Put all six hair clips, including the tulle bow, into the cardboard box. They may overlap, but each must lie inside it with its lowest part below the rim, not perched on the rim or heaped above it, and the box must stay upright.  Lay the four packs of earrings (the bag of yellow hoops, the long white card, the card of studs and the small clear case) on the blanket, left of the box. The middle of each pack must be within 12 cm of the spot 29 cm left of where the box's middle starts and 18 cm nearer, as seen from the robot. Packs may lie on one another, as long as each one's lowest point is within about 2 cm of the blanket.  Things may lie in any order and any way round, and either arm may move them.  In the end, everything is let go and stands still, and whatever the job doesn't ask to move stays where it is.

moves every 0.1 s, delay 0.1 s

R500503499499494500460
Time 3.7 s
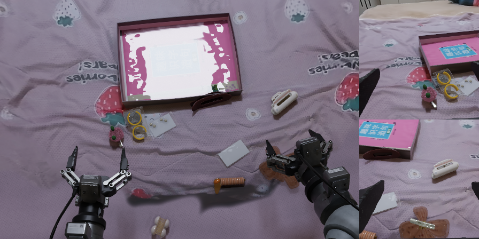C571 R558766334481560578597498525101e638722209 L454764329504527596600498496101e432734167

R499505498497489499460
R505510498495482496460e537441531
R503512497494476496465e540425543
R508515499494473494477
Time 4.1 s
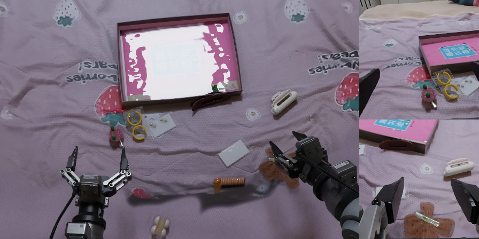C571 R556769332465564568589500546053e647709216 L454764329504527596600498496101e432734167

R508516498494472494488
R510515501495473493500
R508515501495473492500
R506514502496473492500
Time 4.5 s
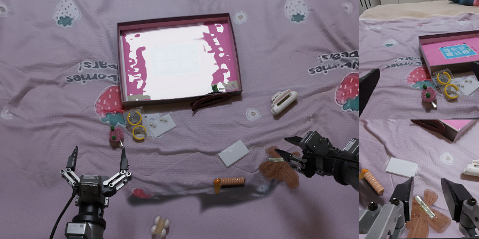C571 R556775328446573542561499579036e653693231 L454764329504527596600498496101e432734167

R504511504497473494500
R504511503497473493500
R503512504498473493500
R501510503499474493500
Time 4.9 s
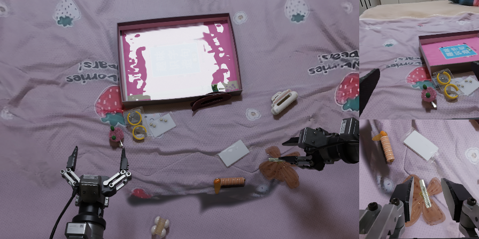C571 R558782326444582510517500599036e648705243 L454764329504527596600498496101e432734167

R502511502500475493500
R500508502500481495500
R500506502500487497500
R501503502500494498500e497496512
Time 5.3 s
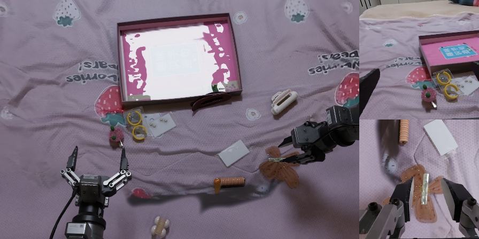C571 R558785325449586495489500599036e644711254 L454764329504527596600498496101e432734167

R501501502e501494506
R502500501
hold
hold
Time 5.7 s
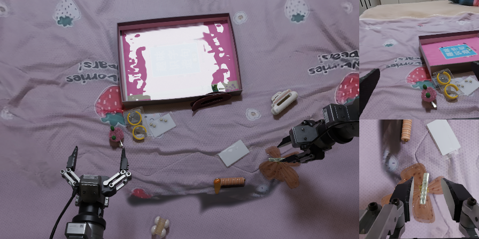C571 R558785325450587493486500599036e643711256 L454764329504527596600498496101e432734167

R501509500500498500500
R501519499
R501529497500498500500
R501535496
R500529497e496503504
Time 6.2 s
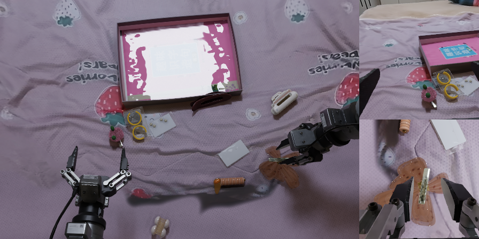C571 R559795325451587492483499599036e642713257 L454764329504527596600498496101e432734167

R500521498e498500505
R502509500
R501503500
hold
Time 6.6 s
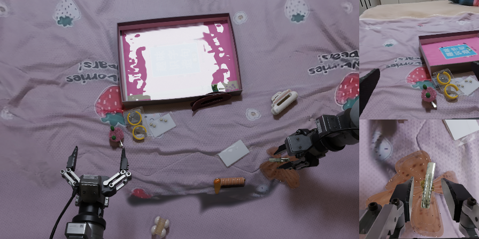C571 R559800325451587492483500599036e641714257 L454764329504527596600498496101e432734167

hold
R500500501500499500464
R500500501500499500464
R500500500500500500476
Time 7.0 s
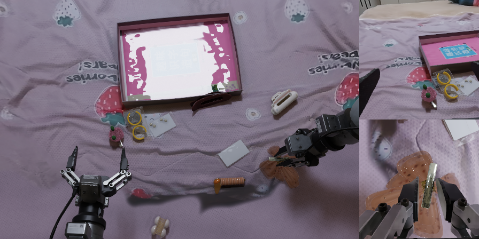C571 R559800325451587492483500598017e641714258 L454764329504527596600498496101e432734167

R500501499500500500491
R499489500500500500492
R499477502500500500492
R492461518500504500492
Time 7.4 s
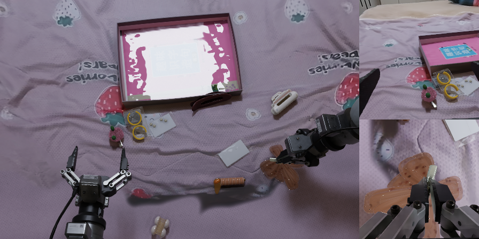C571 R559798324451587491483501599008e641713258 L454764329504527596600498496101e432734167

R485453530501508500492e499488517
R475461545502512501492e490496525
R473476553501514500493
R470490557501516501493
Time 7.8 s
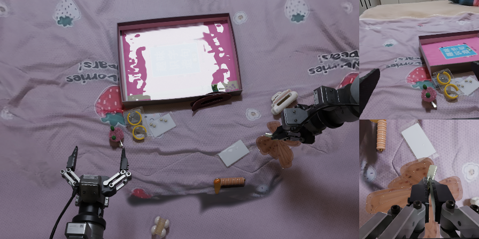C571 R552784338451587498497501600008e639711265 L454764329504527596600498496101e432734167

R471495560501517501493
R472498559500517500493
R471497561501517500493e466507534
R472498560501516501493e464504533
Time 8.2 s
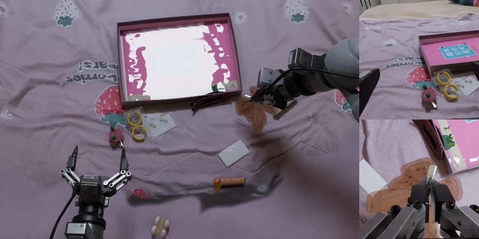C571 R540782362451587511522500598007e627716279 L454764329504527596600498496101e432734167

R473500558500516500493
R473500559499517500493
R480501561500517497493
R481501562501517496493
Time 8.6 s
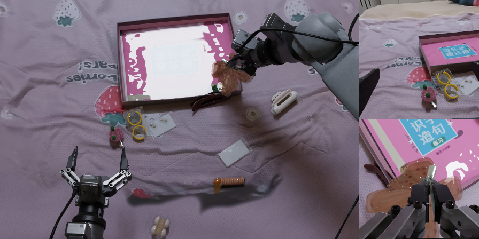C571 R525781389454586523548502588007e612706297 L454764329504527596600498496101e432734167

R479502560501516497493
R484515550501513498493
R490529539500511499493
R498541520499507499493e465509507
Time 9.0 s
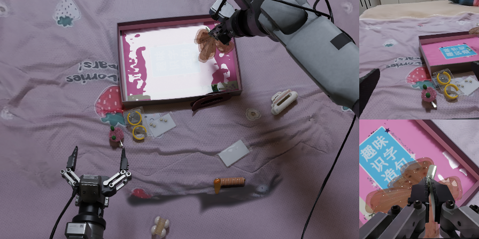C571 R517787409461586532563500577007e595700308 L454764329504527596600498496101e432734167

R502542507500503500493e477509503
R509533503
R505523500
R500510500
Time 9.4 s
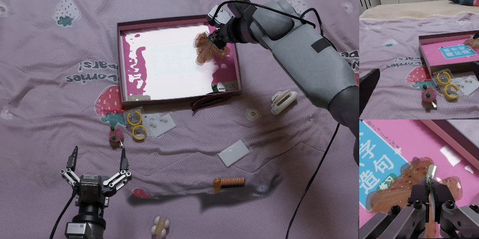C571 R517799411462586533565500576007e587704310 L454764329504527596600498496101e432734167

R499504499
hold
hold
hold
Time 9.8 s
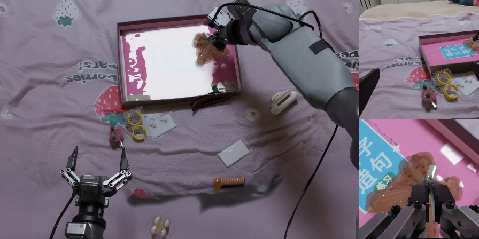C571 R517801411462586533565500576007e586705310 L454764329504527596600498496101e432734167

R499500500500500500531
R499500500500500500531
R500488500500500500524
R500476500500500500507
R499454501
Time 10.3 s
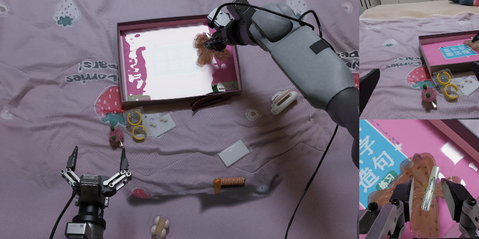C571 R518799410462587532565500576036e588703310 L454764329504527596600498496101e432734167

R498440498e525465504
R499458473501492501500e540469496
R505484448501486499500
R507504431499484499500
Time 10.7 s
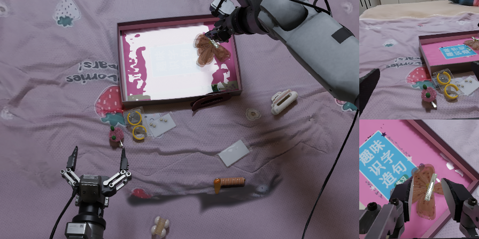C571 R520782401460587530559500581037e602693307 L454764329504527596600498496101e432734167

R502503430500484500500
R502502430500484501500
R504502430500484501500e534481482
R505502431499485500500e530479483
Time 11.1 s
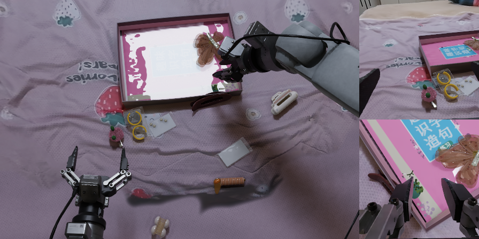C571 R522784377455586522543500590037e618690300 L454764329504527596600498496101e432734167

R506502432500485499500
R505502431500484500500
R505502430499484501500
R505501432499485501500
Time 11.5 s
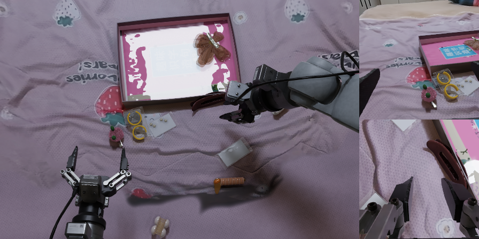C571 R525785350451587512522499598037e629684291 L454764329504527596600498496101e432734167

R506502432499486500500
R506501434499486500500
R505501436499486501500
R504500452500489501500
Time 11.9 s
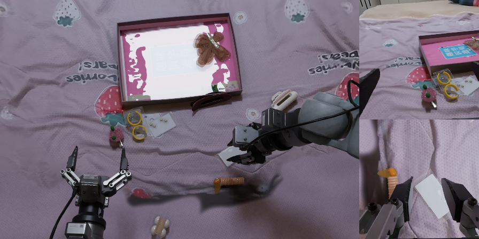C571 R528787324450587501502500600037e636682283 L454764329504527596600498496101e432734167

R503500464499493500500
R501498483500497500500
R500498494
hold
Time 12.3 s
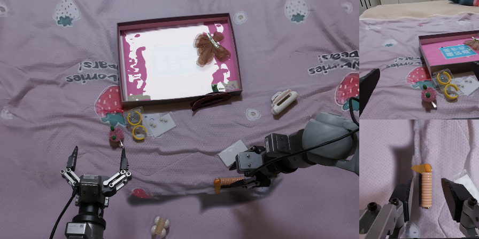C571 R528787312450587496493500600037e639682280 L454764329504527596600498496101e432734167

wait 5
R500512501
R500525501
R501534499499501500500
R501534500
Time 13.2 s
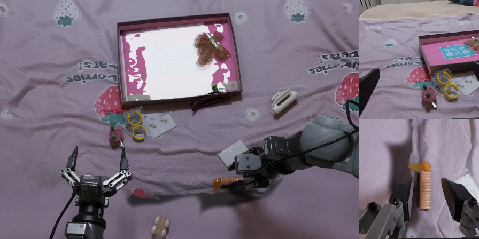C571 R528793313450586497493499600037e638683281 L454764329504527596600498496101e432734167

R501526500
R501518500
R500509500
R500504499
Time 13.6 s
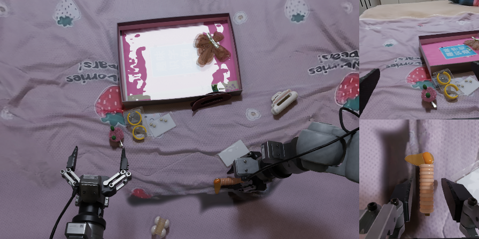C571 R528802313450586497494500600037e636687283 L454764329504527596600498496101e432734167

hold
hold
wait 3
R500500500500501500463
R500500500500501500463
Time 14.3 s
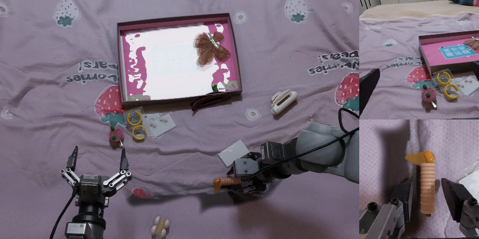C571 R528802313450586497494500600031e636687283 L454764329504527596600498496101e432734167

R500499499500500500475
R500499500500500500483
R500488501500500500483
R500478502500500500483
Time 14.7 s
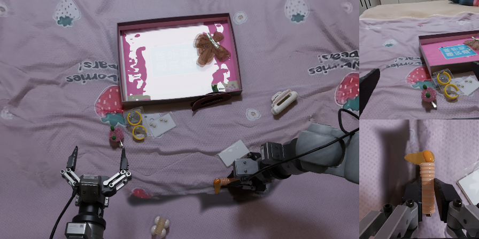C571 R529801312450587497495501600017e636686283 L454764329504527596600498496101e432734167

R496463516
R495454526
R493460547
R493473558
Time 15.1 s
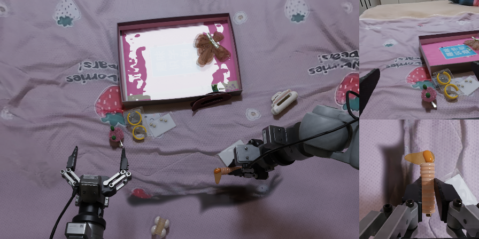C571 R527788319450586496494501600017e636682284 L454764329504527596600498496101e432734167

R494487566
R494494568
R495499568501501499490
R495499568e465511527
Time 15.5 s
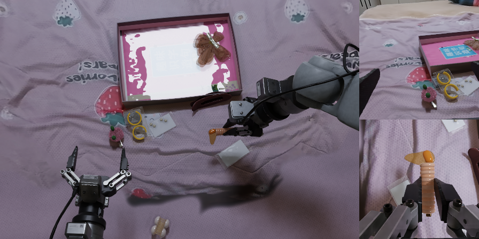C571 R524783342450586496493501600017e626681294 L454764329504527596600498496101e432734167

R495499569e462514526
R494500568500501500490
R495502567
R497503569
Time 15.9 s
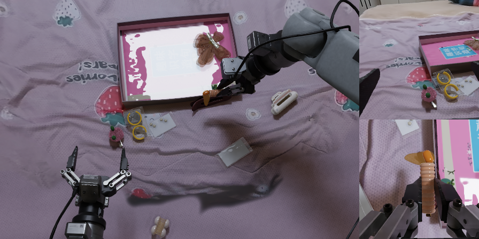C571 R521782367450586495491501600017e610685305 L454764329504527596600498496101e432734167

R501520552
R502535537
R505544516
R505541506
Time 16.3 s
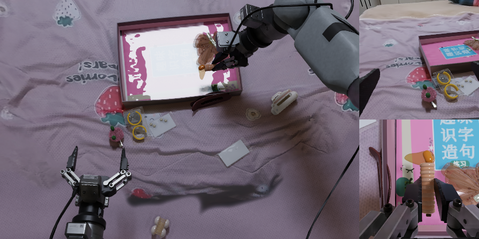C571 R519791385450586496492500600017e590693312 L454764329504527596600498496101e432734167

R505530502
R503521501
R501510501
R502504501
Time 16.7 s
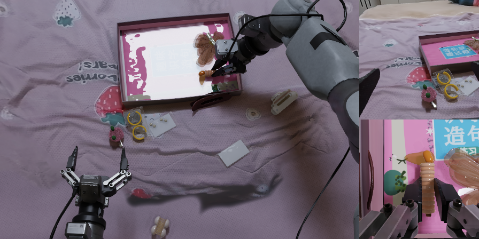C571 R520802386450586496493500600017e582700312 L454764329504527596600498496101e432734167

hold
hold
hold
hold
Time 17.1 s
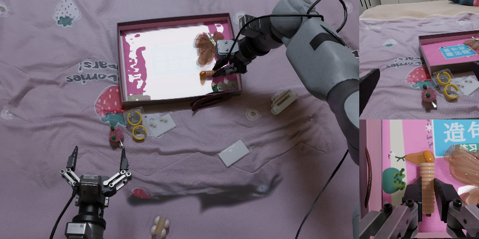C571 R521802386450587496493500600017e582701312 L454764329504527596600498496101e432734167

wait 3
R500500500500500500540
R500500500500500500540
R500488500500500500538
R500475500500500500519
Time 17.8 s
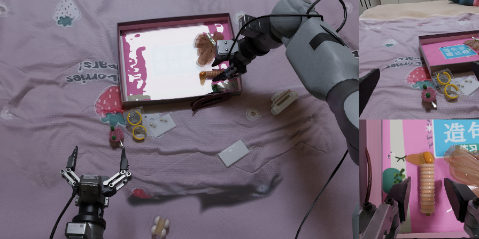C571 R521802386450587496493501600049e583699312 L454764329504527596600498496101e432734167

R508457498501496500506
R516448492501492499500
R536466482502484496500
R551487474502478495500
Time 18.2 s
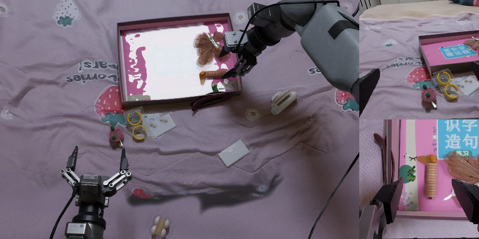C571 R527787383453588492484500599061e593690312 L454764329504527596600498496101e432734167

R560501469501477494500
R561501472503477494500
R556501472503477495500
R554501471503477495500
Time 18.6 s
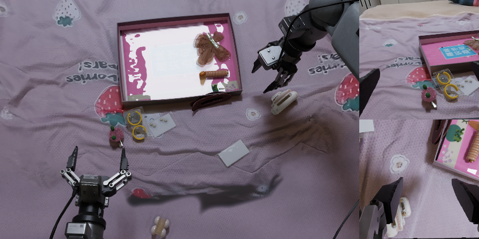C571 R551786371465592481451500587061e604684309 L454764329504527596600498496101e432734167

R541500478502483496500
R527499484501489498500
R511499492501494500500
R503499498
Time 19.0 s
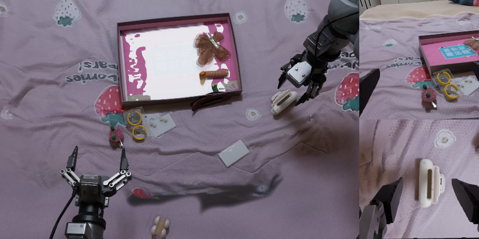C571 R567787362475594477433501575061e612680305 L454764329504527596600498496101e432734167

R499499501
R499499501
R499499501
R499499501
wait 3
R498508504500503500506
R495517508500505500506
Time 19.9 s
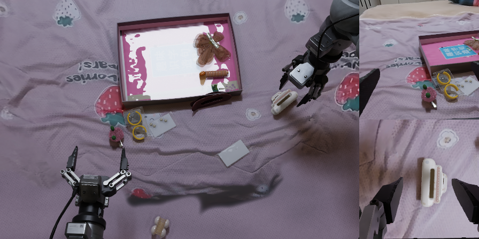C571 R567787363474594477433500574062e612681305 L454764329504527596600498496101e432734167

R496529505500504500505
R498535503
R501529500
R501521499
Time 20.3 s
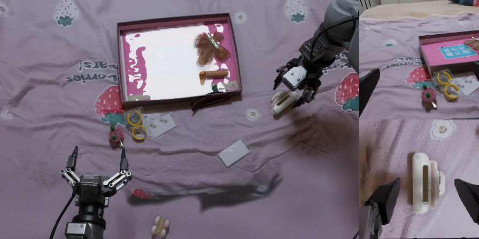C571 R565797365473594479436499577067e608686306 L454764329504527596600498496101e432734167

R502511500
R501505500
hold
hold
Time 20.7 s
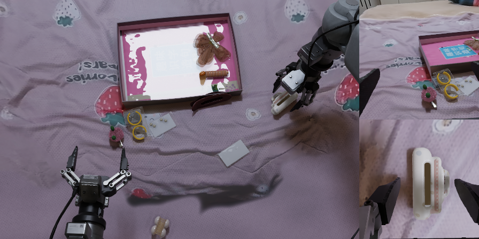C571 R566801365473594479437499577067e606689307 L454764329504527596600498496101e432734167

hold
hold
R500501499499500499460
R500500499499500499460
R500500500500500500460
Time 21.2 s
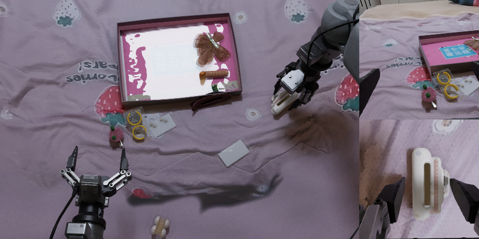C571 R566801365473594478436500577047e606689307 L454764329504527596600498496101e432734167

R501500500500501500462
R500488500500501500468
R497476501500501500468
R483460509499507502468
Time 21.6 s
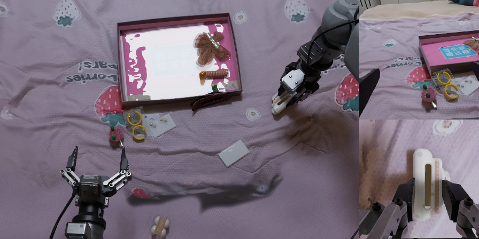C571 R566799364474594478437501578032e607688307 L454764329504527596600498496101e432734167

R470451515498513504490
R456458523498520506490
R447469528497525508490
R442484529497527509490
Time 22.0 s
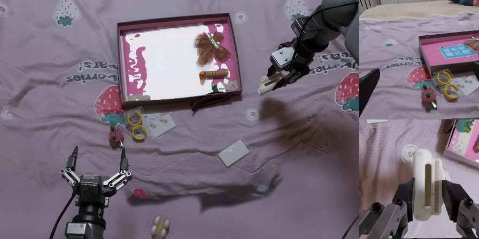C571 R552783372463591482458500591032e607682307 L454764329504527596600498496101e432734167

R442492531498528509490e486506505
R442498529498528509490e490509503
R442500528499527508490
R439501526500527509490
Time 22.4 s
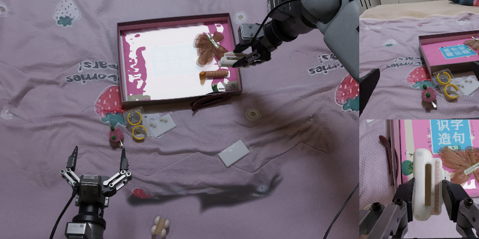C571 R529779386447585500500500600032e602685309 L454764329504527596600498496101e432734167

R437500525501526510490
R439503522502525509490
R441506522502525509490
R444514518502523508490
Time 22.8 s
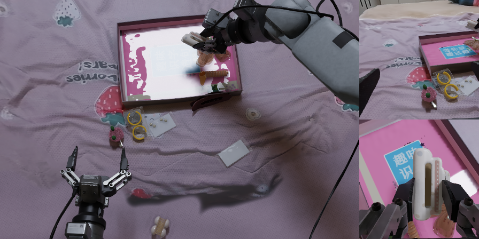C571 R505780400443577527541499591032e598694309 L454764329504527596600498496101e432734167

R448521517503521507490
R463530510502514505490
R477537506501509504490
R495532507500506501490
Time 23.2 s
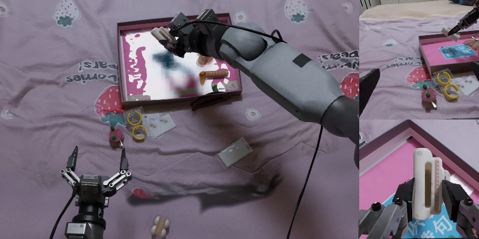C571 R487789407445571544563499578032e587707309 L454764329504527596600498496101e432734167

R500523502
R502509503
R501504501
hold
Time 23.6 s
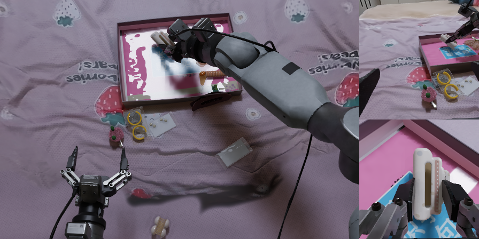C571 R487797408447571546566500576032e582711308 L454764329504527596600498496101e432734167

R498499499
hold
hold
R499499500500500500520
R499499500500500500520
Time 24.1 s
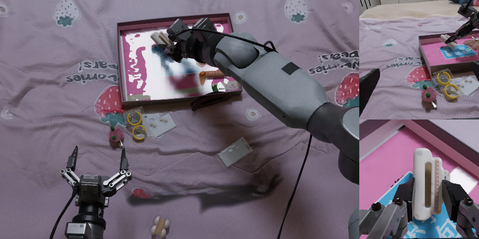C571 R487797408447571546565500576032e582711308 L454764329504527596600498496101e432734167

R499487500500500500518
R500476500500500500505
R509459495500496499500
R517453486500492497500
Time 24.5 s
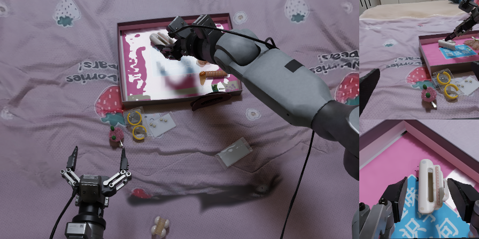C571 R487792407447572545565500576051e586708308 L454764329504527596600498496101e432734167

R533469473500486493500
R541492459500480490500
R550506455500478489500
R549505456501478489500
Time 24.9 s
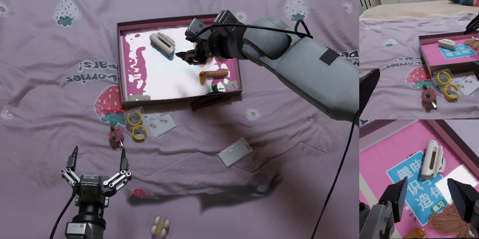C571 R504783391446579530541494591051e604695306 L454764329504527596600498496101e432734167

R549504457502479489500
R548504456503479489500
R547505457504479490500
R544504457504479491500
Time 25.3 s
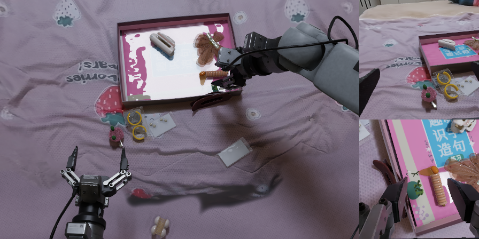C571 R522785376451585519514486598051e616687301 L454764329504527596600498496101e432734167

R534503467503484494500
R523501477503489496500
R511501489502495498500
R502500495
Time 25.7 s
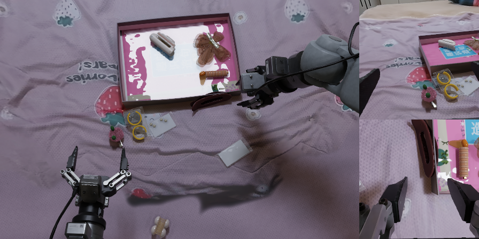C571 R535787364455589513492481598051e625681296 L454764329504527596600498496101e432734167

hold
hold
R501500502
R501500502
R501500501
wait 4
R510496502498505501500 L501505504495503500460
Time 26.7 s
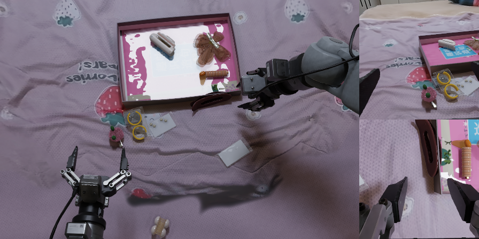C571 R535787363455588513491481598051e626681295 L454764329504527596600498496101e431735168

R519493502497509502500 L502511507489506500460
R535487504496516505500 L501512515483510503470
R542482503494521507500 L502516520478513504489
R552482505494524508500 L501513525477514506500
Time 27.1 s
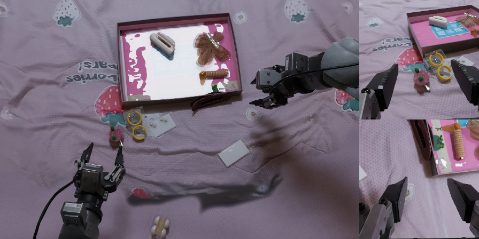C571 R546783365454587517511487599051e633680288 L457773331515549586599496485062e421735178

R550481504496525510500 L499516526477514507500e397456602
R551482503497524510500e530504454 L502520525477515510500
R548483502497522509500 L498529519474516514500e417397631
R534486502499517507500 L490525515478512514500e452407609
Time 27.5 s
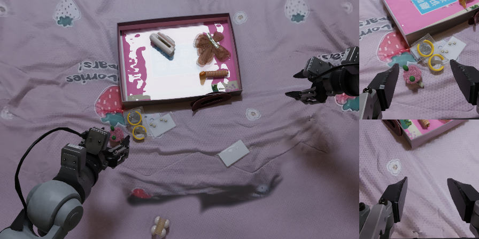C571 R567775367450582530546496588051e645680271 L462779339526573563594495467061e393722213

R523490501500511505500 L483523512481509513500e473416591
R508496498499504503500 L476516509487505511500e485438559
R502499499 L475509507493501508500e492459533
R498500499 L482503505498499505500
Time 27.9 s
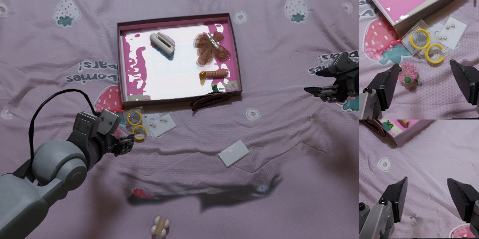C571 R576772367450579536559500581051e649680263 L461785343524586546590498457061e383701240

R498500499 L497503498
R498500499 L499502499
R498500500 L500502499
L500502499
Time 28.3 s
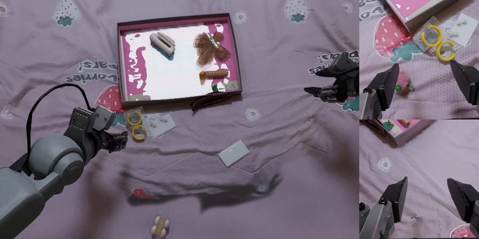C571 R576771367450579536558500581051e649680263 L459785344521587545591500458061e382698243

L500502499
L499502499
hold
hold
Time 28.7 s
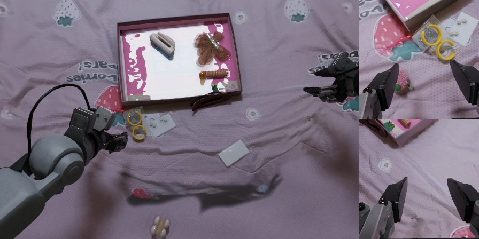C571 R576772367450579536558500581051e649680263 L459785343521587545591500458061e382697243

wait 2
L490501502
L481502504
L470510507
L468517507e496488497
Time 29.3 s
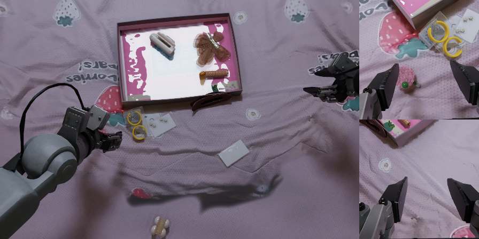C571 R576771367450579536558500581051e649680263 L454786344522587545590499457061e382696242

L478528503e499494503
L490534501
L502530498
L501523496
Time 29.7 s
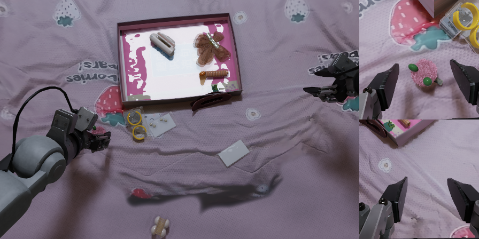C571 R576772367450579536558500581051e649680263 L447797346521587545591500458061e382695243

L500511498
L501504499
L502500500
hold
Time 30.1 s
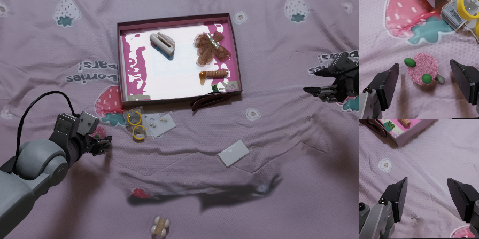C571 R576772367450579536558500581051e649680263 L447801346521587545591500458061e382697243

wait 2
L501500500500501500460
L501500500500501500460
L500500500500500500460
L500500500500500500469
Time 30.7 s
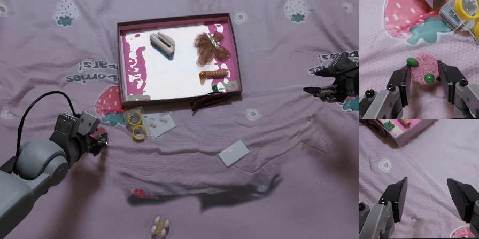C571 R576772367450579536558500581051e649680263 L447801346521587545591500457030e382697244

L500488501500500500472e497489502
L500477501501500500472e496483500
L505458510501498500472
L511449514500496500490
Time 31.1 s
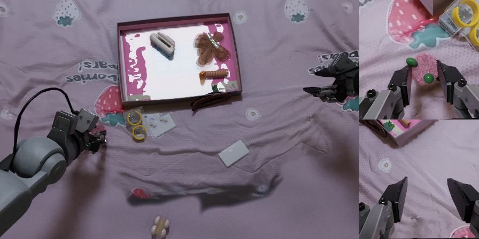C571 R576772367450579536558500581051e649680263 L447795346521587544591499459029e382694245

L525450535503493500490
L534460549503490500490
L541478553502489499490e526510558
L536487558502487500490e532507561
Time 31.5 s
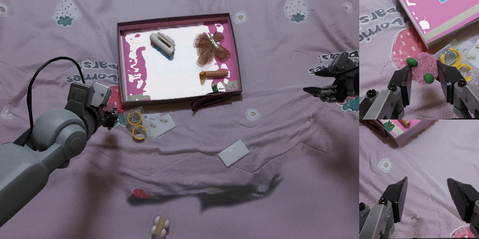C571 R576772367450579536558500581051e649680263 L458781358515587546596499471029e387695256

L533500553501487501490
L534505551501487500490
L521523535500491500490
L511536522501495500490e523508522
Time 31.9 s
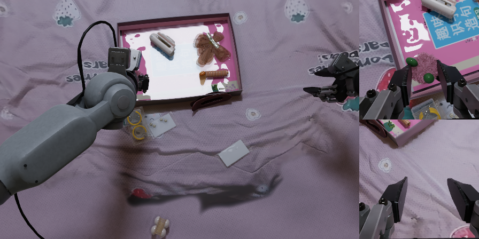C571 R576772367450579536558500581051e649680263 L474782380506586550599500489029e402701278

L499545507e513506511
L497544500
L496532500
L498524498
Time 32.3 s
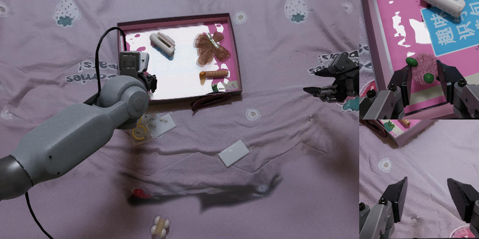C571 R576772367450579536558500581051e649680263 L474797382504586550600500491029e408704282

L499511500
L500504499e500497502
Le500495502
hold
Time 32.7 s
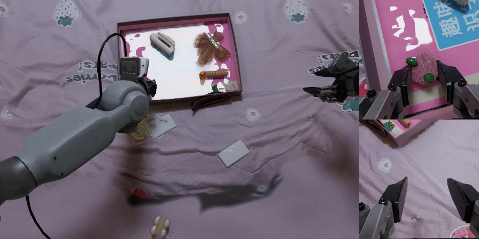C571 R576772367450579536558500581051e649680263 L474801381504587550600500492029e409705282

hold
hold
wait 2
L500500501500500499540
L500500500500500500540
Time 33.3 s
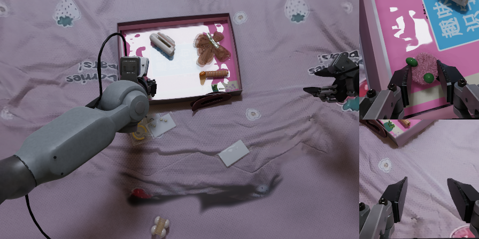C571 R576772367450579536558500581051e649680263 L474801381505587550600499491034e409704283

L498488500500500500534
L499477500500500500514
L499456500e489477500
L501441498501499499500e486472498
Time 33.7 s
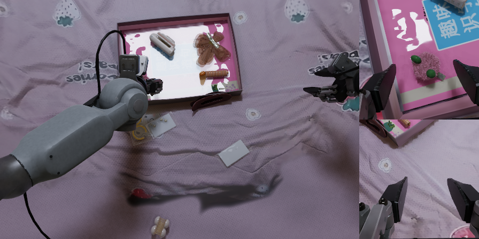C571 R576772367450579536558500581051e649680263 L473796380504587549600500492068e407702282

L498460475506493500500
L498488449510486500500
L503509430508486499500
L505511431507488499500
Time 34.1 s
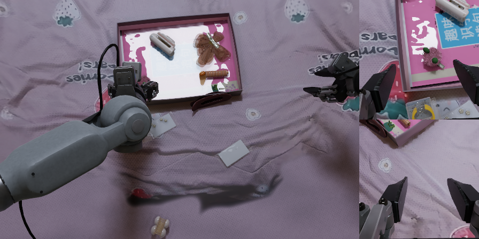C571 R576772367450579536558500581051e649680263 L470783369495581558600501508068e400699276

L502509447504491500500e495523480
L503508460502494500500e499519486
L502502483502496499500
L502500495
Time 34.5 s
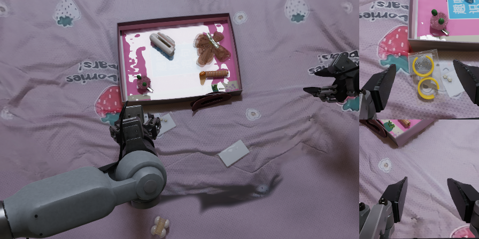C571 R576772367450579536558500581051e649680263 L470786351487577563598500520068e398707270

hold
hold
L500509499500496500500
L500518499500492500500
L501530499500494500500
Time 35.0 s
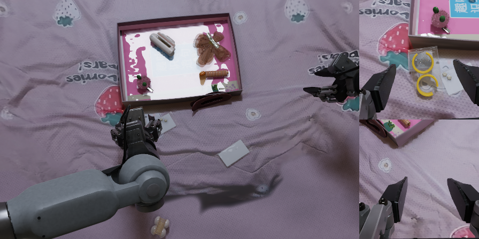C571 R576772367450579536558500581051e649680263 L470788350485577562597499525068e399709270

L499535499500497500500
L497532497
L498523498
L499511500
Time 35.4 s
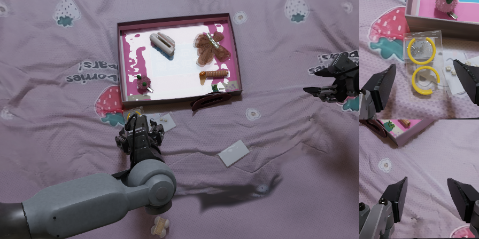C571 R576772367450579536558500581051e649680263 L470798350482576562596499529068e403714271

L499505499
hold
hold
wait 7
L500500500500500500460
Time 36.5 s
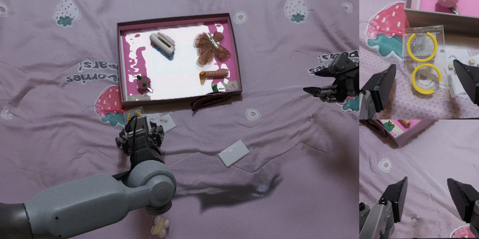C571 R576772367450579536558500581051e649680263 L470800350482577562596499529068e404715271

L500500500500500500460
L500500500500500500460
L500500500500500500462
L500487500500500500462
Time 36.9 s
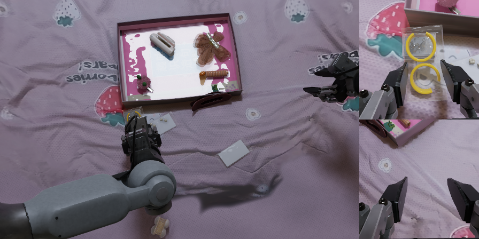C571 R576772367450579536558500581051e649680263 L470800350482577562596499529039e403714270

L500474500500500500462
L484468492494499498490
L467469484487497495490
L451480481485496493490
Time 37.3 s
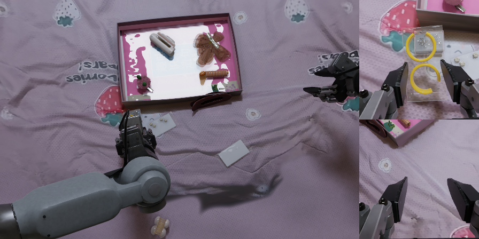C571 R576772367450579536558500581051e649680263 L465795344482583553595501530039e399709268

L449491479484497492490
L457512483487497495490
L472524494493497497490
L488527496496498498490
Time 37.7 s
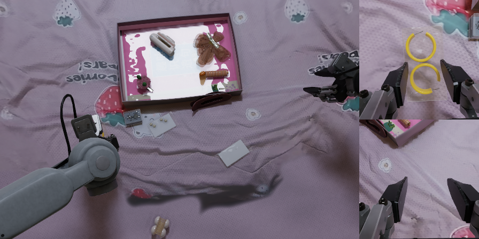C571 R576772367450579536558500581051e649680263 L447796336488593534594500533039e388699257

L494522498
L500511500
L501503500
hold
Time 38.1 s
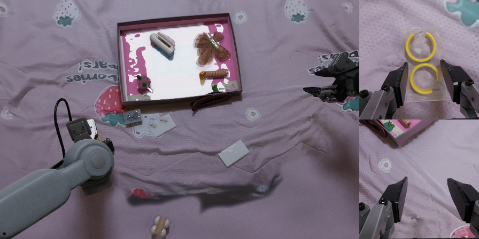C571 R576772367450579536558500581051e649680263 L445803335489594532594500535039e388701256

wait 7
L501500500500500500530
L501500500500500500530
L500488500500500500526
L499476500500500500509
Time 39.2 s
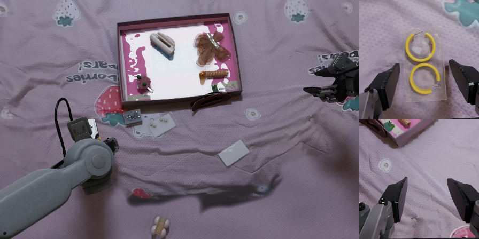C571 R576772367450579536558500581051e649680263 L445803335489594531594500534063e388700256

L500454503
L501439504
L520457524507504501500
L537482541511507503500
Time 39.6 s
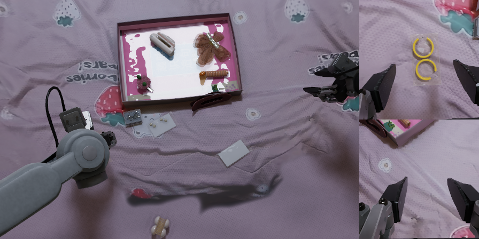C571 R576772367450579536558500581051e649680263 L446787336488594532594500534068e387696256

L547503540509507503500
L542511540508506503500
L530512529505505502500
L520511519503503501500e516514515
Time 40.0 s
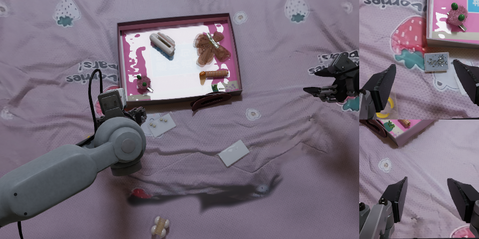C571 R576772367450579536558500581051e649680263 L463785353489588546597499524068e396702269

L508507509e508509506
L504503501
hold
hold
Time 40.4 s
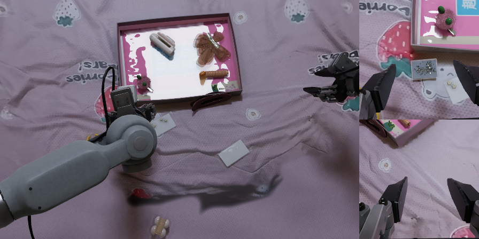C571 R576772367450579536558500581051e649680263 L467787357489587548598500522068e399705272

hold
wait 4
L499509500
L500519499
L500531497
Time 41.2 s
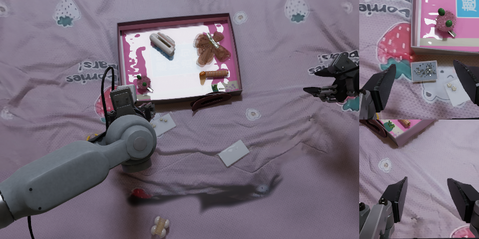C571 R576772367450579536558500581051e649680263 L467788357490587549597499523068e400706272

L501539495
L500534495
L500525495
L500513497
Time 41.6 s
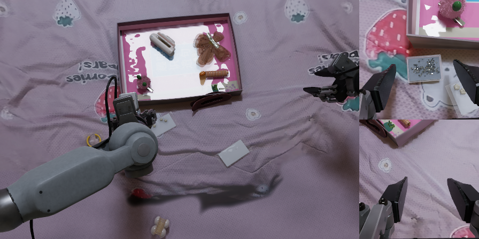C571 R576772367450579536558500581051e649680263 L467800357490587549597499523068e401710272

L500507497
L501504498
L501504498
L501503498
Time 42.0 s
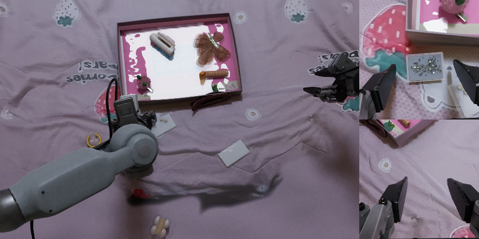C571 R576772367450579536558500581051e649680263 L467802357489587548597499523068e402710272

L500501499
hold
hold
L500500500500500500460
L500500500500500500460
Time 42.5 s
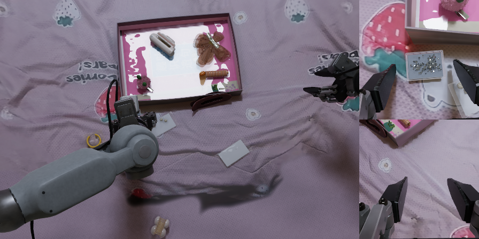C571 R576772367450579536558500581051e649680263 L467802356489587548597499523062e402710272

L500500500500500500460
L500500500500500500460
L500489500500500500460
L500478500500500500460
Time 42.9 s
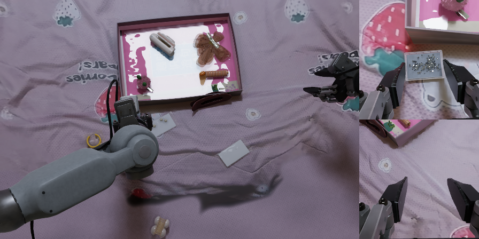C571 R576772367450579536558500581051e649680263 L467802356489587548597500523045e401710272

L494458502501501500490
L488445503502502500490
L467456503503506500490
L451475499502509499490
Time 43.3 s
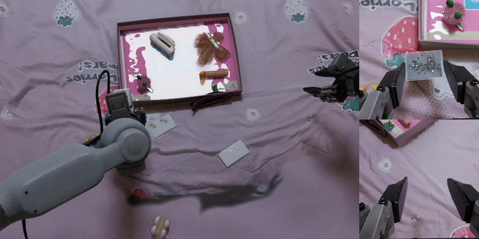C571 R576772367450579536558500581051e649680263 L463788355491587548598500519045e396704268

L445504496500506500490e473487456
L457521497501505500490e484498467
L477535495
L487538497
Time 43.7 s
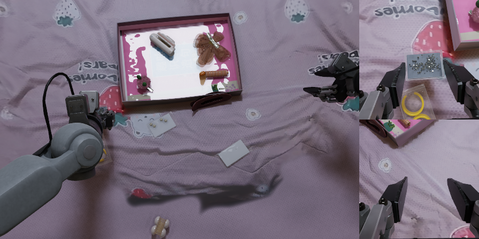C571 R576772367450579536558500581051e649680263 L445790355496586551600499509044e387698255

L499533497
L499523497
L498510499
L499504499
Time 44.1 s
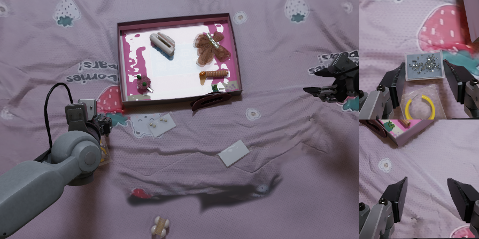C571 R576772367450579536558500581051e649680263 L444801354496586550600499509044e388701255

hold
hold
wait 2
L500500500500501500521
L500500500500501500521
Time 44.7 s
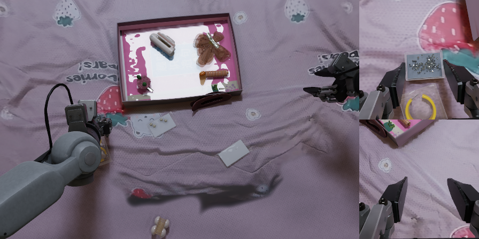C571 R576772367450579536558500581051e649680263 L444801355496586550600499509046e388701255

L499489499499500501518
L499478500499500501505
L510459503501506499500
L518447505502511499500
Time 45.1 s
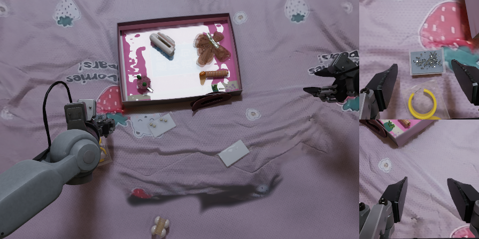C571 R576772367450579536558500581051e649680263 L444797353496588548600501507064e387700255

L532461505503520499500
L545481503502528499500
L545498497500530500500
L545503497500529500500
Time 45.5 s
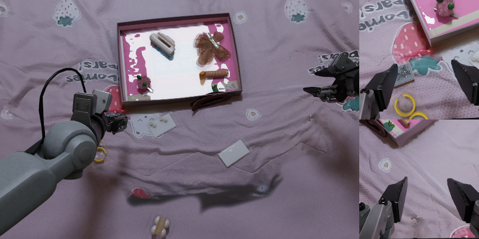C571 R576772367450579536558500581051e649680263 L458786354513587548597500475064e386695255

L542504497499528500500
L542503498500529500500e509485527
L540503499500528500500e511481531
L536504499500527501500
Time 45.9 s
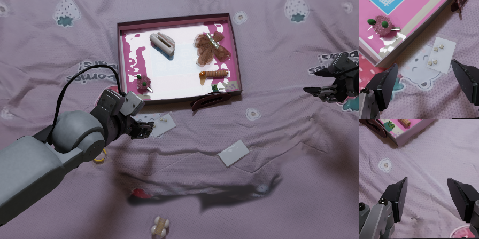C571 R576772367450579536558500581051e649680263 L477787351533586538577499436064e389692262

L527502501500520501500
L518502501500513501500
L508500501500506501500e506488513
Le503489507
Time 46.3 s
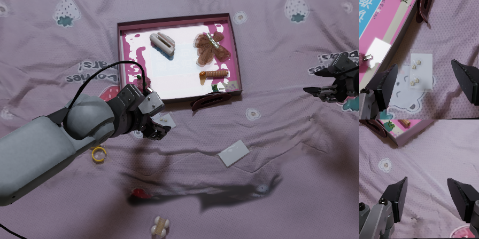C571 R576772367450579536558500581051e649680263 L488788351541587528558499419064e393688271

L498500501
L500500501
hold
hold
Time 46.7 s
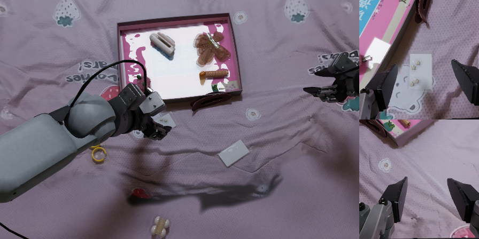C571 R576772367450579536558500581051e649680263 L488788351541587528557500418064e395687274

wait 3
L498512501500504500500
L497525502500507500500
L494534502500505500500
L495536500499503500500
L497528498e508505509
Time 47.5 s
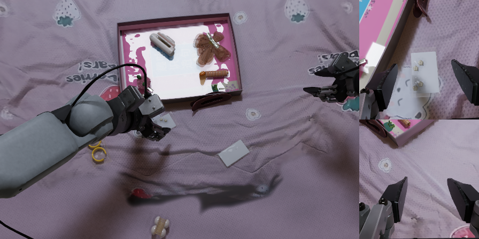C571 R576772367450579536558500581051e649680263 L487799352544586526551500414064e397688276

L498519499e506501507
L498508500
L499502501
hold
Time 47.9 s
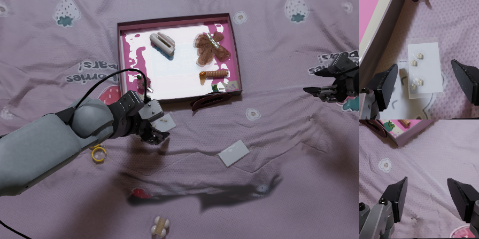C571 R576772367450579536558500581051e649680263 L487803352543587525550499414064e399690278

hold
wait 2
L500500500500500500460
L500500500500500500460
L500500500500500500460
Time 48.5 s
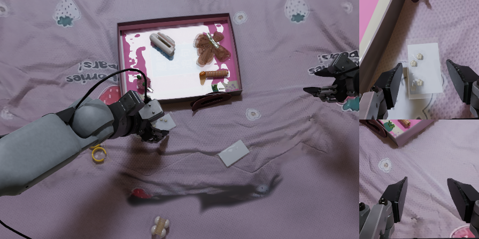C571 R576772367450579536558500581051e649680263 L487803352543587525550499414046e399690278

L500500500500500500462
L500500500500500500463
L500500500500500500463e501495502
Le501495502
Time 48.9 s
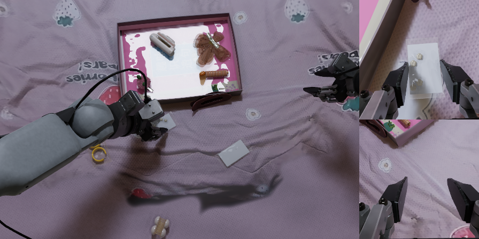C571 R576772367450579536558500581051e649680263 L487803352543587525550499414038e399690278

hold
hold
hold
L499488499
L497476499
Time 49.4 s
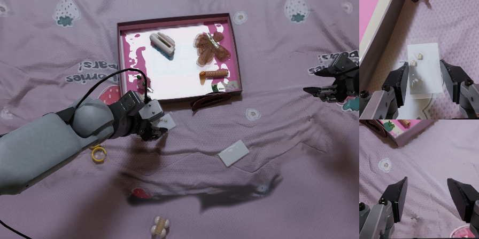C571 R576772367450579536558500581051e649680263 L487802352543587525550499414038e397687277

L487458495
L478446492501502499490
L461454488501504499490
L450468483501505500490
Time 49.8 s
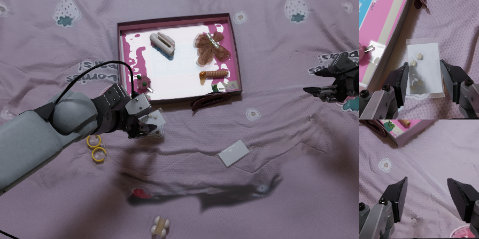C571 R576772367450579536558500581051e649680263 L479787349544587524549499413038e392680270

L440487477500504500490
L440494477500505500490
L437500476499504500490
L435499479500503500490
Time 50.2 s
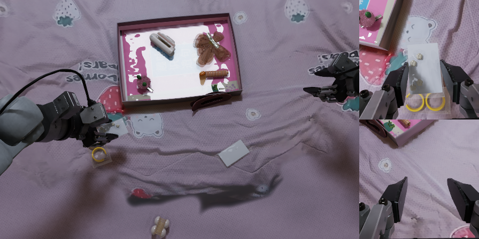C571 R576772367450579536558500581051e649680263 L456781341546587520541500409038e383674254

L434501479500503500490
L436502479500504500490
L451519485e497510485
L465536491500501501490e500515500
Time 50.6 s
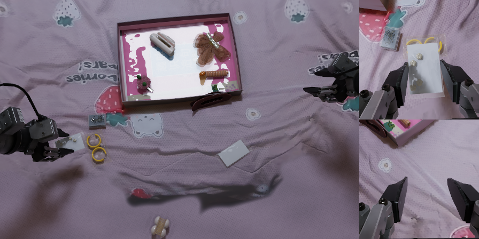C571 R576772367450579536558500581051e649680263 L430783332547587518535500406038e379674242

L486543494
L495542500
L502531501
L499524497
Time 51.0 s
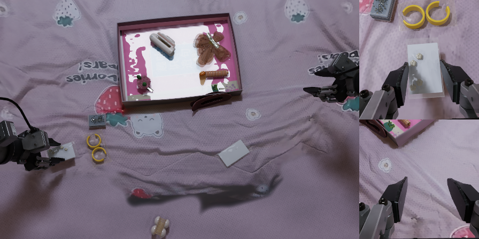C571 R576772367450579536558500581051e649680263 L424798331547587517534501406038e380679245

L499512499
L500505499
hold
hold
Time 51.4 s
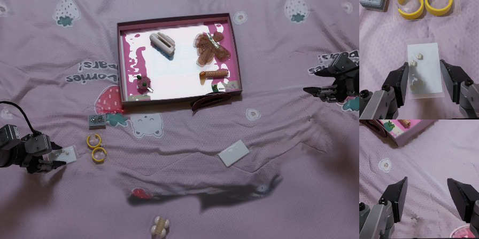C571 R576772367450579536558500581051e649680263 L424803331547587517534500406038e381680248

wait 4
L500500500500500500533
L500499500500500500533
L500488500500500500529
L500476500500500500511
L510461494500503499500
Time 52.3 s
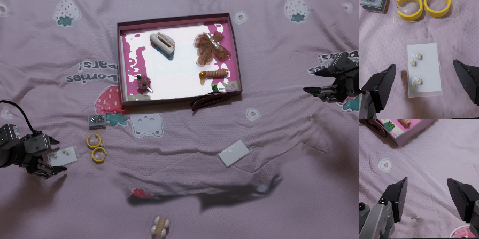C571 R576772367450579536558500581051e649680263 L424801330546587516534500406069e380679246

L522451489501506499500
L541464481502512499500
L555483472502517499500
L561494464500519499500
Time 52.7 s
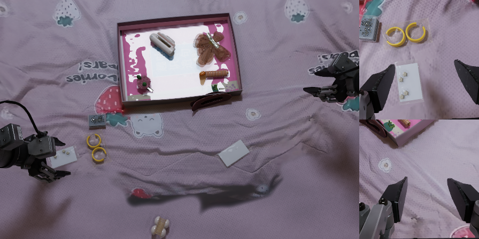C571 R576772367450579536558500581051e649680263 L437788321548587510519500402070e378676240

L558497462500518499500e500507500
L558498461500518499500e501508503
L560496462500518499500
L560495463500518499500
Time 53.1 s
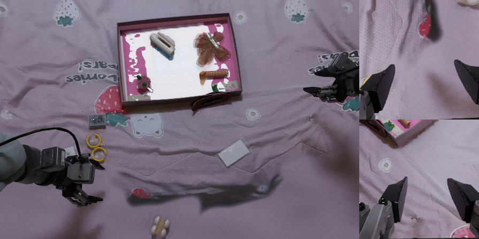C571 R576772367450579536558500581051e649680263 L456788307549587498497499400070e379677241

L559496463500518499500
L555498463500518499500
L553499462500517499500
L540499470500513500500e508513520
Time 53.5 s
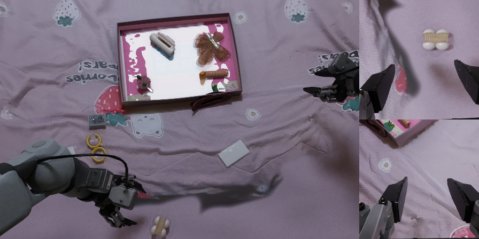C571 R576772367450579536558500581051e649680263 L478787293548587487473500404070e381679250

L529499477499510500500e506512514
L516497492500505499500
L507497499
L501497502
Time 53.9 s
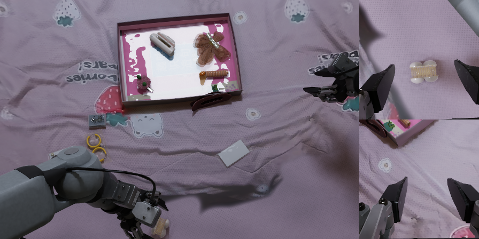C571 R576772367450579536558500581051e649680263 L487788285546587480462499407070e384683256

L501497502
L501497502
L501497502
L501498501
hold
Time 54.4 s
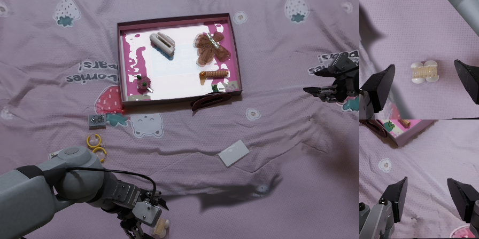C571 R576772367450579536558500581051e649680263 L488787285546587481462499408070e384683256

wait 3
L499509500500499500500
L499519500500498500500
L498530499
L498536496
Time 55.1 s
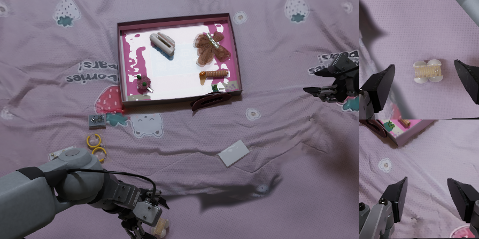C571 R576772367450579536558500581051e649680263 L488791286547587482463501407070e384684256

L497531496
L497523497
L498513498
L498507497
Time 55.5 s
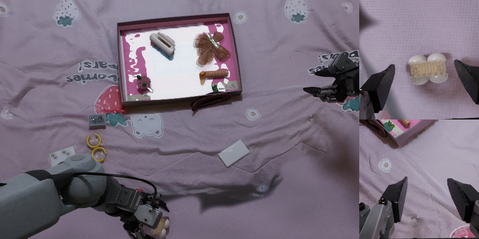C571 R576772367450579536558500581051e649680263 L488801286547587482463501407070e386688259

L499504498
L499503498
L499503498e499503497
L498503498e499503497
hold
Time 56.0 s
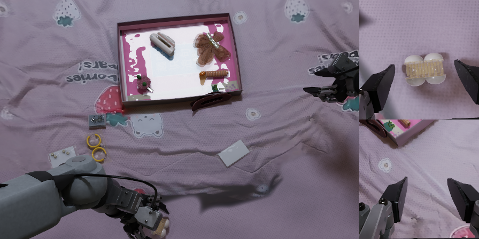C571 R576772367450579536558500581051e649680263 L488802285546587481463500407070e386689259

L499500503
L500499502
hold
hold
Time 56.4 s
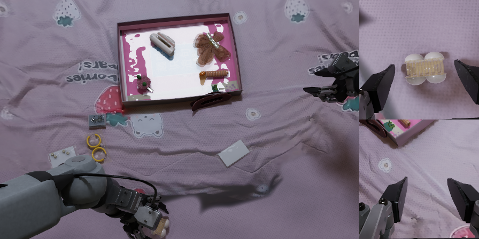C571 R576772367450579536558500581051e649680263 L487802285546587482463500407070e386689259

hold
hold
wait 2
L500500499500500500460
L500500499500500500460
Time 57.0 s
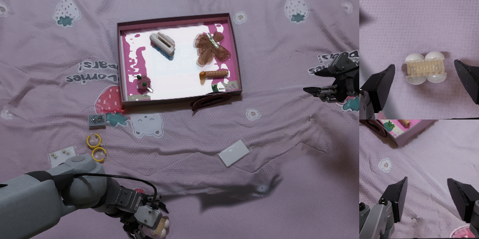C571 R576772367450579536558500581051e649680263 L487802285546587482464500407064e386689259

L501500499500500500460
L501500500500500500460
L501488500500500500460
L501476500500500500460
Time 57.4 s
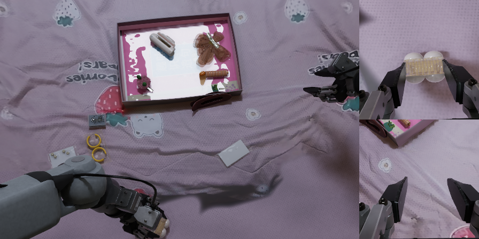C571 R576772367450579536558500581051e649680263 L487801285546587481464499407043e386689258

L501457507501498499490
L500445512501497499490
L499445529502492500490
L498450542502488500490
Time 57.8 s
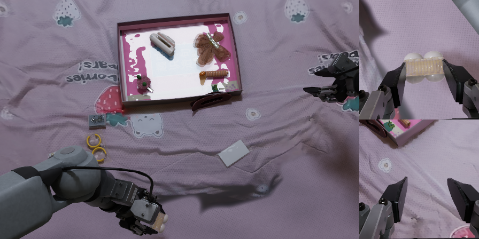C571 R576772367450579536558500581051e649680263 L487784288547586483468498405043e383683254

L496466555502484500490e500499500
L494480565501481500490e503506507
L494492567500480500490
L493498569501479500490
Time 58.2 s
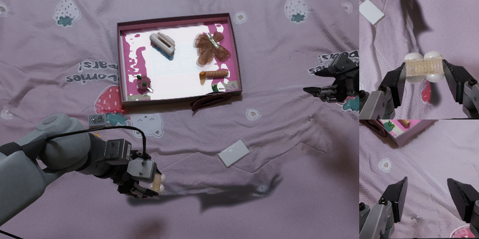C571 R576772367450579536558500581051e649680263 L486772309550587495491499400042e383682255

L492501567501479500490
L492501567500479501490
L493500567500480500490
L493500568501480500490
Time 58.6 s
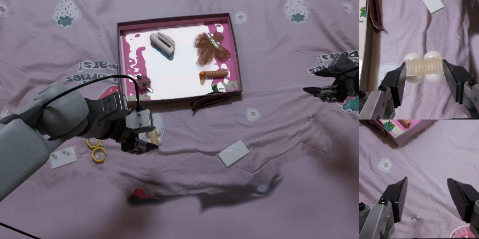C571 R576772367450579536558500581051e649680263 L484772336549587510521499402042e388685263

L491501568501479501490
L493500567500479500490
L493500567500479500490
L492501567500479500490
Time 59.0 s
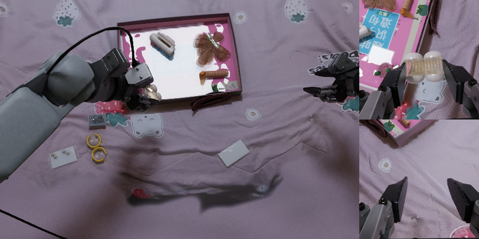C571 R576772367450579536558500581051e649680263 L483772363544586524549499413042e395688273

L489503566500480501490
L486506565500480502490
L487522549500484503490e529494529
L490537534500489503490e526505522
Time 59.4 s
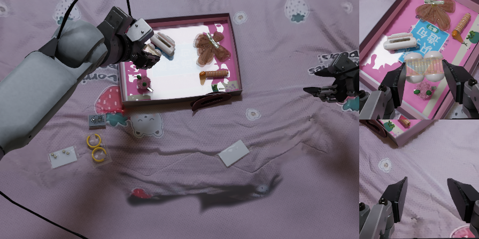C571 R576772367450579536558500581051e649680263 L482772390537586536572498430042e406685286

L490551514499495502490
L493554503
L493553497
L496548496e515514507
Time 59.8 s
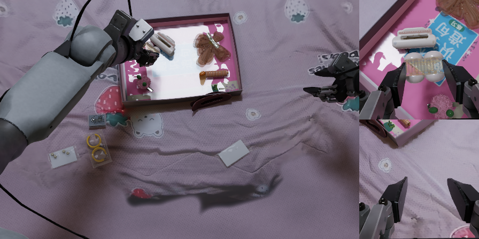C571 R576772367450579536558500581051e649680263 L480789396534586539576500435043e414690292

L496536497e513507507
L494527498
L496514499
L497507499
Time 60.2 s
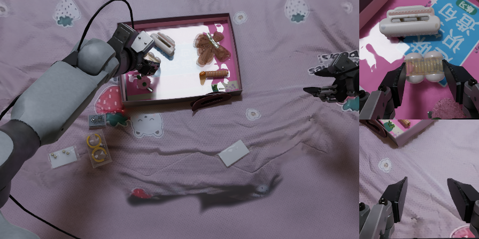C571 R576772367450579536558500581051e649680263 L480801396533586538576499435043e418694293

L497503499
L498503499
L498503499
L498503499
L498502499
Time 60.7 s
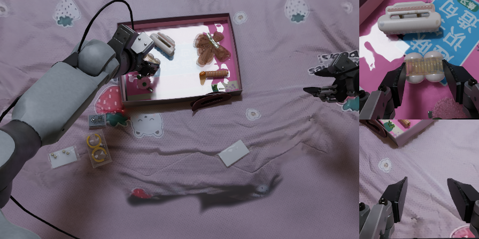C571 R576772367450579536558500581051e649680263 L480802396533586538576499435043e418695294

hold
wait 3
L500499500500500500520
L500499500500500500520
L500489500500500500517
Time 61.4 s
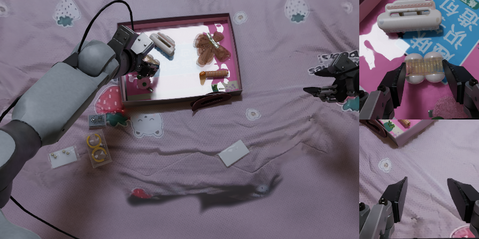C571 R576772367450579536558500581051e649680263 L479802395533587538576500435050e418694294

L500480500500500500506
L501462500e490472500
L504449499500501500500e488464499
L515465480502513505500
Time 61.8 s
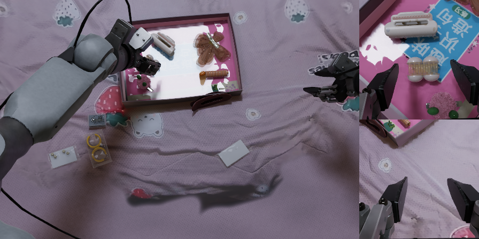C571 R576772367450579536558500581051e649680263 L479789395532587537576499435062e415687293

L529487460503522507500
L538504444502526507500
L538503446503526506500
L534503450504524505500
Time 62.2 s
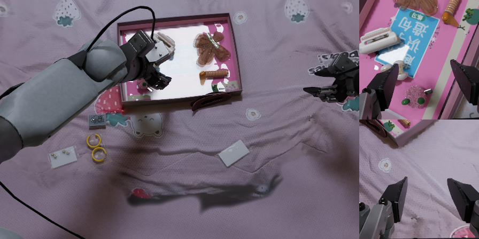C571 R576772367450579536558500581051e649680263 L489786380534588532554510416062e412678292

L532504452504523505500
L524504463503517504500e503485503
L518502473502512502500e504487503
L508500487501506501500
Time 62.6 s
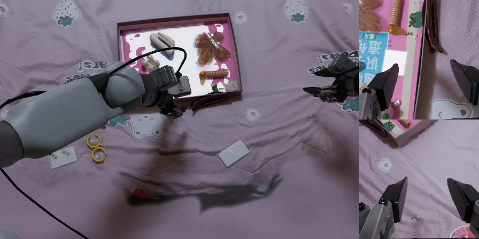C571 R576772367450579536558500581051e649680263 L500788364538589528528518406062e412674292

L503500495
hold
hold
L505510499500503500481
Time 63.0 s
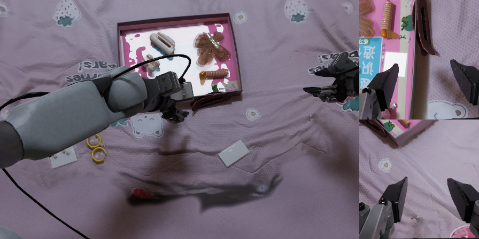C571 R576772367450579536558500581051e649680263 L501788362538589527525518405062e412673293

L510520498500505500481
L508531500500502501486
L506535503
L509526504
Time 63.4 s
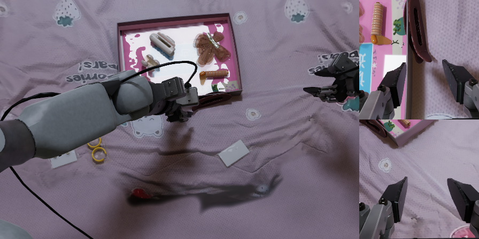C571 R576772367450579536558500581051e649680263 L505796362539588526520519404043e416676295

L512516504
L514506505
L515502505
L516498506
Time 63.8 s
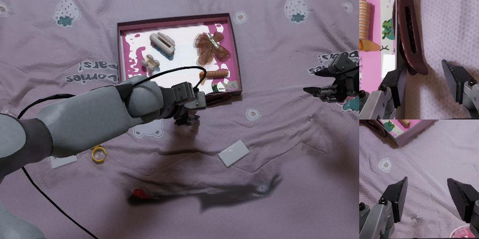C571 R576772367450579536558500581051e649680263 L510802362538589525520519404042e421681298

L517497506
L516498505
L516498505
L516498505
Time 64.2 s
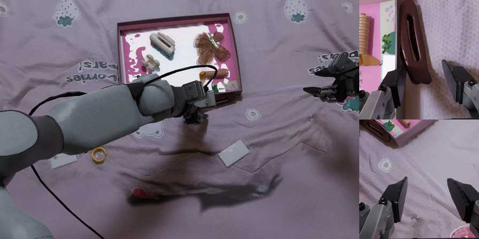C571 R576772367450579536558500581051e649680263 L515802363538589525520519404042e425682300

L516497505
L510497504
L505497504
L502498504
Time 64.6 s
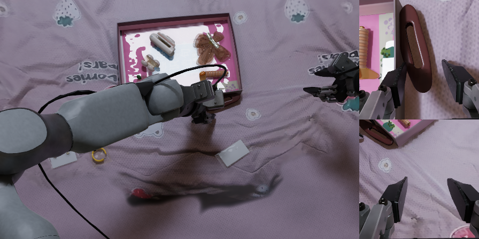C571 R576772367450579536558500581051e649680263 L519802363538589525520519404042e428683301

L502498503
L503498503
L503497503
L502498502
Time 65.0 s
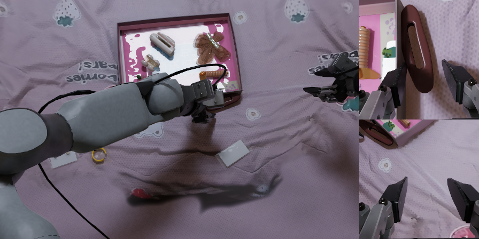C571 R576772367450579536558500581051e649680263 L520802364538589526520519404042e428683301

hold
hold
hold
L500500502500499500460
L501501503500498500460
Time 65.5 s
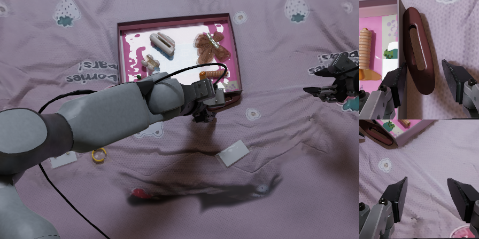C571 R576772367450579536558500581051e649680263 L520802364538589526521519404030e428684301

L502501503500498500471
L502502503500498500475
L500501502500499500475
L499501501500500500475
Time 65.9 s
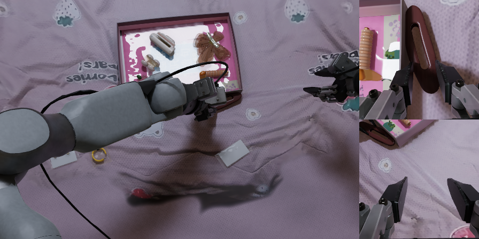C571 R576772367450579536558500581051e649680263 L521802365538589527523519405026e429684301

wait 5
L499488500
L499475499
L500453500500498499490
L500438499500497499490
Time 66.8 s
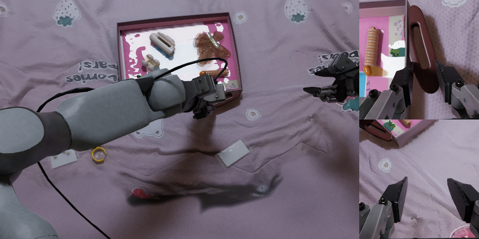C571 R576772367450579536558500581051e649680263 L519796365537589527525518405026e427681301

L486443513501487499490
L473455525501477499490
L464477531500472500490e491490494
L464489534501471499490e499495499
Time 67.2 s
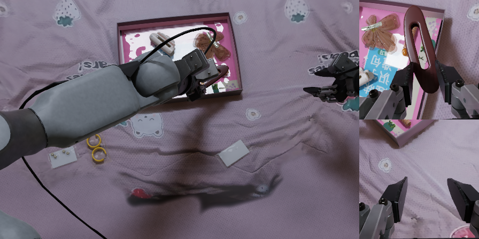C571 R576772367450579536558500581051e649680263 L511777373530589535548518414026e420674297

L460507533501473501490
L460519530499473501490
L478534517499484500490
L495544507500495500490e516515509
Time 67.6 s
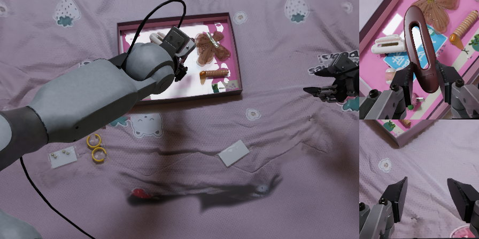C571 R576772367450579536558500581051e649680263 L495781386514588545577519439026e421677298

L500550498e519512509
L496549496
L495537497
L497527496
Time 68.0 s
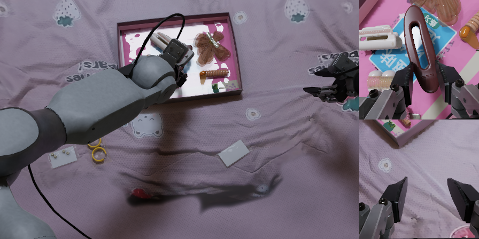C571 R576772367450579536558500581051e649680263 L495797388513588545578519441026e427683300

L499513498e507499503
L499507497e505495503
L499502498
L499501498
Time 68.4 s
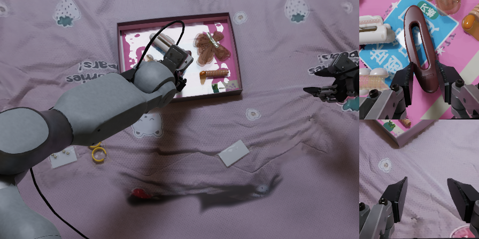C571 R576772367450579536558500581051e649680263 L495802387512589545579519441026e429685301

L500501498
L500501498
L500501498
hold
hold
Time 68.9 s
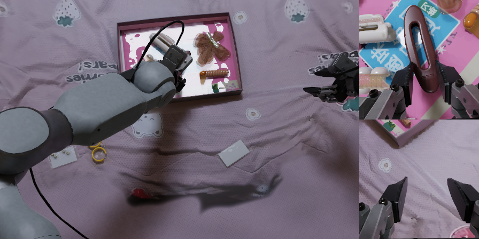C571 R576772367450579536558500581051e649680263 L495802387512589545578519441026e429684301

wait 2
L500500499500500499539
L500500500500500499539
L499490500500499500533
L499479501500499500514e499479502
L501458502e495466500
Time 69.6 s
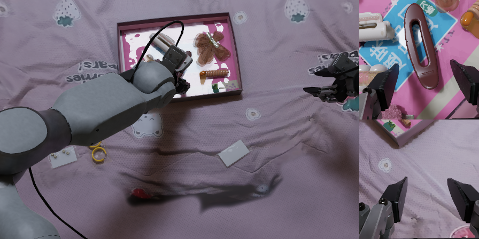C571 R576772367450579536558500581051e649680263 L495801386512589544579518441062e428682301

L500445502
L515461482500505498500
L532480464500508495500
L541496450498510494500e494489496
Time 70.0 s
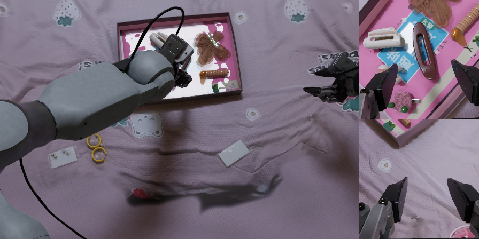C571 R576772367450579536558500581051e649680263 L497786382515589543577517439064e424671300

L542499449498510494500e498491498
L537503448498510496500
L537505446498510495500
L536505447498510495500
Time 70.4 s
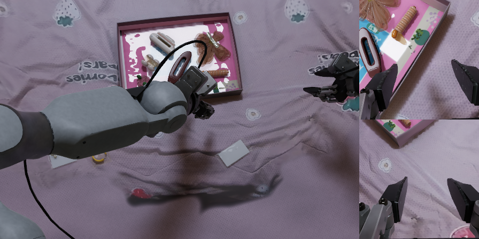C571 R576772367450579536558500581051e649680263 L513785361528588538569510428064e423669299

L536506446497510495500
L535505449497509495500
L534505452497509496500
L526504463498507497500
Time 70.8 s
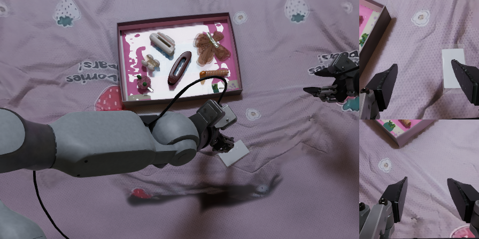C571 R576772367450579536558500581051e649680263 L527787341538587531559503419064e423671299

L519502473498505497500
L509501487
L505500496
L502499500
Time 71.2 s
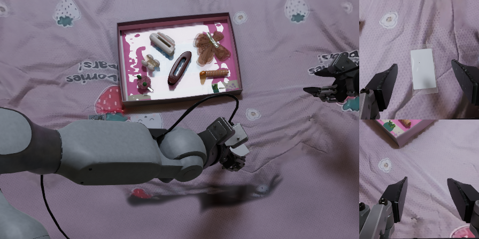C571 R576772367450579536558500581051e649680263 L533788332542587526554499416064e425673300

L502499500
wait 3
L501512502501499500500
L501524503501498500500
L498534501
L497536501499498501500
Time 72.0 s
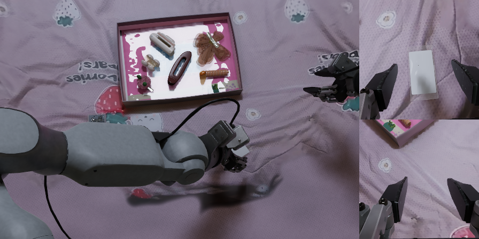C571 R576772367450579536558500581051e649680263 L534794332543586528555500417064e426677301

L497528500e502523499
L497519500e499519498
L499507502
L501500504
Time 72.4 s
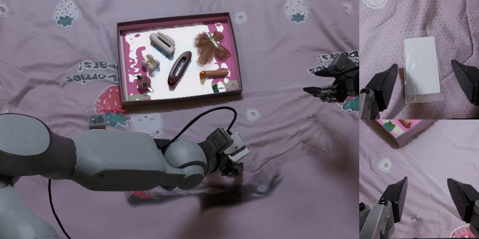C571 R576772367450579536558500581051e649680263 L533804332541587527556499417064e428684301

L501498504
L501498503
L501498503
L501498502
L500499502
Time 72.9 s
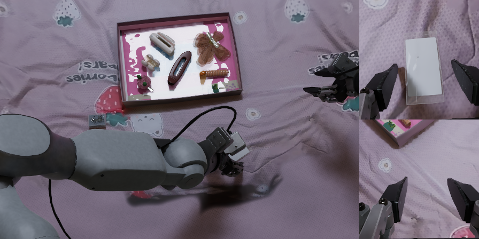C571 R576772367450579536558500581051e649680263 L533804332541587527556499417064e428685301

hold
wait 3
L500500500500500500460
L500499500500500500460
L500499500500500500460
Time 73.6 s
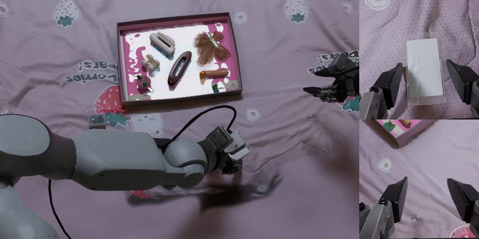C571 R576772367450579536558500581051e649680263 L533804333541587528556499417046e428685301

L500499500500500500463
L501499500500500500464
L501499500500500500464
hold
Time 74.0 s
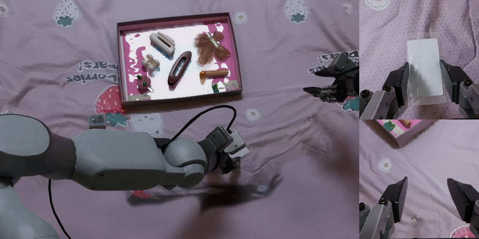C571 R576772367450579536558500581051e649680263 L533804333541587528557499418037e427684300

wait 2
L498489500
L497478500
L481467504
L466463505
L449472508
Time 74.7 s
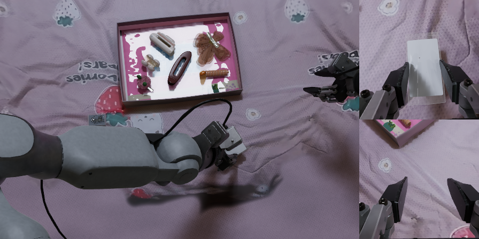C571 R576772367450579536558500581051e649680263 L528794333541587527556499417037e421678298

L440485507
L432499505e457489464
L433503506e461494463
L434505505
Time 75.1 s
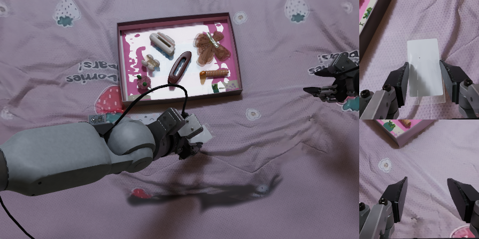C571 R576772367450579536558500581051e649680263 L505787338542586528556500417037e404670286

L432504508
L431504509
L431504509
L431504509e478502466
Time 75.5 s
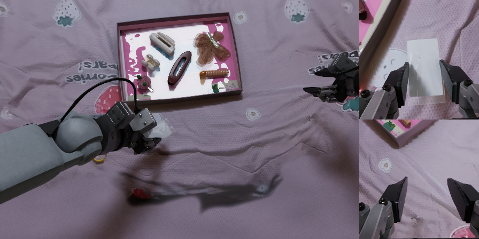C571 R576772367450579536558500581051e649680263 L480787341543586527555499417037e393667272

L431504509e480506467
L433503510
L434501512
L431503510
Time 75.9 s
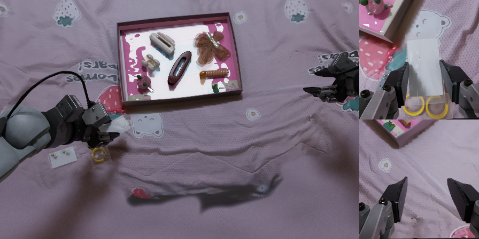C571 R576772367450579536558500581051e649680263 L455787345543586527555499417037e386668261

L429505508
L434512507e495511489
L438519506500497501490e497516495
L462530503
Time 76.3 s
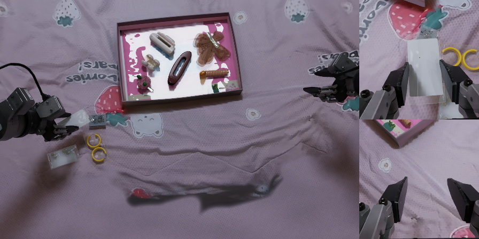C571 R576772367450579536558500581051e649680263 L430789349542586528556500417037e384670257

L481538501
L496533499
L497524498
L497511500
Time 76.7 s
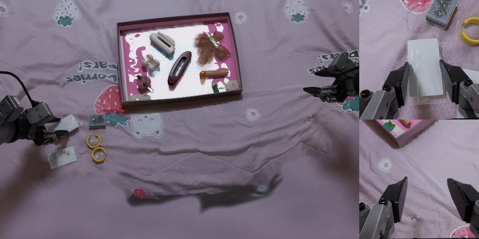C571 R576772367450579536558500581051e649680263 L423801350542586529557500418037e385675260

L498504499
hold
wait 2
L499500500500500500520
L499500500500500500520
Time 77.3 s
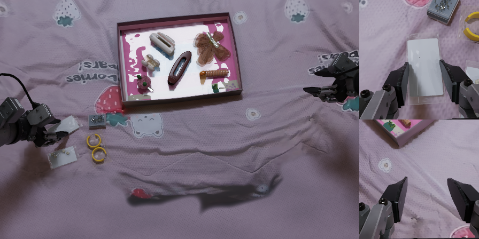C571 R576772367450579536558500581051e649680263 L423803350541586529557500418037e386676261

L500490500500500500517
L500481500500500500506
L501463501
L502450500
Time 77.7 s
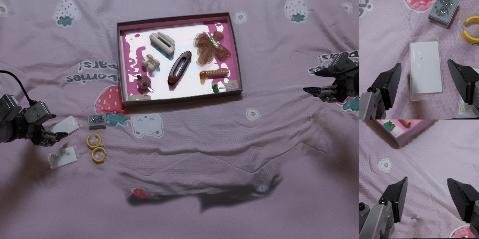C571 R576772367450579536558500581051e649680263 L422798350541587528558500418056e385674258

L501444500
L501446499
L494466495e493498476
L488485491e494505480
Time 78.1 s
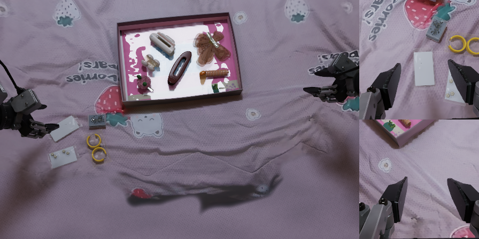C571 R576772367450579536558500581051e649680263 L421778349541587528557500418056e381667249

L491498491
L499500496
L503500499
L503500499
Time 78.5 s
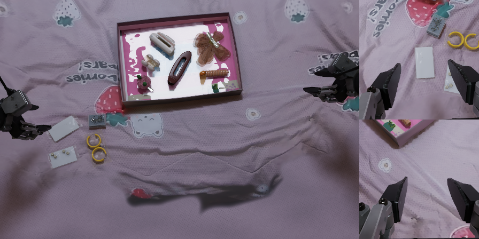C571 R576772367450579536558500581051e649680263 L418776347541586529558500418056e380668245

hold
hold
hold
hold
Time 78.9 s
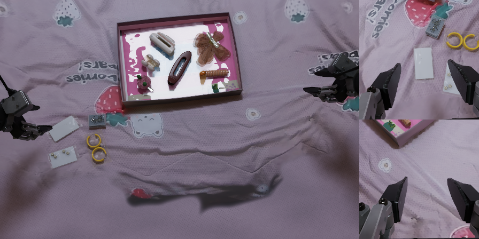C571 R576772367450579536558500581051e649680263 L419776347541586529557500418056e380668245

hold
hold
hold
hold
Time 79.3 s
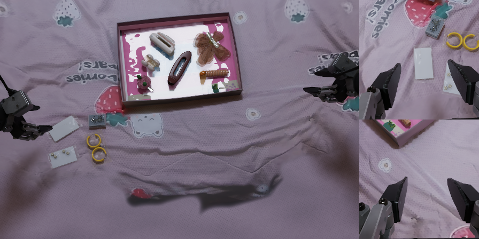C571 R576772367450579536558500581051e649680263 L419776347541586529557500418056e380668245

hold
hold
hold
hold
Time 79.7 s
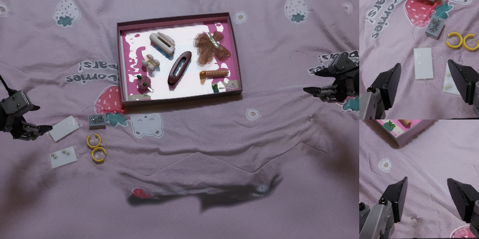C571 R576772367450579536558500581051e649680263 L419776347541586529557500418056e380668245

hold
hold
hold
hold
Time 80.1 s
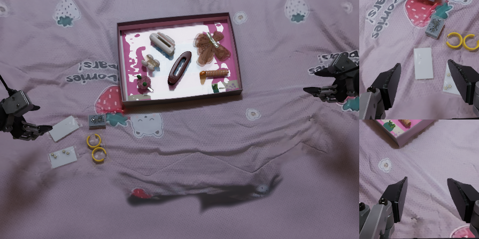C571 R576772367450579536558500581051e649680263 L419776347541586529557500418056e380668245

done
